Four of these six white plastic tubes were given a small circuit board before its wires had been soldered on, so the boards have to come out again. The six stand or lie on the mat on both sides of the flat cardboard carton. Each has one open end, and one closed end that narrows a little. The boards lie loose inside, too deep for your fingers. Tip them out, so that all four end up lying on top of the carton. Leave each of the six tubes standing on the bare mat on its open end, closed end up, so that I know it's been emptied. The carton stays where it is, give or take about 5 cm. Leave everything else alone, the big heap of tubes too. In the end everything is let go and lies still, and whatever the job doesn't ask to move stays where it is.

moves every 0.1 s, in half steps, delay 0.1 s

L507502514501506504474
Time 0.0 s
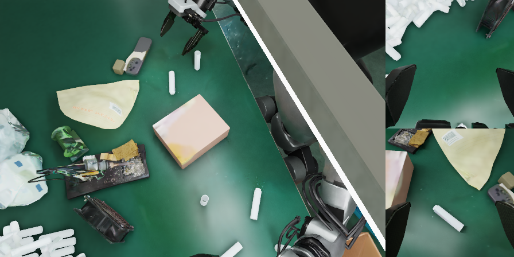C567 R488636371440559446434501575082e547631397 L497642230422562505504498600082e565630250

L515506526503512507474
L533512560507526516485
L545516589508536520500
L554522609505544524500
L552520615503546525500
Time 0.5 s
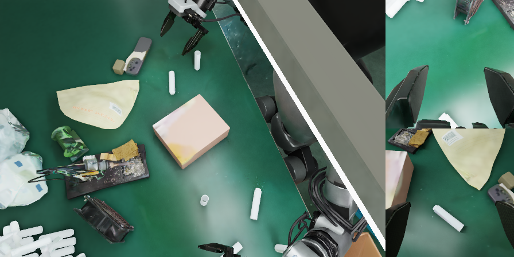C567 R488636371440559446434501575082e547631397 L506650244421557523523493597056e575637255

L550528616500544522500
L547532613494544517500
L531526588493534513500
L521522566492526509500
L509512535495512505500
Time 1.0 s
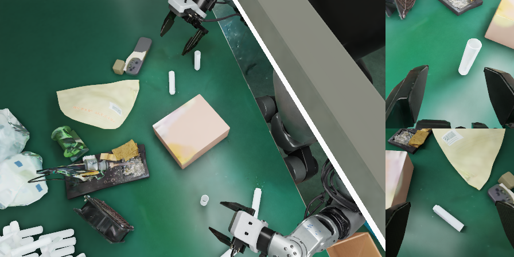C567 R488636371440559446434501575082e547631397 L515657266425548544550497587056e588645265

L505506517498506502500
L501502506
L502504502
L502504500
L502504500
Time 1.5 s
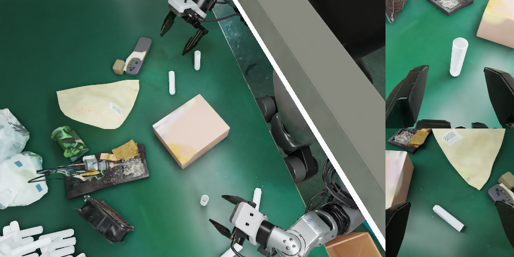C567 R488636371440559446434501575082e547631397 L515657268425548546552499585056e589645266

L504504501
L502502500
hold
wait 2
L492508509
L482516519500502502500
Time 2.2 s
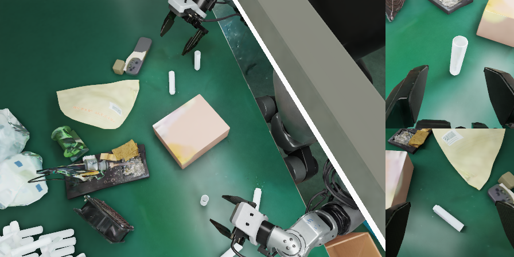C567 R488636371440559446434501575082e547631397 L515658268426548546552498585056e589646267

L470530527
L462538529500504502500
L466536526
L474532519
L483522513
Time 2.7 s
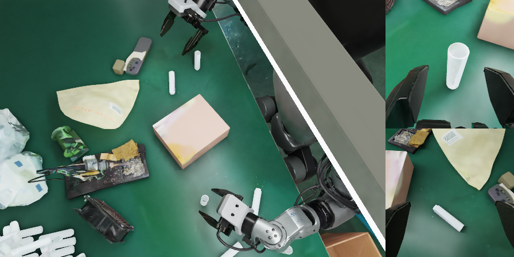C567 R488636371440559446434501575082e547631397 L509665274426547548554499584056e585648268

L488514510
L495506505
L497502504
L498498502500500500460
L498498502502500500460
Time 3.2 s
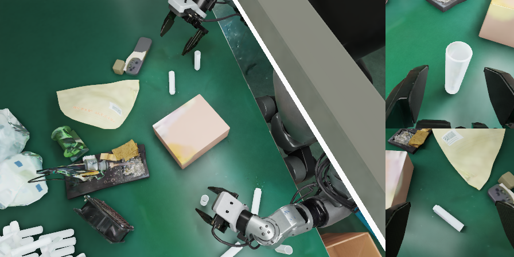C567 R488636371440559446434501575082e547631397 L507666274426548548554499584043e584649269

L498498502502500500465
L500498502500500502484
L500498502500500502490
L500500502500500500490
L500500502500500500490
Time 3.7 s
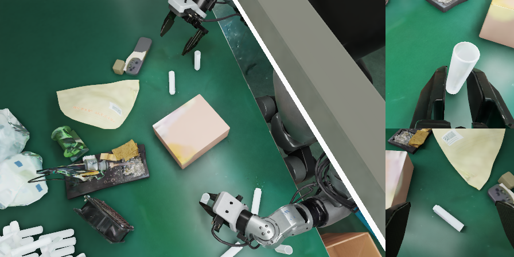C567 R488636371440559446434501575082e547631397 L507666275426548548554499584018e583648268

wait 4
L498492498495504495490
L497484495489506492490
L492484488470516476490
L489492484455524460490
L491504476443526450490
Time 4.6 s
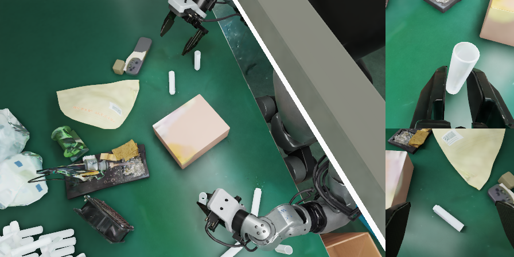C567 R488636371440559446434501575082e547631397 L504662273436562545562507578018e576643262

L497520475444524446490
L502530470444518446490
L502532468443516450490
L506534462442514452490
L506534458440514453490
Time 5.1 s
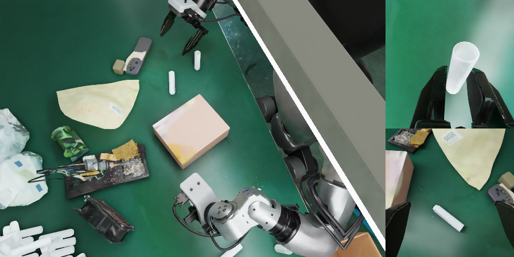C567 R488636371440559446434501575082e547631397 L502664269470593519579513559018e556627252

L509532453438514453490
L508530451436514454490
L511532447438514455490
L510530443437514457490
L507526446446510463490e449474543
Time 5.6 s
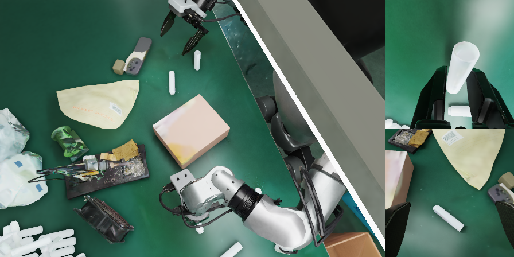C567 R488636371440559446434501575082e547631397 L504671262504597477591506542018e541619257

L503520454457508471490e457480540
L509520465474502478490
L507520473482500486490
L497510483491498496490
L494504489494498499490
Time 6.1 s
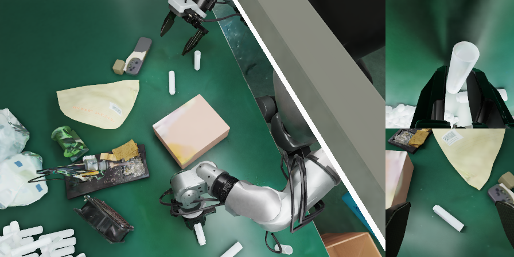C567 R488636371440559446434501575082e547631397 L505676256518589457594498534018e534618264

L492498490498496502534e493488507
L493496493498498502534e493486505
L495496495500496502525
L495496497500498502507
L495496497
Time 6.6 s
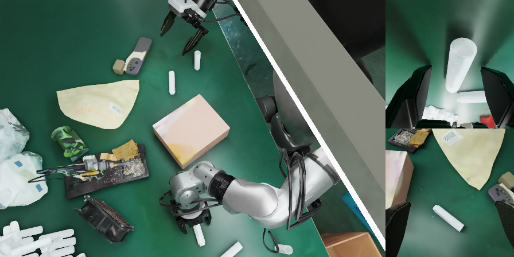C567 R488636371440559446434501575082e547631397 L505676256518588457594498535050e533617265

L495496497
L495496497
L496484497504498503500
L496474499507498506500
L498464502532500515500
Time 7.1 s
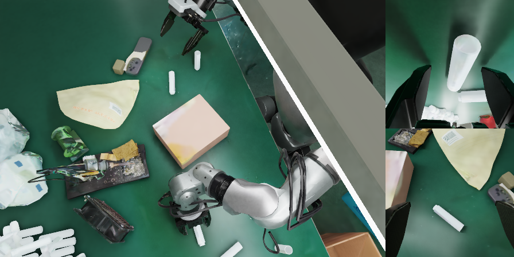C567 R488636371440559446434501575082e547631397 L505675254517589457593499536051e536616262

L496462507558500524500
L491470513575502531500
L486482528581506533500
L480484527579506534500
L479482522576504536500
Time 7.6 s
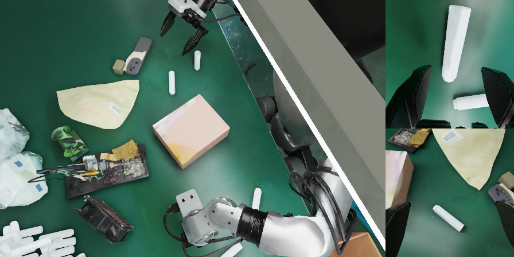C567 R488636371440559446434501575082e547631397 L507672254503600505593496537051e548613251

L479482514571502535500
L480482510567502534500
L482482507551500529500
L485482501536500522500
L489484504520500514500
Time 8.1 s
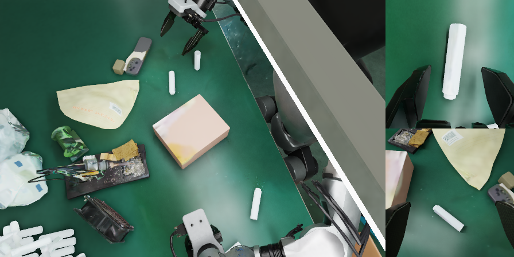C567 R488636371440559446434501575082e547631397 L505672256485587546593497536051e555617248

L492488500509500508500
L496490499
L496492497
L496492501
L496492499
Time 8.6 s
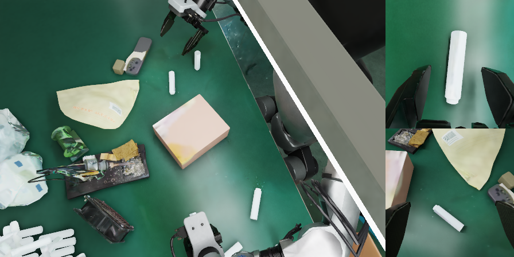C567 R488636371440559446434501575082e547631397 L505671256483585549594499535051e555618248

L498494500
L498496500
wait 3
L500504502500502500500
L501510504500506500500
L501518506500512500500
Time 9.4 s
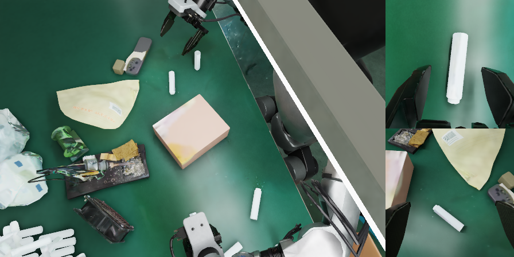C567 R488636371440559446434501575082e547631397 L504671256482585550594499535051e555618249

L503526507500516500500
L506528501498512498500
L507526497496508497500
L509522498496504497500
L509518498
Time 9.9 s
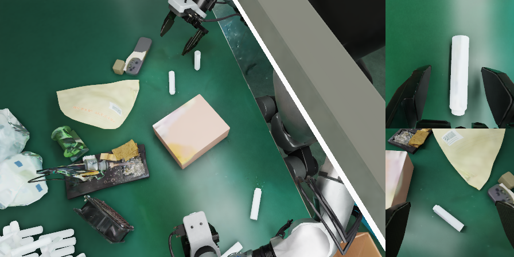C567 R488636371440559446434501575082e547631397 L504674257484584552596500529051e552621250

L506514499
L506510499
L506510501496504497460
L506508501496504497460
L506508499496502497470
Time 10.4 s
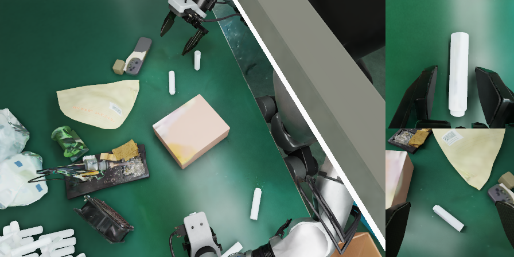C567 R488636371440559446434501575082e547631397 L504675257485584552596499529019e552621251

L504506501498502498488
L504504501498502498491
L504504499498500498491
L504504501500500498491
L504504501
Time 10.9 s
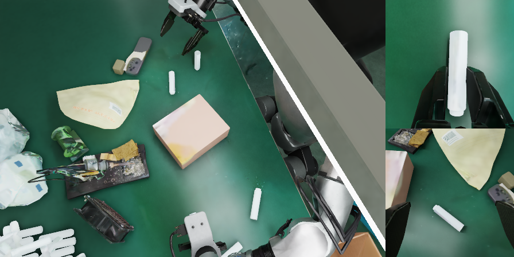C567 R488636371440559446434501575082e547631397 L504675257485584551596500528017e552621251

L502504498
L502504500
L502504500
L502504502
L502504502
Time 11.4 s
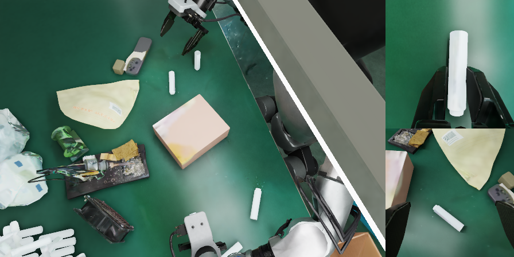C567 R488636371440559446434501575082e547631397 L504675257485584552596500528017e552621251

L502504502
L504504501
L504502503
L504504503
L502504500
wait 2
L502502502
L501490506500504500490
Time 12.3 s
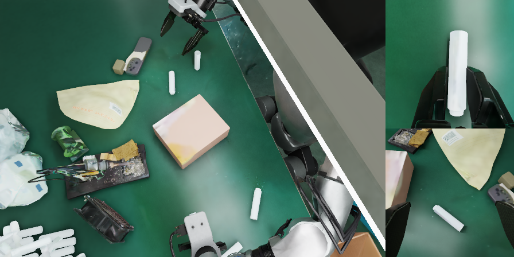C567 R488636371440559446434501575082e547631397 L504675257485584552596500528017e552621250

L502476509
L493444544493524503490
L479414575491542506490
L470408606482558511490
L474418617474562509490
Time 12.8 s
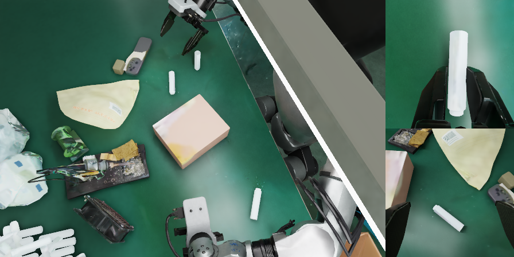C567 R488636371440559446434501575082e547631397 L502664268495588548600502508017e549615251

L477428624463564511490
L476434618454560515490
L480442608444554523490
L482448600439548529490
L487458587433538538490e440424584
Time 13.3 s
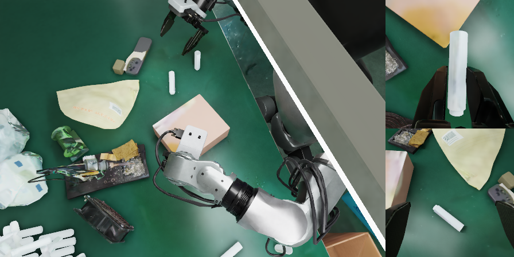C567 R488636371440559446434501575082e547631397 L497651296500599514591507458017e536606262

L491464576430530543490e449420600
L500482553429516547490
L502494541433508548490
L500496520446500544490
L498496508457496540490e500474600
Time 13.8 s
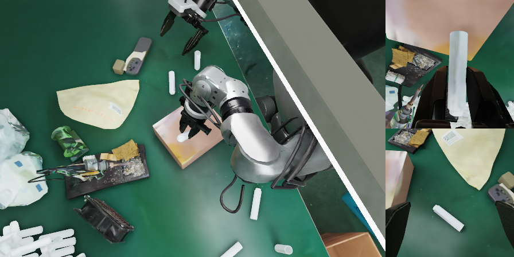C567 R488636371440559446434501575082e547631397 L498648311467588467578505437017e526594284

L495494497478494526490e505480556
L496494491492492511490
L496494491500494502490
L496492497
L496492499
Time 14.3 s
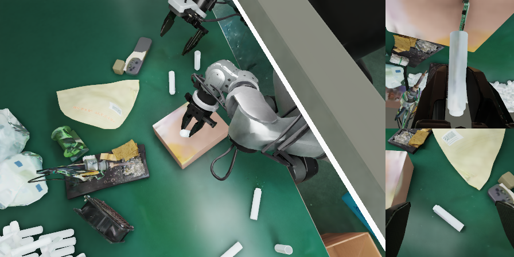C567 R488636371440559446434501575082e547631397 L497648311459581457578507438017e526592294

L496492499
L498494500
L500496502
hold
hold
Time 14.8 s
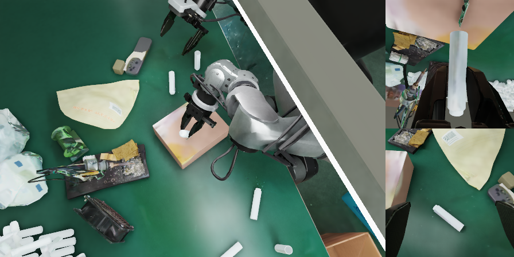C567 R488636371440559446434501575082e547631397 L497647310459580457579507439017e526591293

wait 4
L498486498
L497472493500502500490
L478472455498522500490
L463482419496540501490
L453514390489554504490e534478384
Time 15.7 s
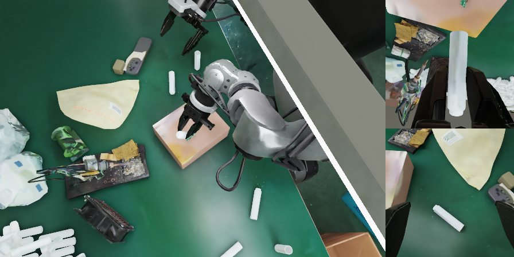C567 R488636371440559446434501575082e547631397 L493642302455580461574510434017e529588286

L453546389482560507490e537496399
L458570383475552511490
L461582380472544517490
L470582396471530523490
L474574407470518527490
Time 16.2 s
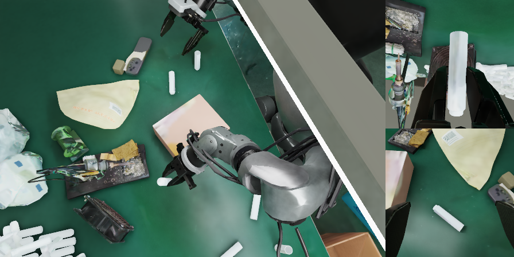C567 R488636371440559446434501575082e547631397 L484656276436570468548504412017e534592267

L480556435476508526490e494580480
L484540456481502523490e499576484
L488524477486498518490
L487512495491500514490
L492508500496500509490
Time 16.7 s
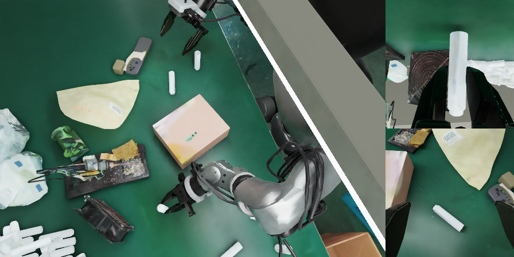C567 R488636371440559446434501575082e547631397 L482666267427557461546499411017e533606263

L496508499e508524489
L498504500e511518488
L497500504
L496496507
hold
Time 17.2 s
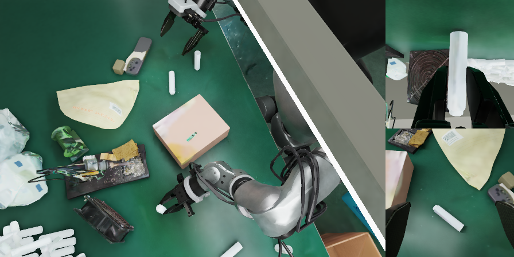C567 R488636371440559446434501575082e547631397 L481667267426555461547500412017e534609263

hold
hold
hold
hold
L500504498498500500539
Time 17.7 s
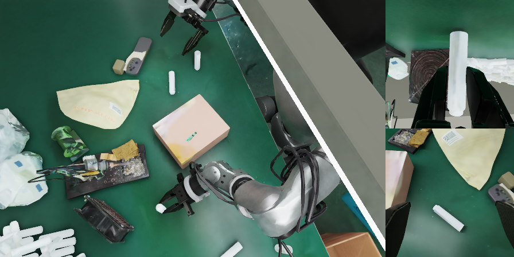C567 R488636371440559446434501575082e547631397 L481667267426554461546500411017e534609263

L500506498498500500539
L500504500498500500529
L500502500500500500510
L508494502503502496500e511496486
L518488504505504495500
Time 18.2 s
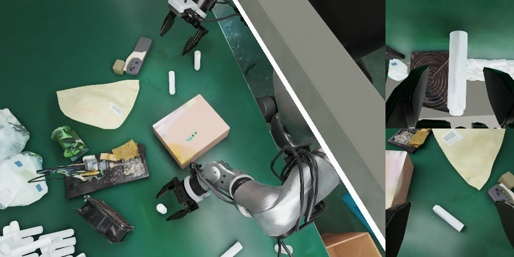C567 R488636371440559446434501575082e547631397 L482668267426555461547499411055e536607261

L551476512518506481500
L579468522529508467500
L607466524538502453500
L625476535540498443500e591442453
L631480537539486440500e587460464
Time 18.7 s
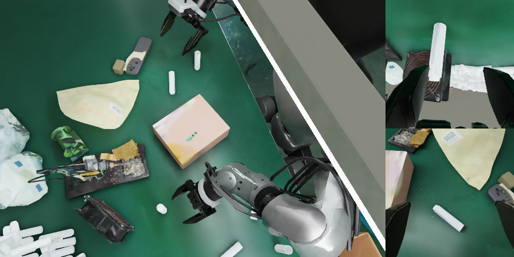C567 R488636371440559446434501575082e547631397 L498658266441575472549506413055e548597252

L631478539537478440500
L625478539536468444500
L624482533533458446500
L620490532533448449500
L614494529532442453500
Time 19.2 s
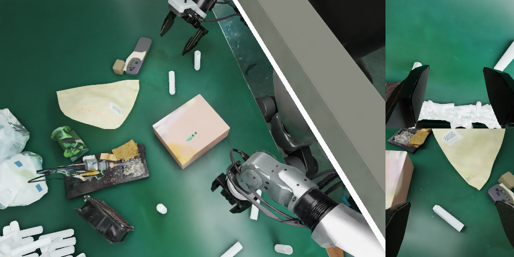C567 R488636371440559446434501575082e547631397 L523653272480597483573503432055e562591248

L603506525529438459500
L591512522524440464500
L570524518518450473500
L558534516513458478500
L547548509508470481500
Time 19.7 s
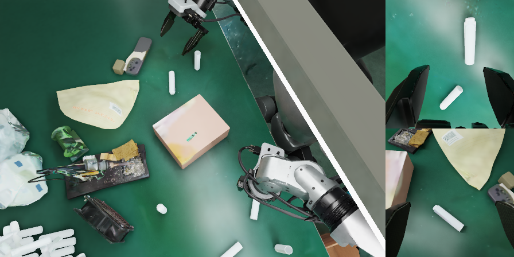C567 R488636371440559446434501575082e547631397 L538654276503600498594497466055e566591247

L546558505504478480500
L538544502503484484500
L520520500502492492500
L510504500
L510504500
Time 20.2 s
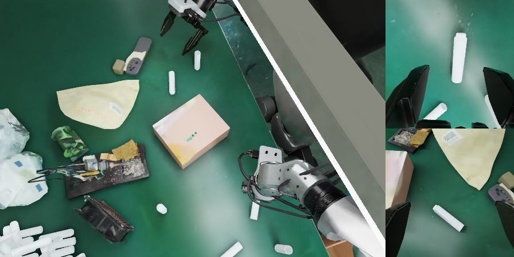C567 R488636371440559446434501575082e547631397 L542661276508600500596492474055e561587249

L512504502501498494500e500506498
L512504502501498494500e501508496
L506500501
hold
L504502501
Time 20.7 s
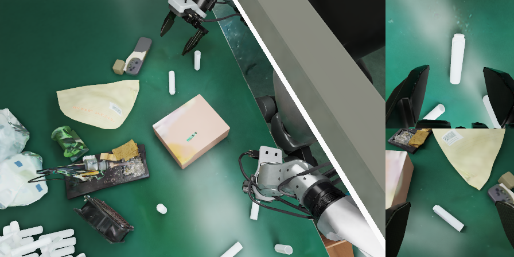C567 R488636371440559446434501575082e547631397 L543661276510600500596491475055e561587250

L504502501
Le503508496
hold
hold
L502512500
L506524499
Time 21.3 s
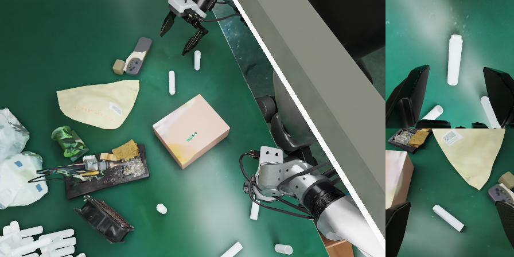C567 R488636371440559446434501575082e547631397 L544662277510599501596490475055e560588250

L511544498500504502500
L509554498501504504500
L501552496499504506500e477544491
L495544495498502508500e487546491
L484530497498504510500
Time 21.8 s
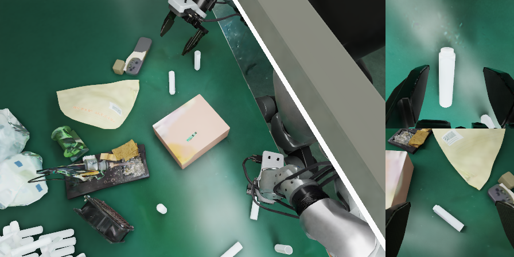C567 R488636371440559446434501575082e547631397 L549673277513599502596488474055e555593249

L480522496498504510500
L488514498499502506500
L492510498
L494504499e507514493
L496502499e509512494
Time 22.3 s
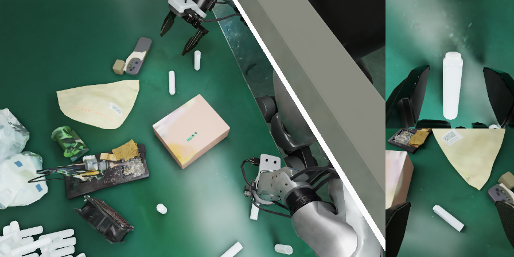C567 R488636371440559446434501575082e547631397 L547676276510600500596491473055e553597249

L496502499500502502460
L496502499500502502460
L500500500500502500466
L498500500500502502485
L498500500500500502491
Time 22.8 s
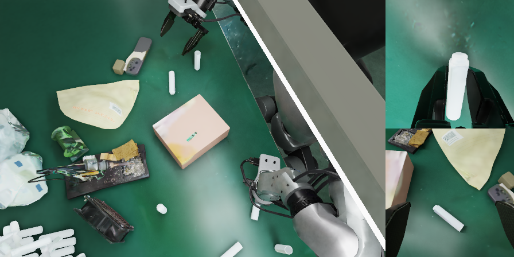C567 R488636371440559446434501575082e547631397 L546677276508600500596492472017e554598248

L500500500500500500491
L500500500500500500491
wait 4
L495486505
L490474508
L467450534503496495490
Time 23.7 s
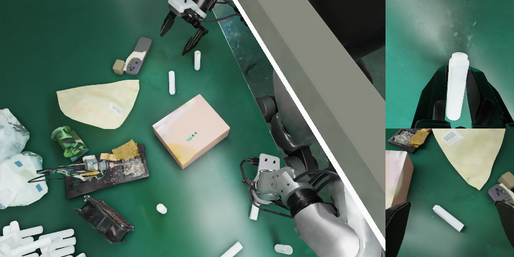C567 R488636371440559446434501575082e547631397 L544675277507600500596494471017e552597250

L448434557506492489490
L425426587511486488490
L414428603513480488490
L410432621520476490490
L405434626526472495490
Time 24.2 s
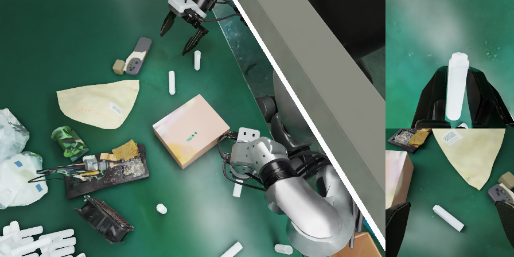C567 R488636371440559446434501575082e547631397 L529661295515599507596487476017e541593259

L410438635535470499490e445514560
L411442639540468502490e452524558
L423442638556464507490
L430440633569464514490
L455444603582468517490
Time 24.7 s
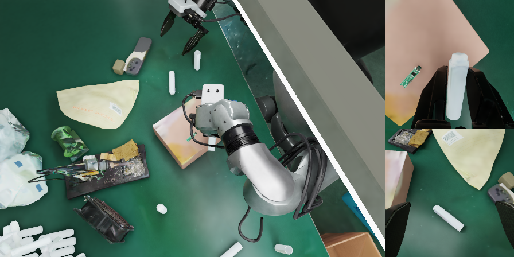C567 R488636371440559446434501575082e547631397 L513652323508591541600493496017e532600267

L471442582590476518490
L485444546592486519490
L494442529590496520490e565590440
L493448507573500521490e562574457
L492450498559502520490
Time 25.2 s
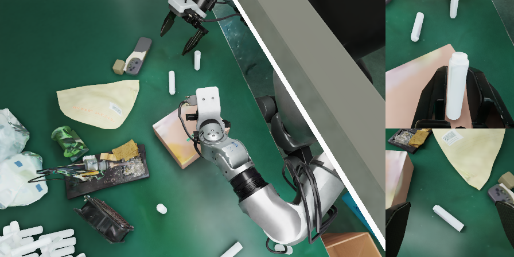C567 R488636371440559446434501575082e547631397 L511647332494549587600497509017e540615257

L490460498535502517490
L490474500516500511490
L492480500505500507490
L494486501
L494486501
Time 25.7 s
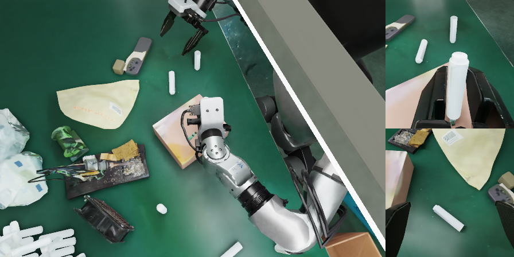C567 R488636371440559446434501575082e547631397 L510644332492536593600501508017e545621255

L494486501
L496490499
L498494500
hold
hold
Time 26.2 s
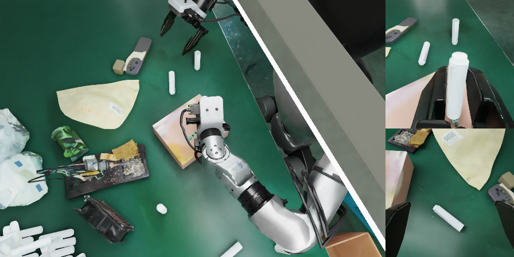C567 R488636371440559446434501575082e547631397 L509642332491535593600503508017e547621254

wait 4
L502486498502500500490
L503472496504500503490
L529462469521492508490
L552460445536484513490
L570474437543474519490
L572482445542470523490
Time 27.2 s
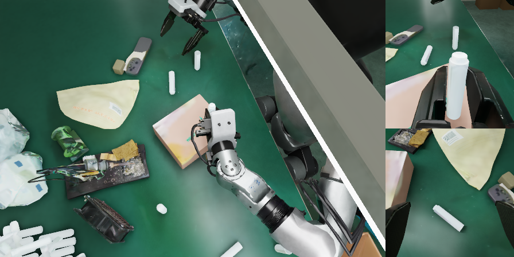C567 R488636371440559446434501575082e547631397 L516638322479520596598503520017e559620249

L571506449535462519490
L568518448531454517490
L559552459523452509490
L552582466518452502490
L536586483511468498490e549564532
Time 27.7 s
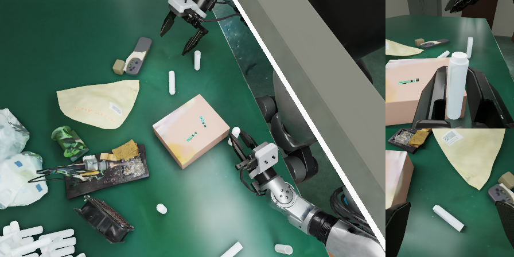C567 R488636371440559446434501575082e547631397 L528647310444498583583502556017e580622247

L528580491503484496490e534558533
L517558497
L514546501
L515534505
L517528507
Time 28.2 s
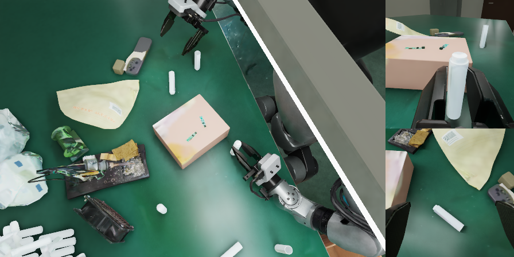C567 R488636371440559446434501575082e547631397 L530659308437497577577501564017e585632252

L519520508
L518512510
L518508510
L518506512503502495490
L518506512503502495490
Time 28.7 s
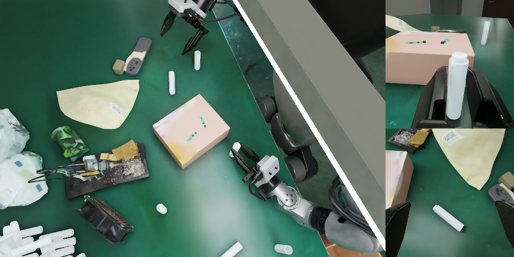C567 R488636371440559446434501575082e547631397 L530660308436497577577502564017e585633253

L520506512503504495490
L514504509
L509502506
L505502503
hold
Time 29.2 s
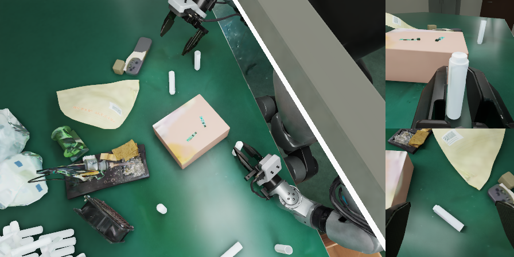C567 R488636371440559446434501575082e547631397 L532661309437498578578499563017e586633253

hold
hold
hold
L500502500500500500539
L500504500500500500539
L500506498498500500529
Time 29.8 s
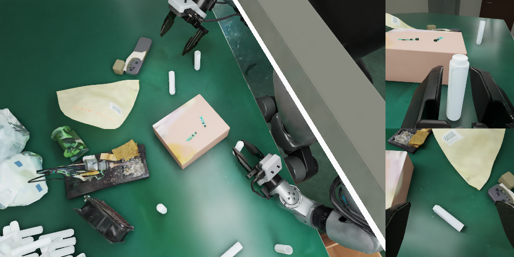C567 R488636371440559446434501575082e547631397 L532661310438497578578499562046e586633253

L500504498498500500510
L504500489495500495500
L509500475492500490500
L509502455480500469500
L502506437471500449500
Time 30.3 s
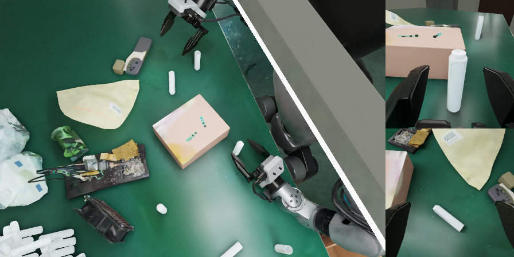C567 R488636371440559446434501575082e547631397 L534662306439507579579499561055e585626251

L495508432464498436500
L489508433463494431500
L489508434462492433500
L486506436464490436500
L488506438469488441500
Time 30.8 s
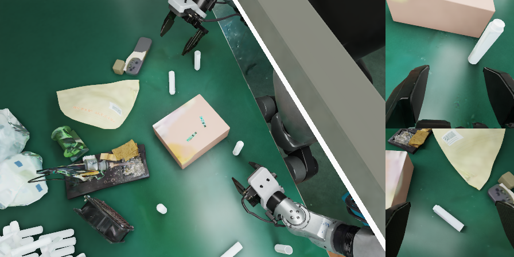C567 R488636371440559446434501575082e547631397 L532663289454558567573483566055e581603246

L488506438472486445500
L489504441475484452500
L488502440476482456500
L486500438478480459500
L484498436478478459500
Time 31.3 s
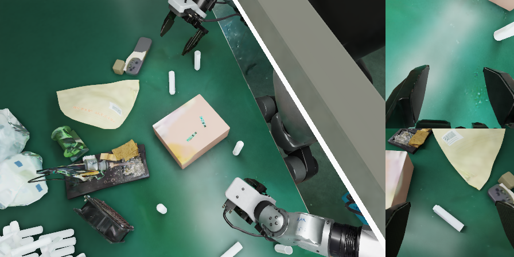C567 R488636371440559446434501575082e547631397 L530665278474582551559472576055e577601246

L484496427476472458500
L485494422476466456500
L485494411477454453500
L485494403477444451500
L489496402479436453500
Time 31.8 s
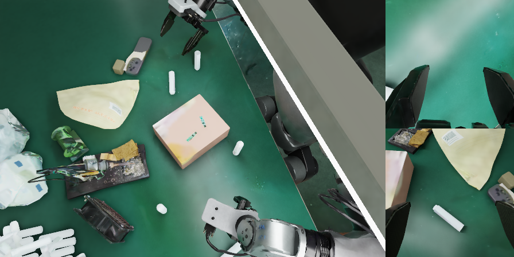C567 R488636371440559446434501575082e547631397 L524664263492594533529471591055e565608245

L490496406480432459500
L492496417484430466500
L493496431489428471500
L493498435491428476500
L489494441489428482500
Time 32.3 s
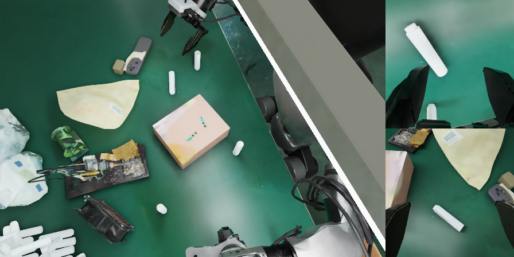C567 R488636371440559446434501575082e547631397 L521663246504598518476484596055e550605250

L491492445486434487500
L489488451487440491500
L491488465491458496500
L493488472492472500500
L496486481495484503500
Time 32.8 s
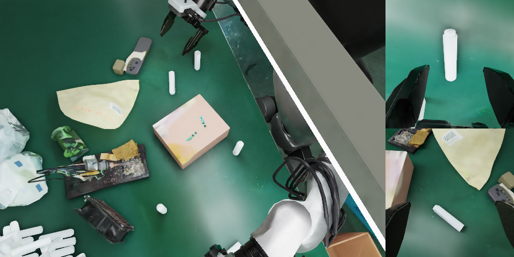C567 R488636371440559446434501575082e547631397 L520664238508599511443495582055e539605256

L492486490497492505500
L489486494499496506500
L486488497499498506500
L489488496
L491488494
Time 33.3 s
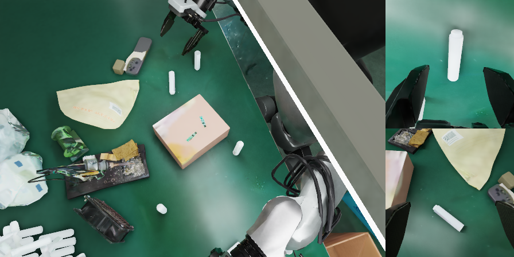C567 R488636371440559446434501575082e547631397 L519663238507599512441494580055e538605258

L495490493
L497494495
L498496498
hold
hold
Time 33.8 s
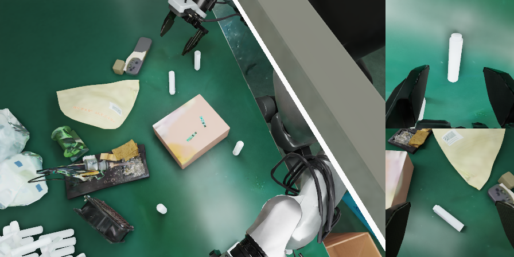C567 R488636371440559446434501575082e547631397 L519662237505599511440494580055e538605258

hold
hold
L498508502
L495516503
L499538504496502497500
L500552502495502497500
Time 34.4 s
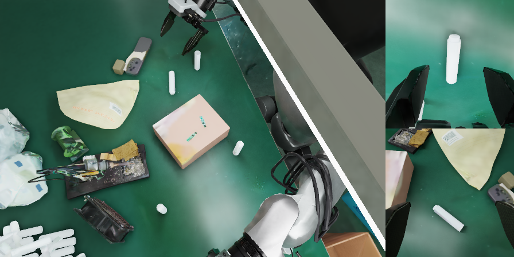C567 R488636371440559446434501575082e547631397 L519665237507599510441496580055e537607259

L497556504496502499500
L493554507498500502500
L495540505
L495528505
L495516503
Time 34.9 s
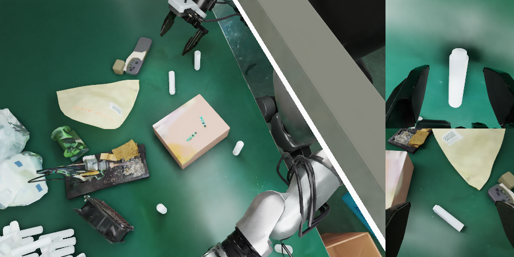C567 R488636371440559446434501575082e547631397 L519675237509599506442501581055e536614261

L495512503
L497508504
L497506504
L499504504504500501460
L499504504504500501460
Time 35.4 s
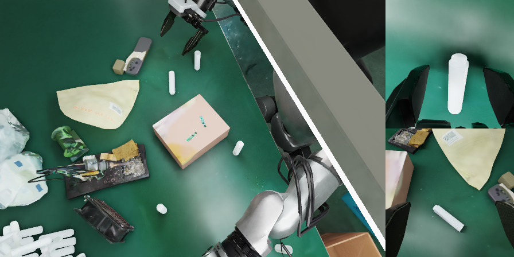C567 R488636371440559446434501575082e547631397 L519676237509599506442500581042e536615261

L499504504504500501466
L500502502502498500484
L500502502502498500490
L500502502502500500491
L500502502502500500491
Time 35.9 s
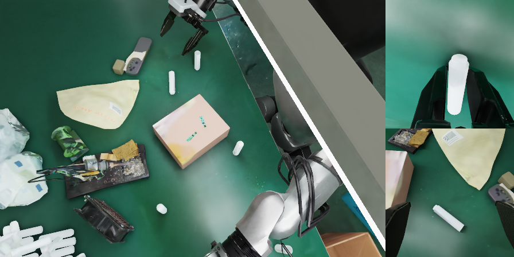C567 R488636371440559446434501575082e547631397 L519677237508599506441500581017e536615261

hold
hold
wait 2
L495490505502506498490
L491478513502510498490
L474462540507536497490
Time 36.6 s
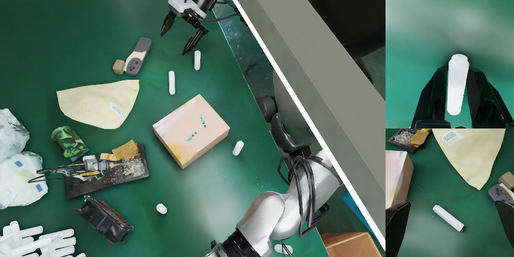C567 R488636371440559446434501575082e547631397 L517676240506599510444496583017e535613262

L464452558509558494490
L457454583510576492490
L460460588506582491490
L461462594503582495490
L459464600500582498490
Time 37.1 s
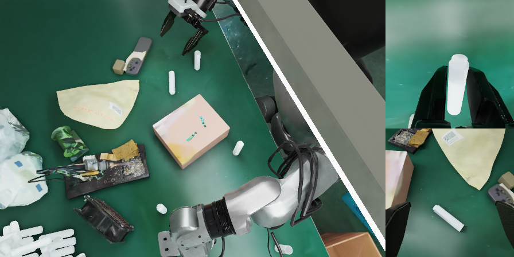C567 R488636371440559446434501575082e547631397 L507666260516598514493487599017e530604269

L460464608500580502490
L459464612499580506490
L460460616501576515490
L459458622504574519490
L460456629509570528490
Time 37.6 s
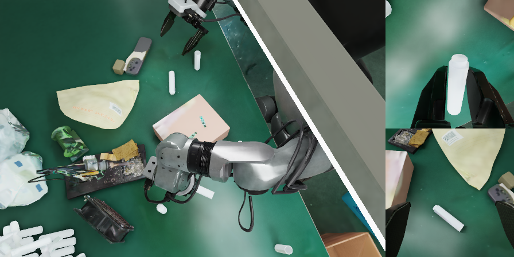C567 R488636371440559446434501575082e547631397 L499659286517598506551486585017e526597280

L457456632512568533490
L459452631522560543490
L461450635533556549490
L469448624546546554490
L472446619556542558490
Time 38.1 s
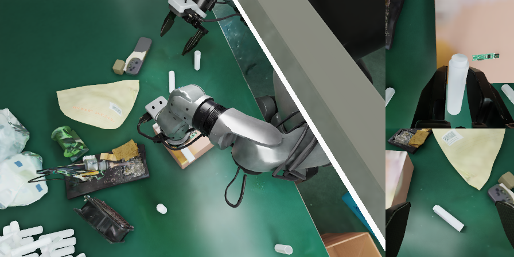C567 R488636371440559446434501575082e547631397 L491651313492598520585496553017e528593281

L483450596566532556490
L489452584571528555490e523558407
L497454556573522553490e536576403
L494450538572520555490
L494450521562514549490
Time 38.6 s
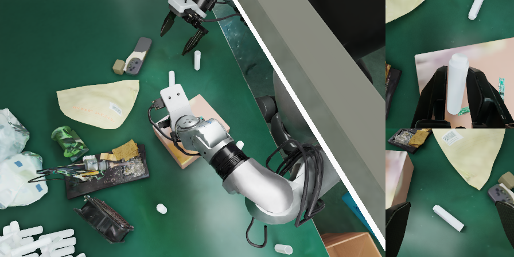C567 R488636371440559446434501575082e547631397 L490648324469568566591502541017e533603264

L499456516551512541490
L498460512531508529490
L494464509514506519490
L492468509505504513490
L493476507502502509490
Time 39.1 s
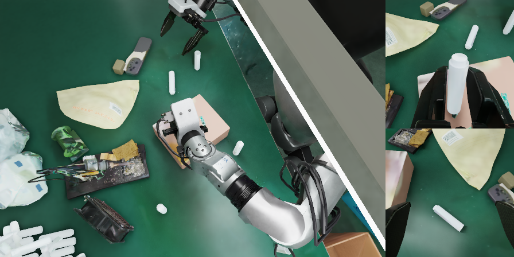C567 R488636371440559446434501575082e547631397 L490645325464548580593506537017e539611257

L491478504502502509490
L491480504502500509490
L495484505501500506490
L497488504
L500494502
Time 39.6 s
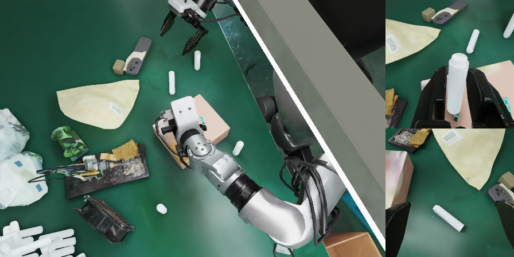C567 R488636371440559446434501575082e547631397 L489643326463546581592509537017e539611257

hold
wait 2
L504488499502500502490
L507476497
L532464474513490519490
L556460454522482531490
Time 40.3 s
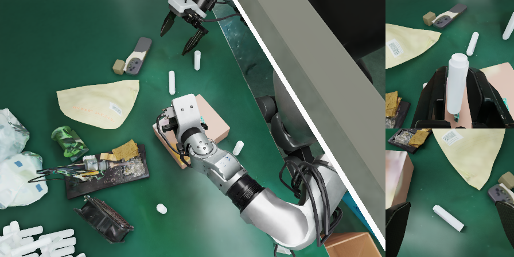C567 R488636371440559446434501575082e547631397 L490640323459544580591512539017e545610254

L585474444527476538490
L598486448528476542490
L601506443526470534490
L601518443525470526490
L596532438528466512490
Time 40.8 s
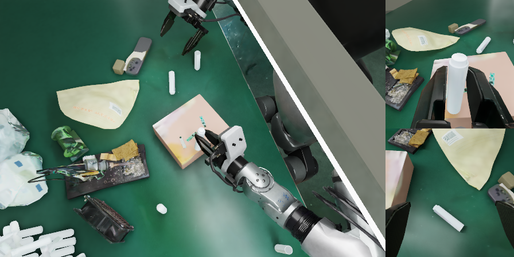C567 R488636371440559446434501575082e547631397 L509641307431518571573523565018e567613245

L593546431530460502490
L579560432528460491490
L568568438526464485490
L548564455520476484490
L535560468513484484490e522536511
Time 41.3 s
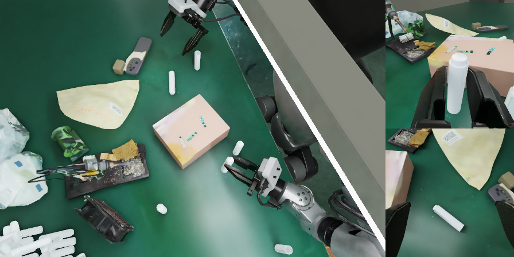C567 R488636371440559446434501575082e547631397 L524653293414508551551506586018e578617246

L524550482509492487490e518530510
L515540489506494491490
L508526491503498495490
L513524496502498492490
L513518496502498492490
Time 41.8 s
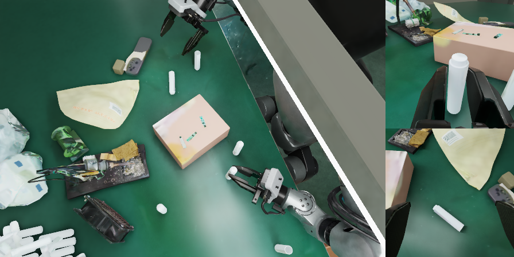C567 R488636371440559446434501575082e547631397 L525659291413508548549502587018e580623247

L515514499502498492490
L514512501502500492490
L514512501502500492490
L514512501502500492490
L512512500502498492490
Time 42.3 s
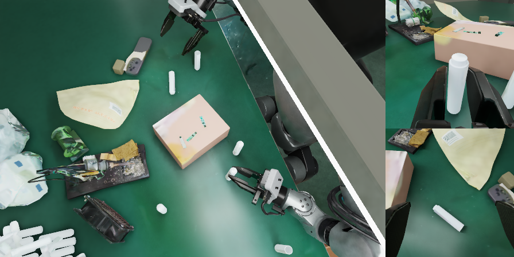C567 R488636371440559446434501575082e547631397 L526660291413509548548502587018e580623247

L512510500502500492490
L508506502
L504504501
hold
hold
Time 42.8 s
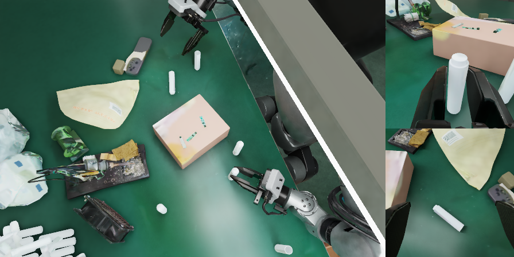C567 R488636371440559446434501575082e547631397 L527661291413511548548500588018e580623247

hold
hold
L500502500500500500539
L500504500500500500539
L500504498500500500528
L500502500500500500509
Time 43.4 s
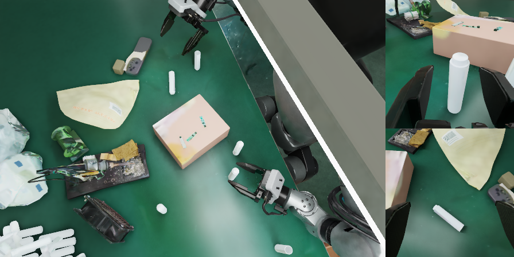C567 R488636371440559446434501575082e547631397 L527662291413512548549500587054e580621247

L505498495497504493500
L508498491493510484500
L510500482482520466500
L513504478475526450500
L515508475471526441500
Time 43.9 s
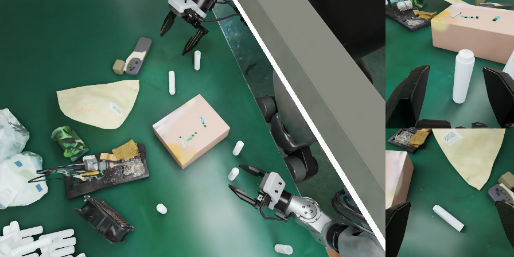C567 R488636371440559446434501575082e547631397 L528661286422532554558503581054e580612246

L518510479471526439500
L518506479468524445500
L515500478466522448500
L515498478464518454500
L513496474464518456500
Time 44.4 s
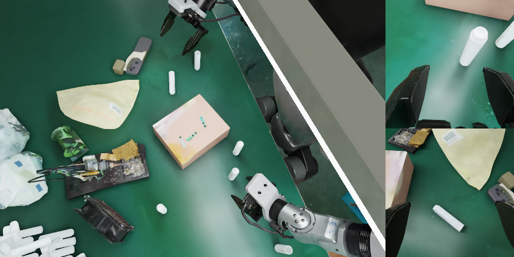C567 R488636371440559446434501575082e547631397 L532662280453572551571496571054e582594248

L512494472463516460500
L509492467460512463500
L509488467462510468500
L509486465461508470500
L508484463461506470500
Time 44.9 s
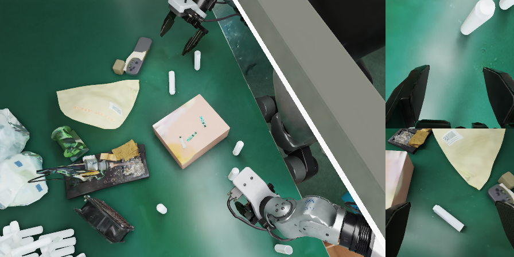C567 R488636371440559446434501575082e547631397 L534660275481593532577493564054e578596247

L508482461461504472500
L509478455457500471500
L512476451455498471500
L509478455460496476500
L515486458466494477500
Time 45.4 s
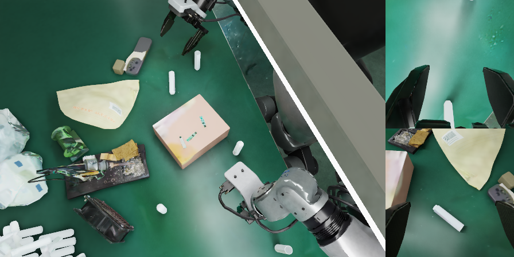C567 R488636371440559446434501575082e547631397 L535655268501600504579496561054e564600246

L525492468471492472500
L529492469470492467500
L537486460463486460500
L540480451456480456500
L547476440450470453500
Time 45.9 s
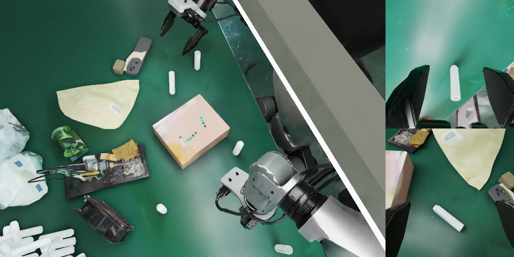C567 R488636371440559446434501575082e547631397 L540651260524595478575496566054e553589252

L552476433448462455500
L546496442462466468500
L538514455475474483500
L517516475489486496500e491502506
L500506490496494501500e494492509
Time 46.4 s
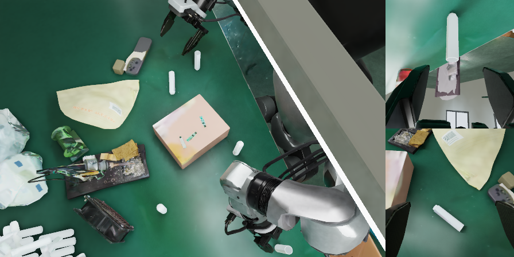C567 R488636371440559446434501575082e547631397 L551652250552577464559498581054e545585258

L489498496
L489498496
L485496493495504505500
L485496495495504505500
L488496498
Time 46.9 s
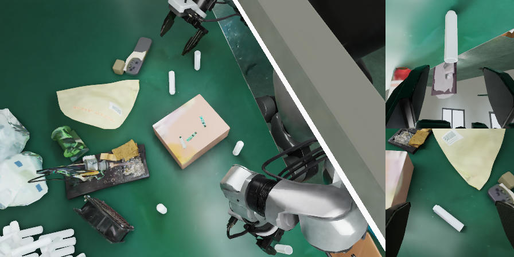C567 R488636371440559446434501575082e547631397 L550652249552577463559499581054e544585259

L494498501
hold
hold
hold
hold
hold
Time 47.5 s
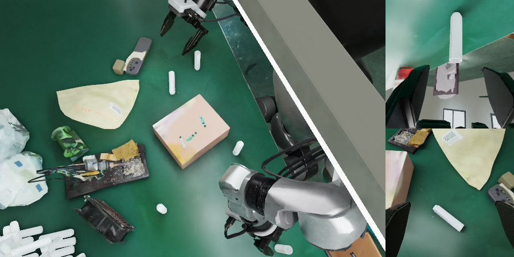C567 R488636371440559446434501575082e547631397 L549652249551578463559500581054e544585259

hold
L509518494502498500500
L519538487502496502500
L528560481502494502500
L533570480502494500500
L528560481
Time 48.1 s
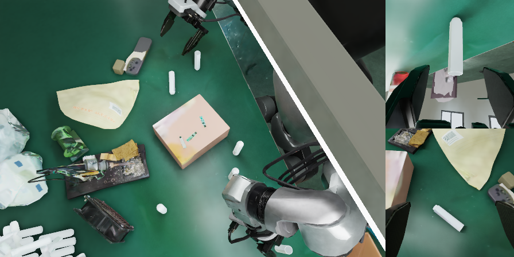C567 R488636371440559446434501575082e547631397 L554660247552578466556498583054e545589256

L518546481e515542475
L507528485e517532479
L500516490
L491506492497504505500
L497502493
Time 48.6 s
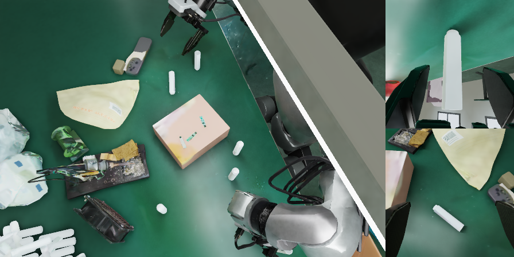C567 R488636371440559446434501575082e547631397 L556667245552579466556499583054e546595253

L500502498500500502460
L502502500500500500460
L502502500500500500466
L502502500500500500485
L502502502502500498490
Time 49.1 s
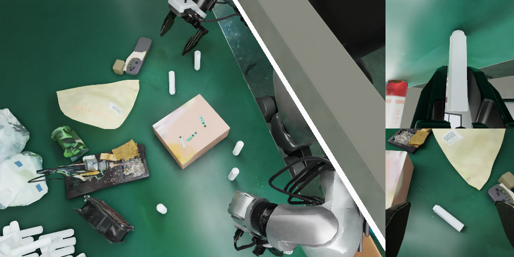C567 R488636371440559446434501575082e547631397 L556667244551579465556501583018e546595253

L502502502502500498491
L502502500500500500491
hold
hold
hold
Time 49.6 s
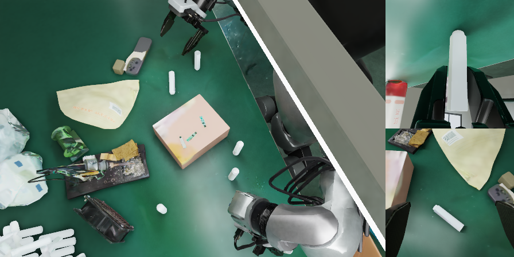C567 R488636371440559446434501575082e547631397 L556667244551579465556500583018e547595253

hold
L498488502502500500490
L493478503505502503490
L463470511519510516490
L438470516529520526490
L415482526541526541490
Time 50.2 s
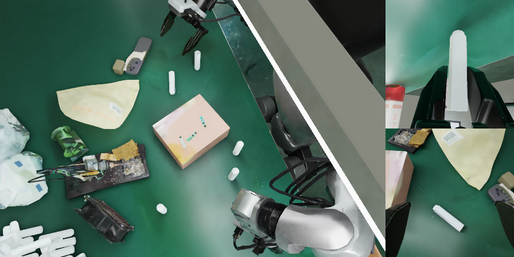C567 R488636371440559446434501575082e547631397 L552663247544586475557495582018e552592251

L404494530547528548490
L403504534552526553490
L406510532552524553490
L414512532552522553490
L416512530550518555490e544534486
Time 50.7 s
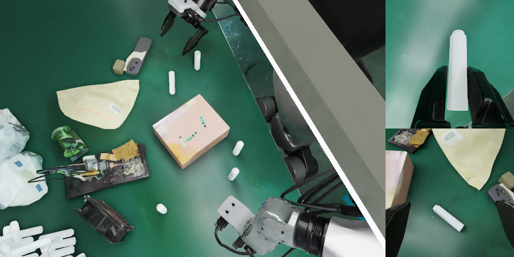C567 R488636371440559446434501575082e547631397 L534665255507599511571488569018e564592247

L425510528547516552490e531532490
L421504527542514553490
L420498525540514555490
L432502523541510551490
L436504524541508549490
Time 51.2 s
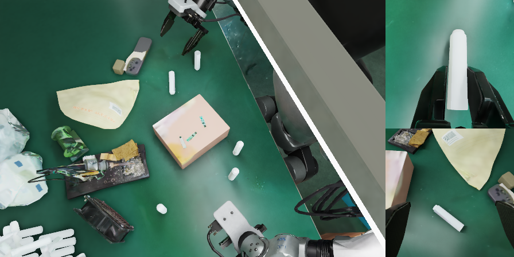C567 R488636371440559446434501575082e547631397 L524671261479587545580490559018e567599245

L441504521540506547490
L450504514532504541490
L454500507525502536490
L460498504517502528490
L467500500510500520490
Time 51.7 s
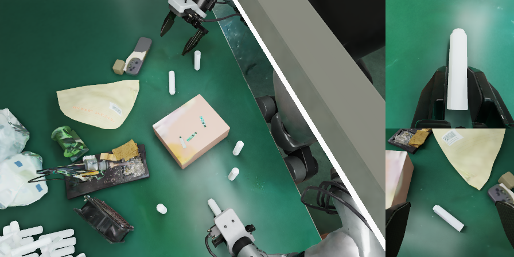C567 R488636371440559446434501575082e547631397 L517676266464566565585495553018e561608245

L476500497505498513490
L481502494502496509490
L483502494499494506535
L483502494497494504535
L490498498500498502525
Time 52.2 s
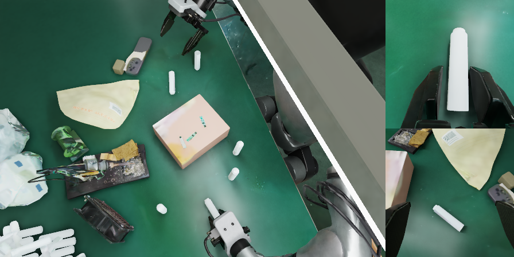C567 R488636371440559446434501575082e547631397 L516676266460562567585498553045e560613246

L492498498500498502506
L493496496
L493498496
L494498499
L494486499496500499500
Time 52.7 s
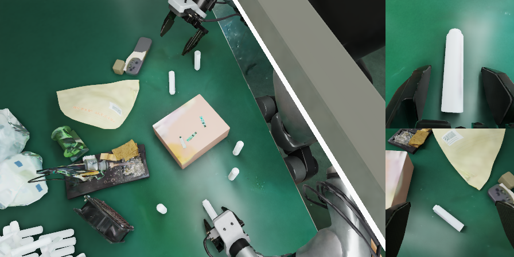C567 R488636371440559446434501575082e547631397 L515676266459562567585498553051e560611246

L496474499495500497500
L499470506480502486500
L506480511468502475500
L511494516458504467500
L520510514453502462500
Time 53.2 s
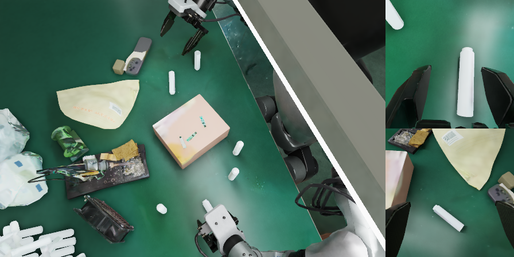C567 R488636371440559446434501575082e547631397 L511668266463575555584502554051e560602246

L514514509447502459500e478474510
L513514509445500458500e456480516
L500506510440502461500
L492500509438500463500
L497502504451498470500
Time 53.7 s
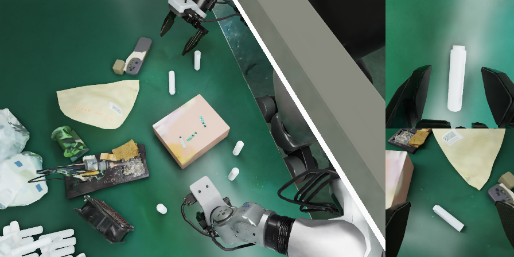C567 R488636371440559446434501575082e547631397 L512670270490598518585499552051e551596250

L499502496464496478500
L495498493481494492500
L492494498492498498500
L492492498
L492494500
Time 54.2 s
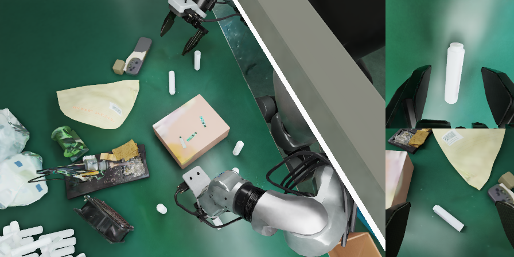C567 R488636371440559446434501575082e547631397 L512671269501600503584498554051e542595256

L492494500
L492494500
L494496501
L496498501
L496498501
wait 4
L503508496498502500500
L507516495498504500500
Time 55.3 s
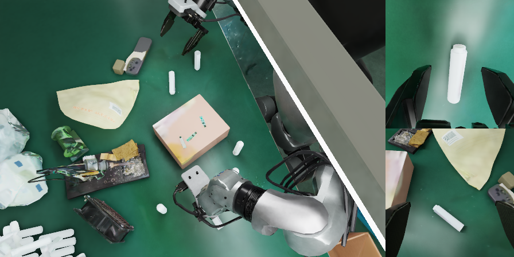C567 R488636371440559446434501575082e547631397 L511671270499600503584499554051e541595256

L509528494498506498500
L511536494496506497500
L507530493
L505520495
L505512495
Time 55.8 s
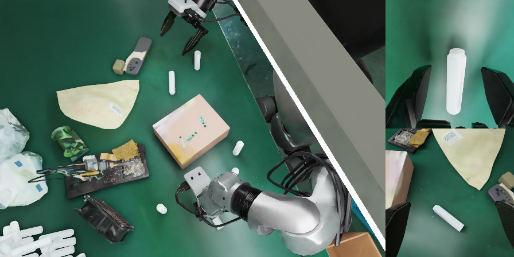C567 R488636371440559446434501575082e547631397 L512676269500600502586499550051e540598256

L505508495
L507506495498500498460
L507504495498500498460
L507504497498500498470
L507506497500500498489
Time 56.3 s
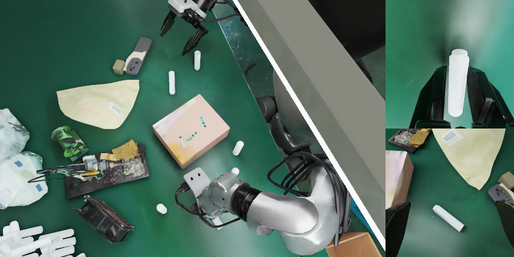C567 R488636371440559446434501575082e547631397 L512676269499600501586500550017e540598256

L507504497500500498491
L505504497500500498491
L505504497498500498491
L505504497
L504504499
L504504499
L504504499
L504504499
L504504499
L504504499
L504504499
L504504499
L504504499
L504504499
L504504499
L504504499
L505492503
L505480507500504500490
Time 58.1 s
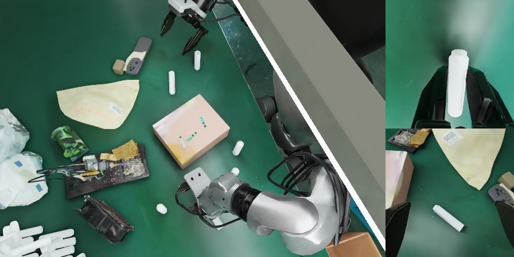C567 R488636371440559446434501575082e547631397 L512676269499600501587500550017e540597257

L505448548502520502490
L499424586504536509490
L500418622508546510490
L500424641512552511490
L492432649518550510490
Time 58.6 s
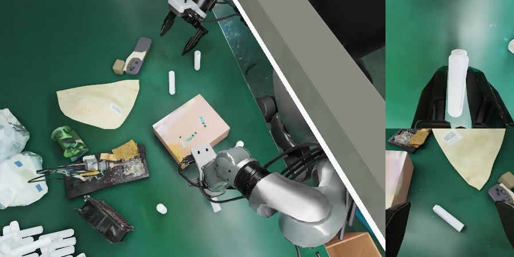C567 R488636371440559446434501575082e547631397 L512662286494600503597505524017e538590261

L488436653525548509490e470488547
L477444655537542508490e470506539
L464444656545538509490
L453446642560532508490
L452448629573526502490
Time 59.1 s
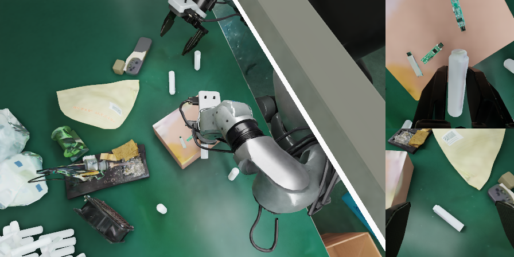C567 R488636371440559446434501575082e547631397 L508653319496595531600506494017e532592269

L453452592584516501490
L456452569586512499490
L464452536588510499490
L471450514587508501490e521594466
L476450497575506505490e524580474
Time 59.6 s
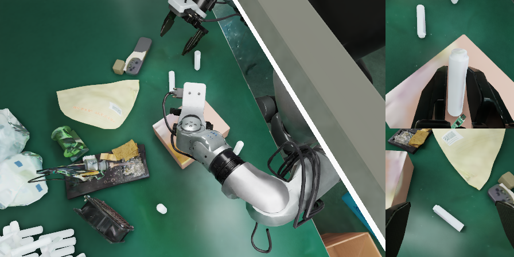C567 R488636371440559446434501575082e547631397 L502649331506558581600503491017e532606265

L481450492560506508490
L483458494535504509490
L490468500519502508490
L493474505509500506490
L495480503505500503490
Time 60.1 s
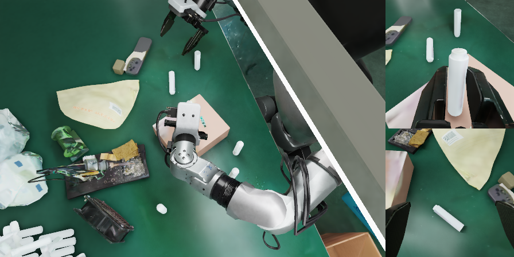C567 R488636371440559446434501575082e547631397 L499646329506538592599508490017e535616262

L495482503
L495482503
L496484501
L498488502
L500492502
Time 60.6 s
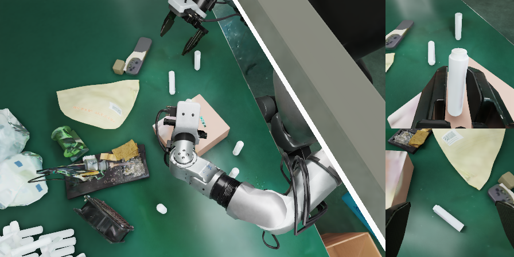C567 R488636371440559446434501575082e547631397 L499644330506536593599509490017e535616262

hold
hold
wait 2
L501488494
L502474490
L509464445508496502490
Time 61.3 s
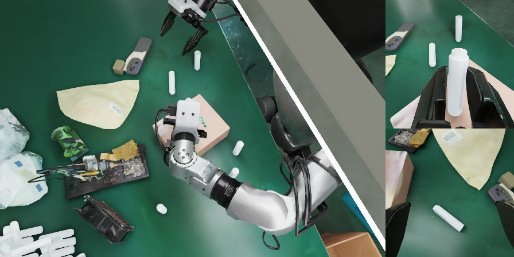C567 R488636371440559446434501575082e547631397 L499641329505536593599509491017e538615260

L519462404514494503490
L524486372522484502490
L528510369526480503490
L524540372533468500490
L515552376535458501490
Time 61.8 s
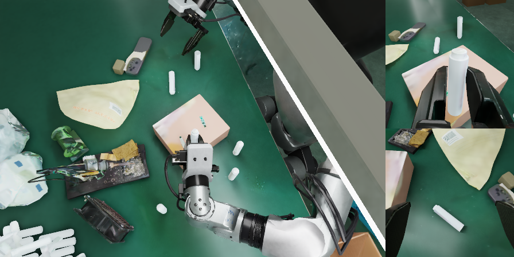C567 R488636371440559446434501575082e547631397 L504642302491522597599508507017e551618251

L508568400535452499490
L502578417533450498490e543582519
L500572447525462499490e525576527
L497560465514472501490
L496540479504484503490
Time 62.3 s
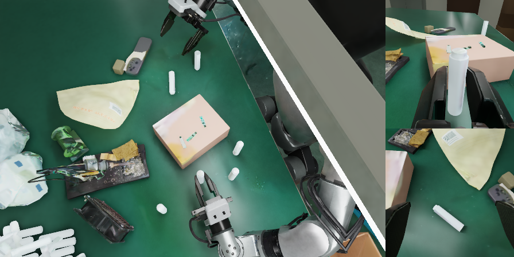C567 R488636371440559446434501575082e547631397 L505657287462500593593500538017e560632253

L502538488500492498490
L506528493
L507524495
L509518498
L508514500
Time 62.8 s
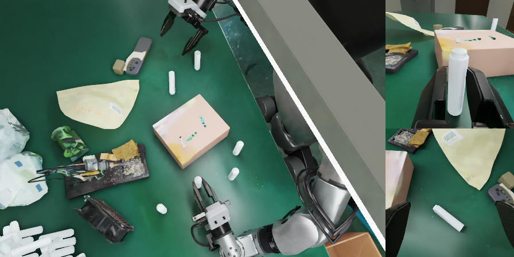C567 R488636371440559446434501575082e547631397 L504661285459499591591500541017e558636256

L510512502
L510512502
L510512502
L506508501
L504508501
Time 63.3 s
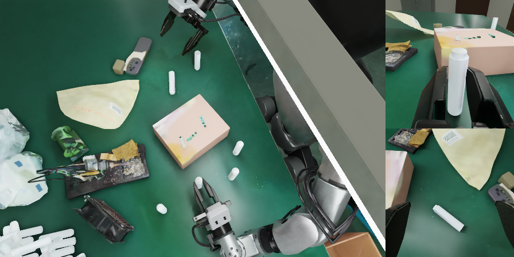C567 R488636371440559446434501575082e547631397 L505662285459499591591500541017e559637256

L504506501
L504504501
hold
hold
hold
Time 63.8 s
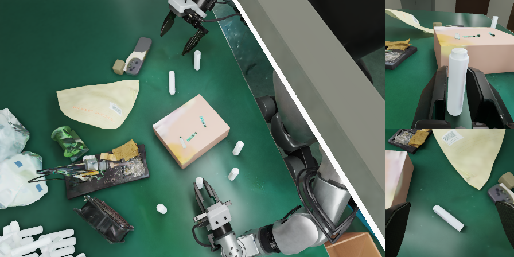C567 R488636371440559446434501575082e546631397 L505662285459499591591500541017e559637256

R495510497507494497474 L502504500500500498539
R489520494513488495474 L502506500500500498539
R482540486529472486486 L498502500500500502529
R479556482543462480500 L496498499500498502510
R482564480549454477500 L497486493
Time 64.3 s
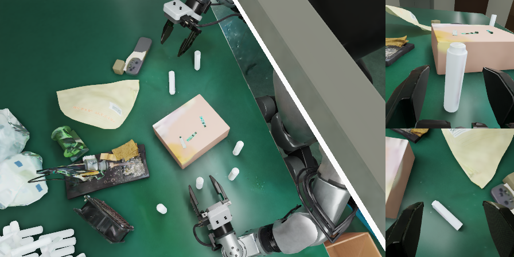C567 R485641369452571448423495564057e542626398 L506664286459500591591498541055e560636256

R487566481548452475500e449430508 L500476488
R493560484548452475500e447430501 L510454471502496502500
R502556482544452472500 L515434458502492502500
R507554483542454474500 L514416452505482505500
R512556492546456477500 L511406457507474507500
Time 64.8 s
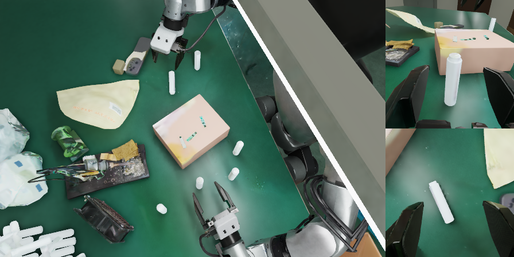C567 R482651364482592465404492528057e530614398 L510655278454502589589498546055e565629250

R513556498547456479500 L506422471509476508500
R512552500549454481500 L500436482506482509500
R512548500538464485500e465488472 L493462493505490507500
R509544504528474491500e477488481 L493476494503494507500
R507528506513488495500 L493486496501498506500
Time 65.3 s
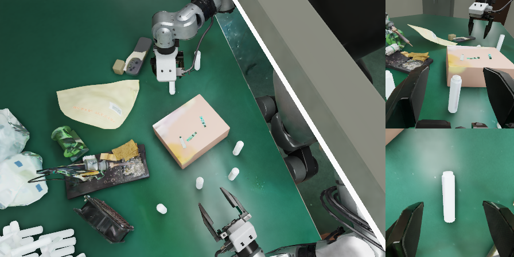C567 R485661363500600493400500496057e521611392 L511645274445498583583497555055e572620246

R504514501505496497500 L493490494
R496500497 L493490494
R493494494 L493490494
R491494494 L495492497
R491492494 L496494497
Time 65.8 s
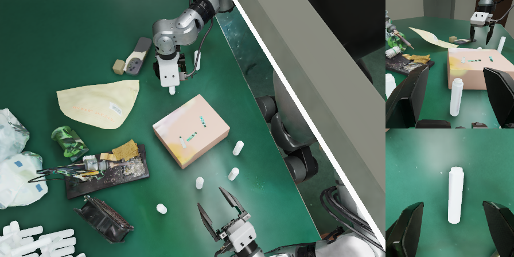C567 R486664363503600496400502494057e520611391 L510644273444497583583499556055e572620246

R495494495
R497496495
R498498498
hold
hold
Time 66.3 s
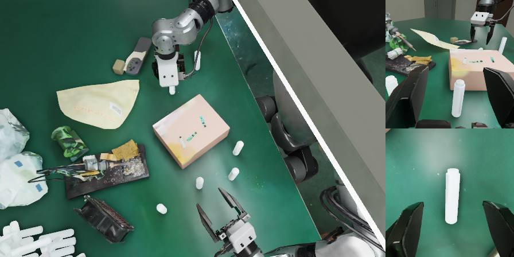C567 R485663363502600495400501494057e520611390 L510643273444497583583500556055e572620246

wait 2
R499512496
R497526493500502500500
R499548494502506500500
R498566500506508501500
R497560504506506501500
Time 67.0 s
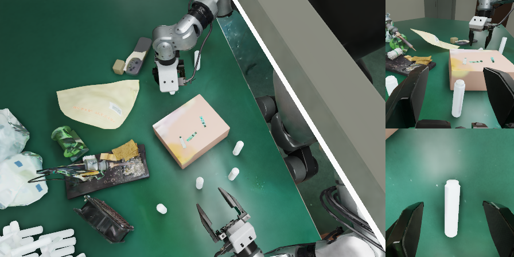C567 R485670360502600493400502496057e519614389 L510643273444497583583500556055e572620246

R496548507506504501500
R498530510e497504495
R499522506e496500497
R503512505
R503508505
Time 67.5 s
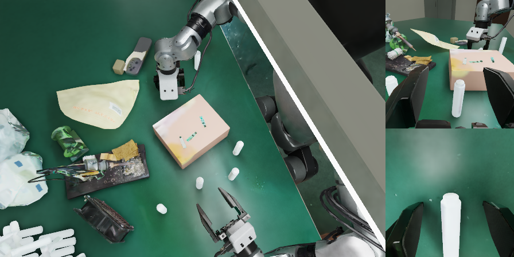C567 R485677361501600496400501498057e519617387 L510643273444497583583500556055e572620246

R504504503500498498460
R504504503500498498460
R505504503502500498467
R505504505502500498486
R505504505502500498491
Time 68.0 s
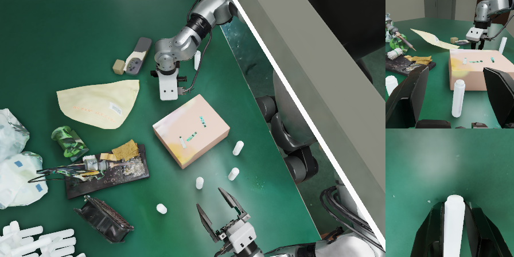C567 R484677360500600495400500497018e519617387 L510643273444497583583500556055e572620246

R505504503500500498491
R505504505502500498491
R503504505
R504504503
R504504503
R504502503
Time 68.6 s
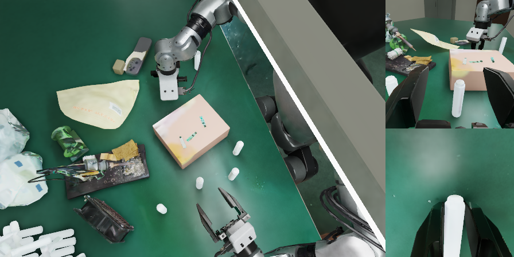C567 R485677360500600496400500496017e518616387 L510643273444497583583500556055e572620246

R504502503
R504502503
R504502503
R504502503
R504502503
R504502503
R504502503
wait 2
R502488500
R502472498498502498490
R509432465492512488490
R510394431483520482490
R518390391470528478490
R532406374462530474490
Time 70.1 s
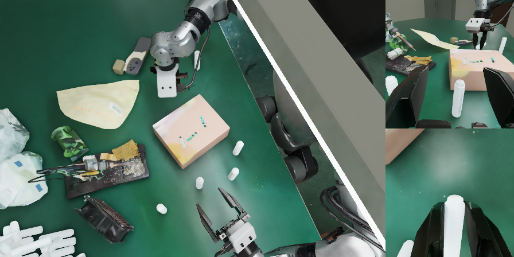C567 R488663353512599490401513507017e516613384 L510643273444497583583500556055e572620246

R536420360449524480490e473490460
R532422360441518490490e484504468
R530428373430508502490
R521428386422502513490
R508430422414500521490
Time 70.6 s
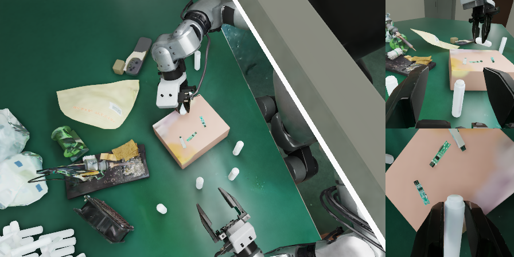C567 R498652326520584449405529510017e515618380 L510643273444497583583500556055e572620246

R497426444407500526490
R487432473409502527490
R482434488411504525490
R481446504427506520490
R481456513440506516490
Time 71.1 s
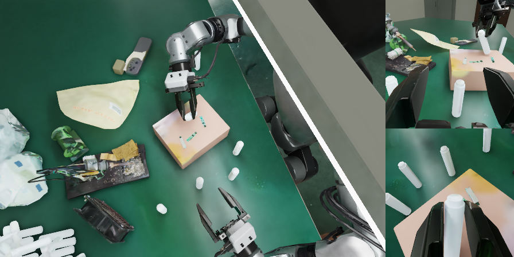C567 R499645321512540409403524498017e528634385 L510643273444497583583500556055e572620246

R486466507463504513490
R489474502480502510490
R493478496492500509490
R495482495495500505490
R497484495495500505490
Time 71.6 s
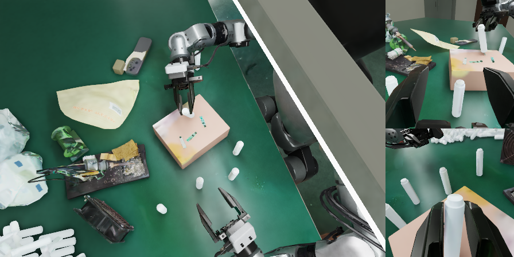C567 R497643323508527404402520497017e534638385 L510643273444497583583500556055e572620246

R497484495495500505490
R497486495495500505490
R499490496
R498494498
hold
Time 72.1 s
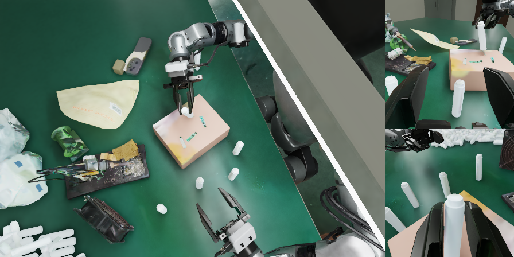C567 R497641322508525403402518496017e534638385 L510643273444497583583500556055e572620246

hold
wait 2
R504490503
R507478506498498502490
R536464536480494510490
R563458564464492517490
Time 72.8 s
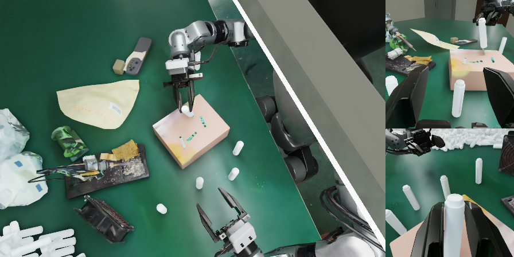C567 R499638324509521403402517495017e539638386 L510643273444497583583500556055e572620246

R581474582456504524490
R587490583458514526490e647508517
R585522574471532525490e661496500
R579540563481542523490
R561566541494548517490
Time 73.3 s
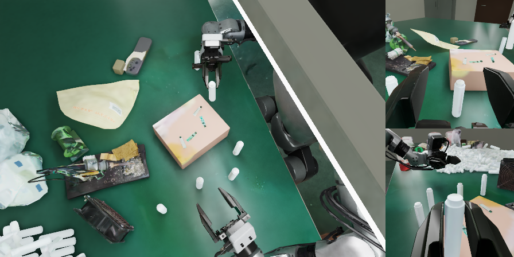C567 R518640342490493401401505510017e566640387 L510643273444497583583500556055e572620246

R547588528506548509490
R532590513510534502490e550492465
R526580503509518498490e520494490
R517560497505506495490
R513544496503504495490
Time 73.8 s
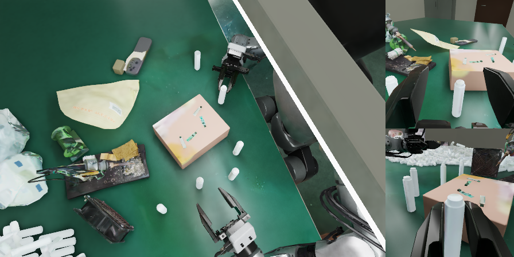C567 R523655345465494406406499535017e580640379 L510643273444497583583500556055e572620246

R513532496
R513526496e496492518
R513516496e498490520
R511508496
R511504496
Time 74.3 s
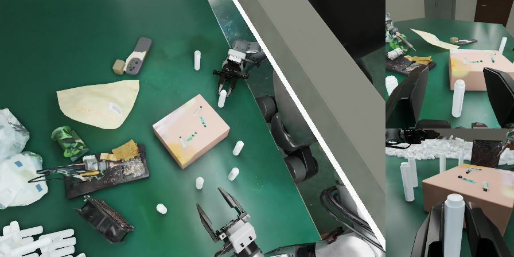C567 R523659345465496406406498535017e579640380 L510643273444497583583500556055e572620246

R511506498
R511506498
R511506498
R508504500
R504502499
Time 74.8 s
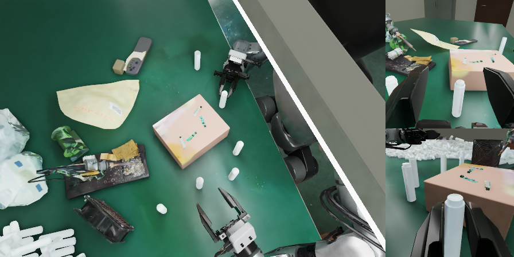C567 R524660345465496406406500535017e579639380 L510643273444497583583500556055e572620246

hold
hold
hold
hold
R500502500500500500539
R500504500500500500539
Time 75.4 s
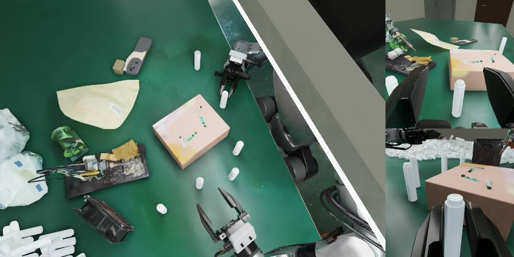C567 R524660345465496406406501535028e579639381 L510643273444497583583500556055e572620246

R500504500500500500528
R500502500500500500508e496496511
R502496511e498488520
R503490523500504502500
R495492564504528503500
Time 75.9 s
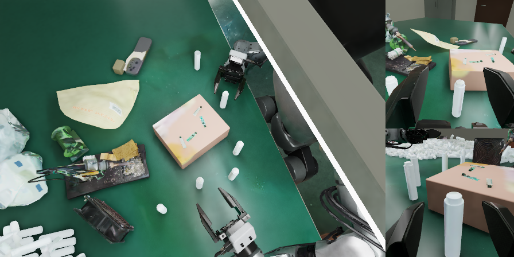C567 R525660346465496407406501535055e580638382 L510643273444497583583500556055e572620246

R488494602509548504500
R472500631513564505500e522474513
R462504639511572504500e510482510
R455506644506566499500
R454506648501560496500
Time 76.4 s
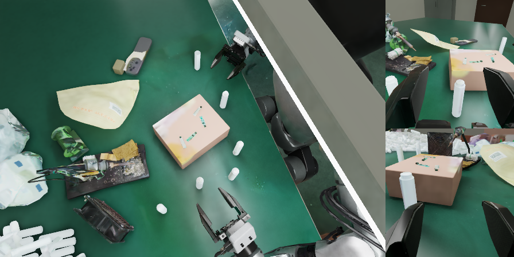C567 R520660371429501430430497571055e582634385 L510643273444497583583500556055e572620246

R460504618495540497500
R470502588493524496500
R486500550496512497500
R496498528500506498500
R500498512
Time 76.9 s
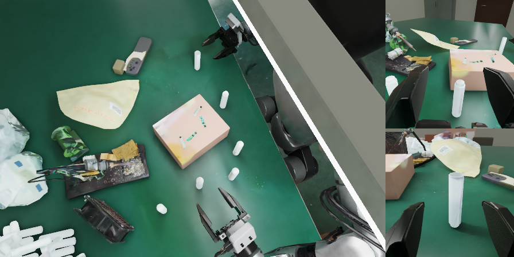C567 R514661387417500444444501583055e578635387 L510643273444497583583500556055e572620246

R500498508
R500498508
R500498508
R501500506
R499500504
hold
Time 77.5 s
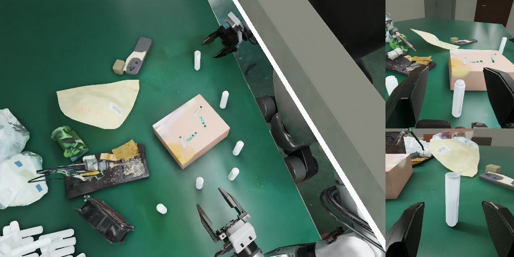C567 R514661388417500444444501583055e577636388 L510643273444497583583500556055e572620246

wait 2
R487500495500494500500
R476502489500488500500
R462508478500482500500
R458516467498478498500
R464520466501482496500
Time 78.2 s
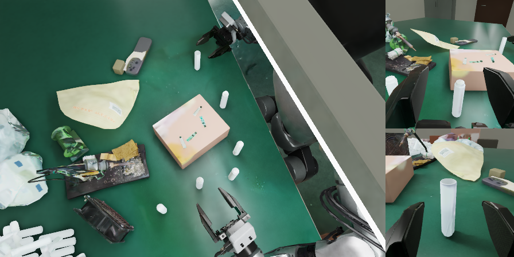C567 R507661385422499437437500578055e573637389 L510643273444497583583500556055e572620246

R475520471501490496500
R484516478
R487510483
R494506489
R498504491
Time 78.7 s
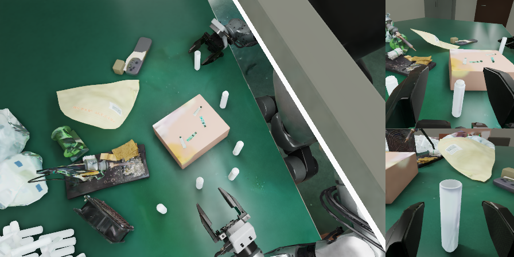C567 R503663382425500434434500575055e568639389 L510643273444497583583500556055e572620246

R500502492500498500460
R500502492500498500460
R500502492498498500467
R499502494498498500487
R499502494498498500491
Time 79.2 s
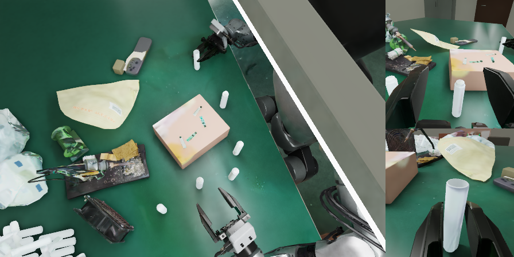C567 R503663381425500434434501575018e568639389 L510643273444497583583500556055e572620246

R499502496500498500491
R500502498500498500491
hold
hold
hold
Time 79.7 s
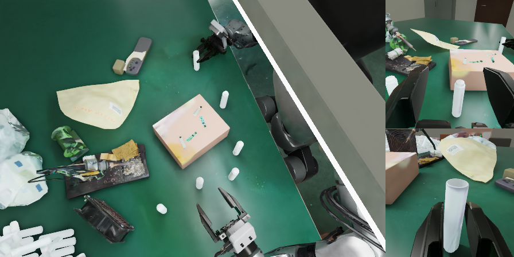C567 R503663381425500434434500575018e568638390 L510643273444497583583500556055e572620246

hold
R496492501503496495490
R491484502508492491490
R475480503524478480490
R458476506538464471490
R454488507550458463490
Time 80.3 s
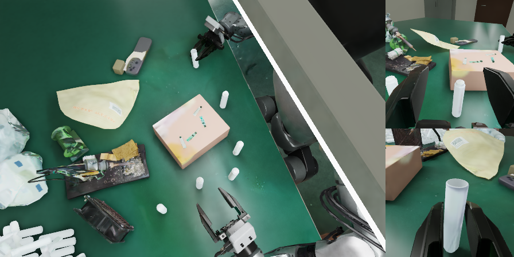C567 R500661382436518425424500565018e564632395 L510643273444497583583500556055e572620246

R455500509555462460490
R458510514561466461490
R460514518566468464490
R467520522572472468490
R473526525576476468490
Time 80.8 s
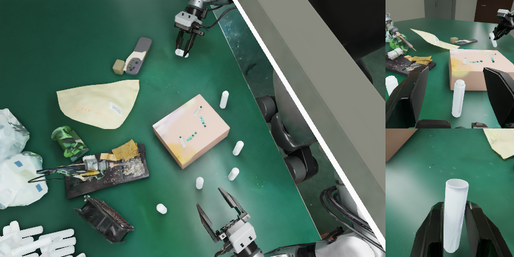C567 R490663385470568433408499540018e548618403 L510643273444497583583500556055e572620246

R480532527578482469490
R482536529579488471490
R491540535577494475490
R494542538574498476490
R499536536561502482490
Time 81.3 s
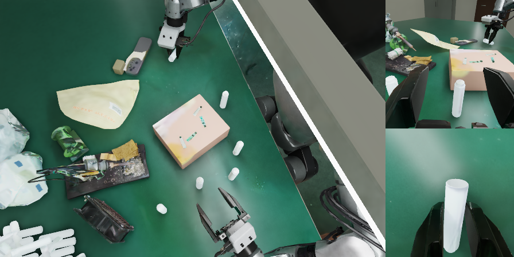C567 R486670389494598479405501530018e534612400 L510643273444497583583500556055e572620246

R502530529550504486490
R503522525535504491490
R495514515525504497490
R492508511514502501490
R488504508508502502490
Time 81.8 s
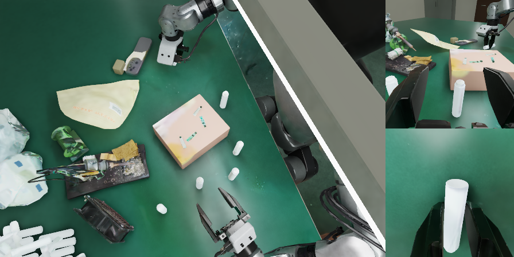C567 R488676392504600503405503532018e529615397 L510643273444497583583500556055e572620246

R489500504504500503535
R489500504503500505535
R489500502501498506525
R500500500500500500507
R500500500
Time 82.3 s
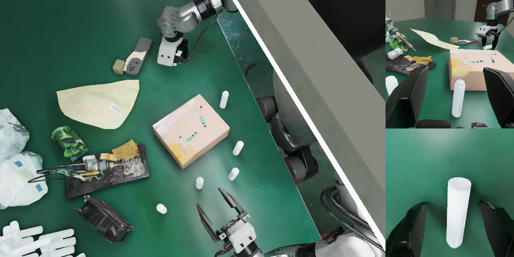C567 R489676393506600504406504533050e528615396 L510643273444497583583500556055e572620246

hold
hold
hold
R500488500498500502500
R500474500495500503500
R499462504473502515500
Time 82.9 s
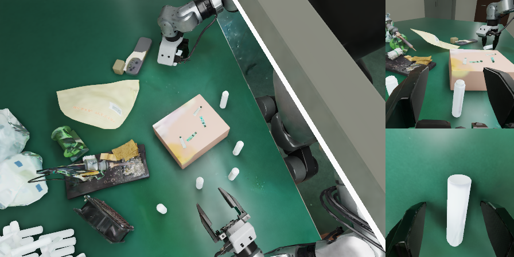C567 R491676394509600505406507534052e530614397 L510643273444497583583500556055e572620246

R487452505449504529500
R477458502435504538500
R463464492430502545500
R460470494445502542500
R466476497460500535500
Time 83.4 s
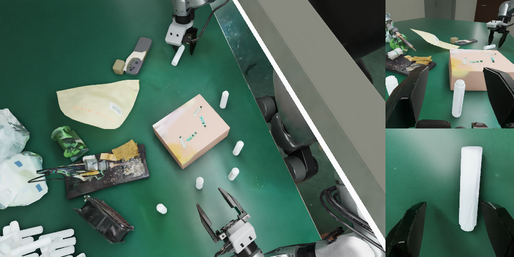C567 R493673397492594466407506538052e539612402 L510643273444497583583500556055e572620246

R474478499479498522500
R480482498491498513500
R484484497496500507500
R485486495498500508500
R484488497498500508500
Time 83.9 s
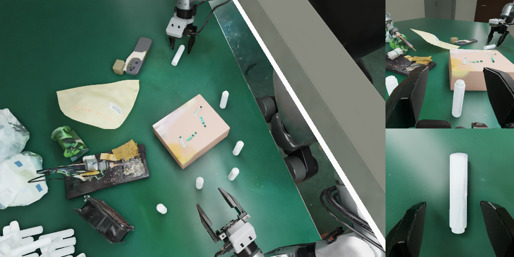C567 R492672397487590459407503537052e540614403 L510643273444497583583500556055e572620246

R484488497498500508500
R488488500
R494494501
R496496501
hold
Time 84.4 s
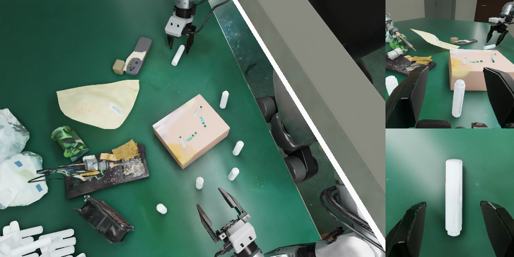C567 R490671396484589458407501537052e540614402 L510643273444497583583500556055e572620246

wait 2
R498506498
R497514495498502500500
R499526494496504499500
R505536497
R506530499
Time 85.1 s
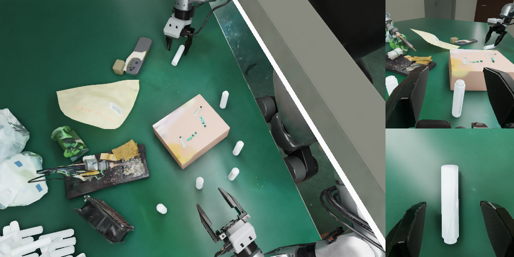C567 R489673395482588456408501539052e539616402 L510643273444497583583500556055e572620246

R506522501
R506514501
R504510499
R504508499500500498460
R504508499500500498460
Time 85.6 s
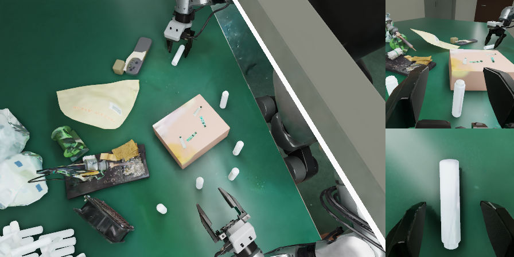C567 R489675396482588456408500539038e539618401 L510643273444497583583500556055e572620246

R506508499500500498471
R506508499500498498490
R506508499500498498491
R506508499500500498492
R506506499500500498492
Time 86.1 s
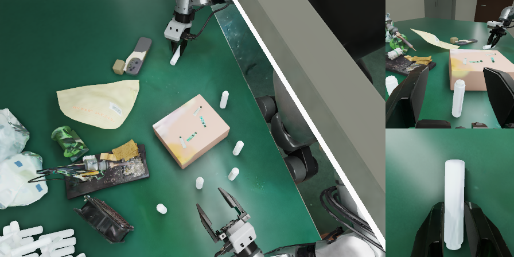C567 R489675396482588456408500539017e539618401 L510643273444497583583500556055e572620246

R506506499
R506506499
R506506499
R504506499
R506506499
R506506499
R504506499
R506506499
R506506499
R506506499
R506506499
R504506499
R506506499
R504494501505498497490
R500482502511494496490
R488468508536480495490
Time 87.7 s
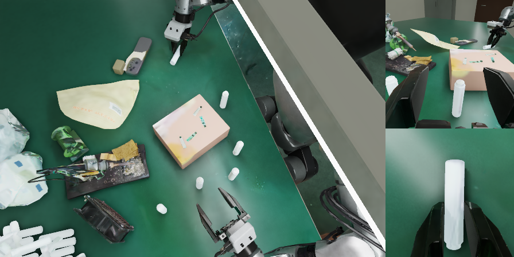C567 R489675396483589459407500538017e538616401 L510643273444497583583500556055e572620246

R473458513558466497490
R468462516574458499490
R470472518579456502490
R474478519580456506490
R474478517580458508490
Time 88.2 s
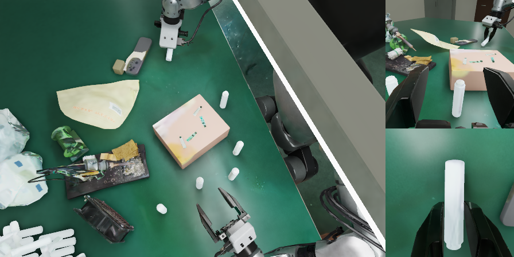C567 R482667397488599502401488504017e533610400 L510643273444497583583500556055e572620246

R474478515577458513490
R473478511576456517490
R478482508571454521490
R477482503569452524490
R481482502566450526490
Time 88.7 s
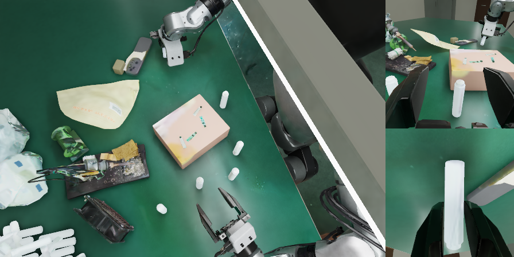C567 R478665399469583546408487463017e530611399 L510643273444497583583500556055e572620246

R482482498564448527490
R484484499554450523490
R488488498547452520490
R491494496536462515490
R491498494528468512490
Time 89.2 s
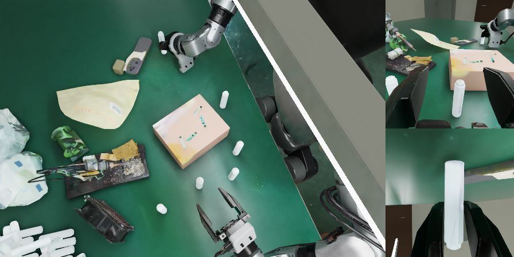C567 R477664399440556557429496430017e532614399 L510643273444497583583500556055e572620246

R493502496519478508490
R494504499515484505490
R496506499509490504490
R496504499505494503490
hold
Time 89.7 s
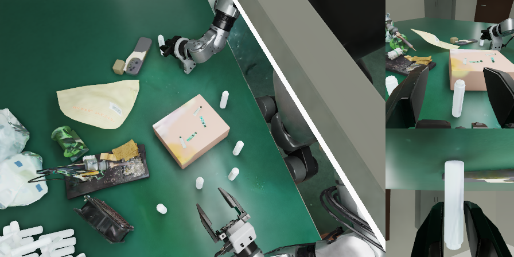C567 R476666399433549555437502422017e533617399 L510643273444497583583500556055e572620246

R496498499
R496496501
R498496502
R498496500
R498496502
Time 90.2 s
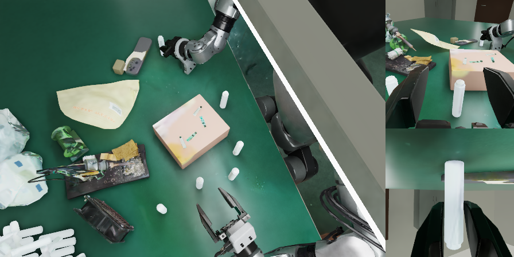C567 R476666399432549555438501422017e533617399 L510643273444497583583500556055e572620246

R498496502
hold
hold
R498500500500502500540
R498502500500502500540
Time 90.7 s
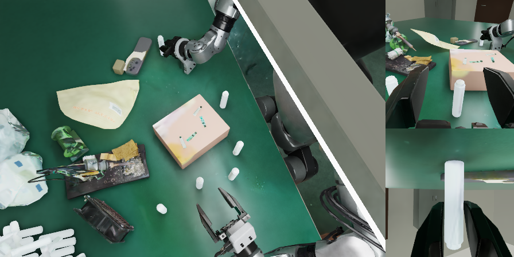C567 R476666399432548555438501422028e533617399 L510643273444497583583500556055e572620246

R500502500500500500528
R500502498500500500508
R508486491
R515468487
R517420497506496511500
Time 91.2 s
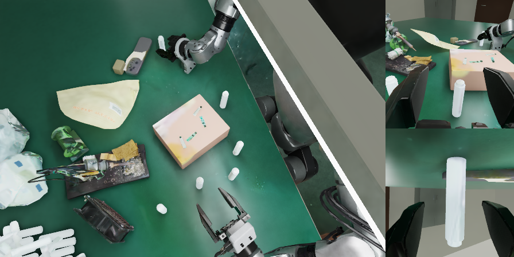C567 R477664399432548556438502422055e533614399 L510643273444497583583500556055e572620246

R514382511514492521500
R500392520514490523500
R488422520510490522500
R487464512504494513500
R493484505501498506500
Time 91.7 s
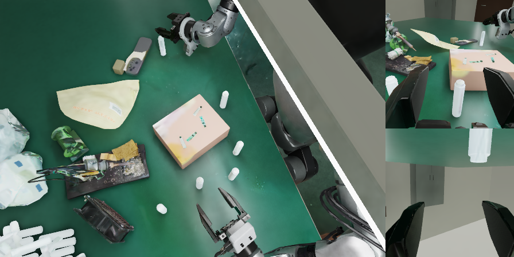C567 R477645404424532556441502419055e536603402 L510643273444497583583500556055e572620246

R498496500
hold
hold
hold
hold
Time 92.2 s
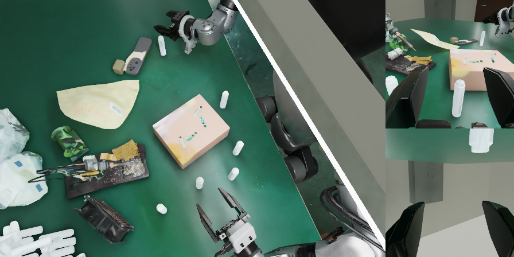C567 R477644404423531556441502419055e536602402 L510643273444497583583500556055e572620246

hold
hold
hold
hold
hold
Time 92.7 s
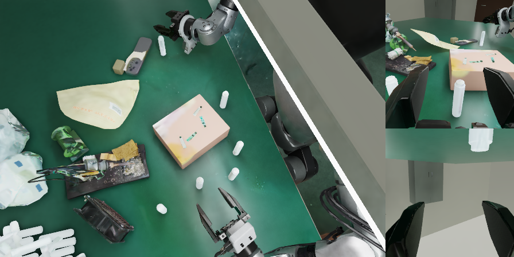C567 R477644404423531556441502419055e536602402 L510643273444497583583500556055e572620246

hold
hold
hold
hold
hold
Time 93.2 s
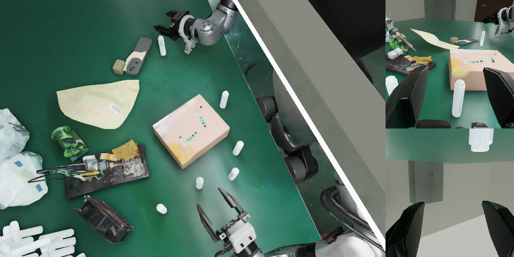C567 R477644404423531556441502419055e536602402 L510643273444497583583500556055e572620246

done
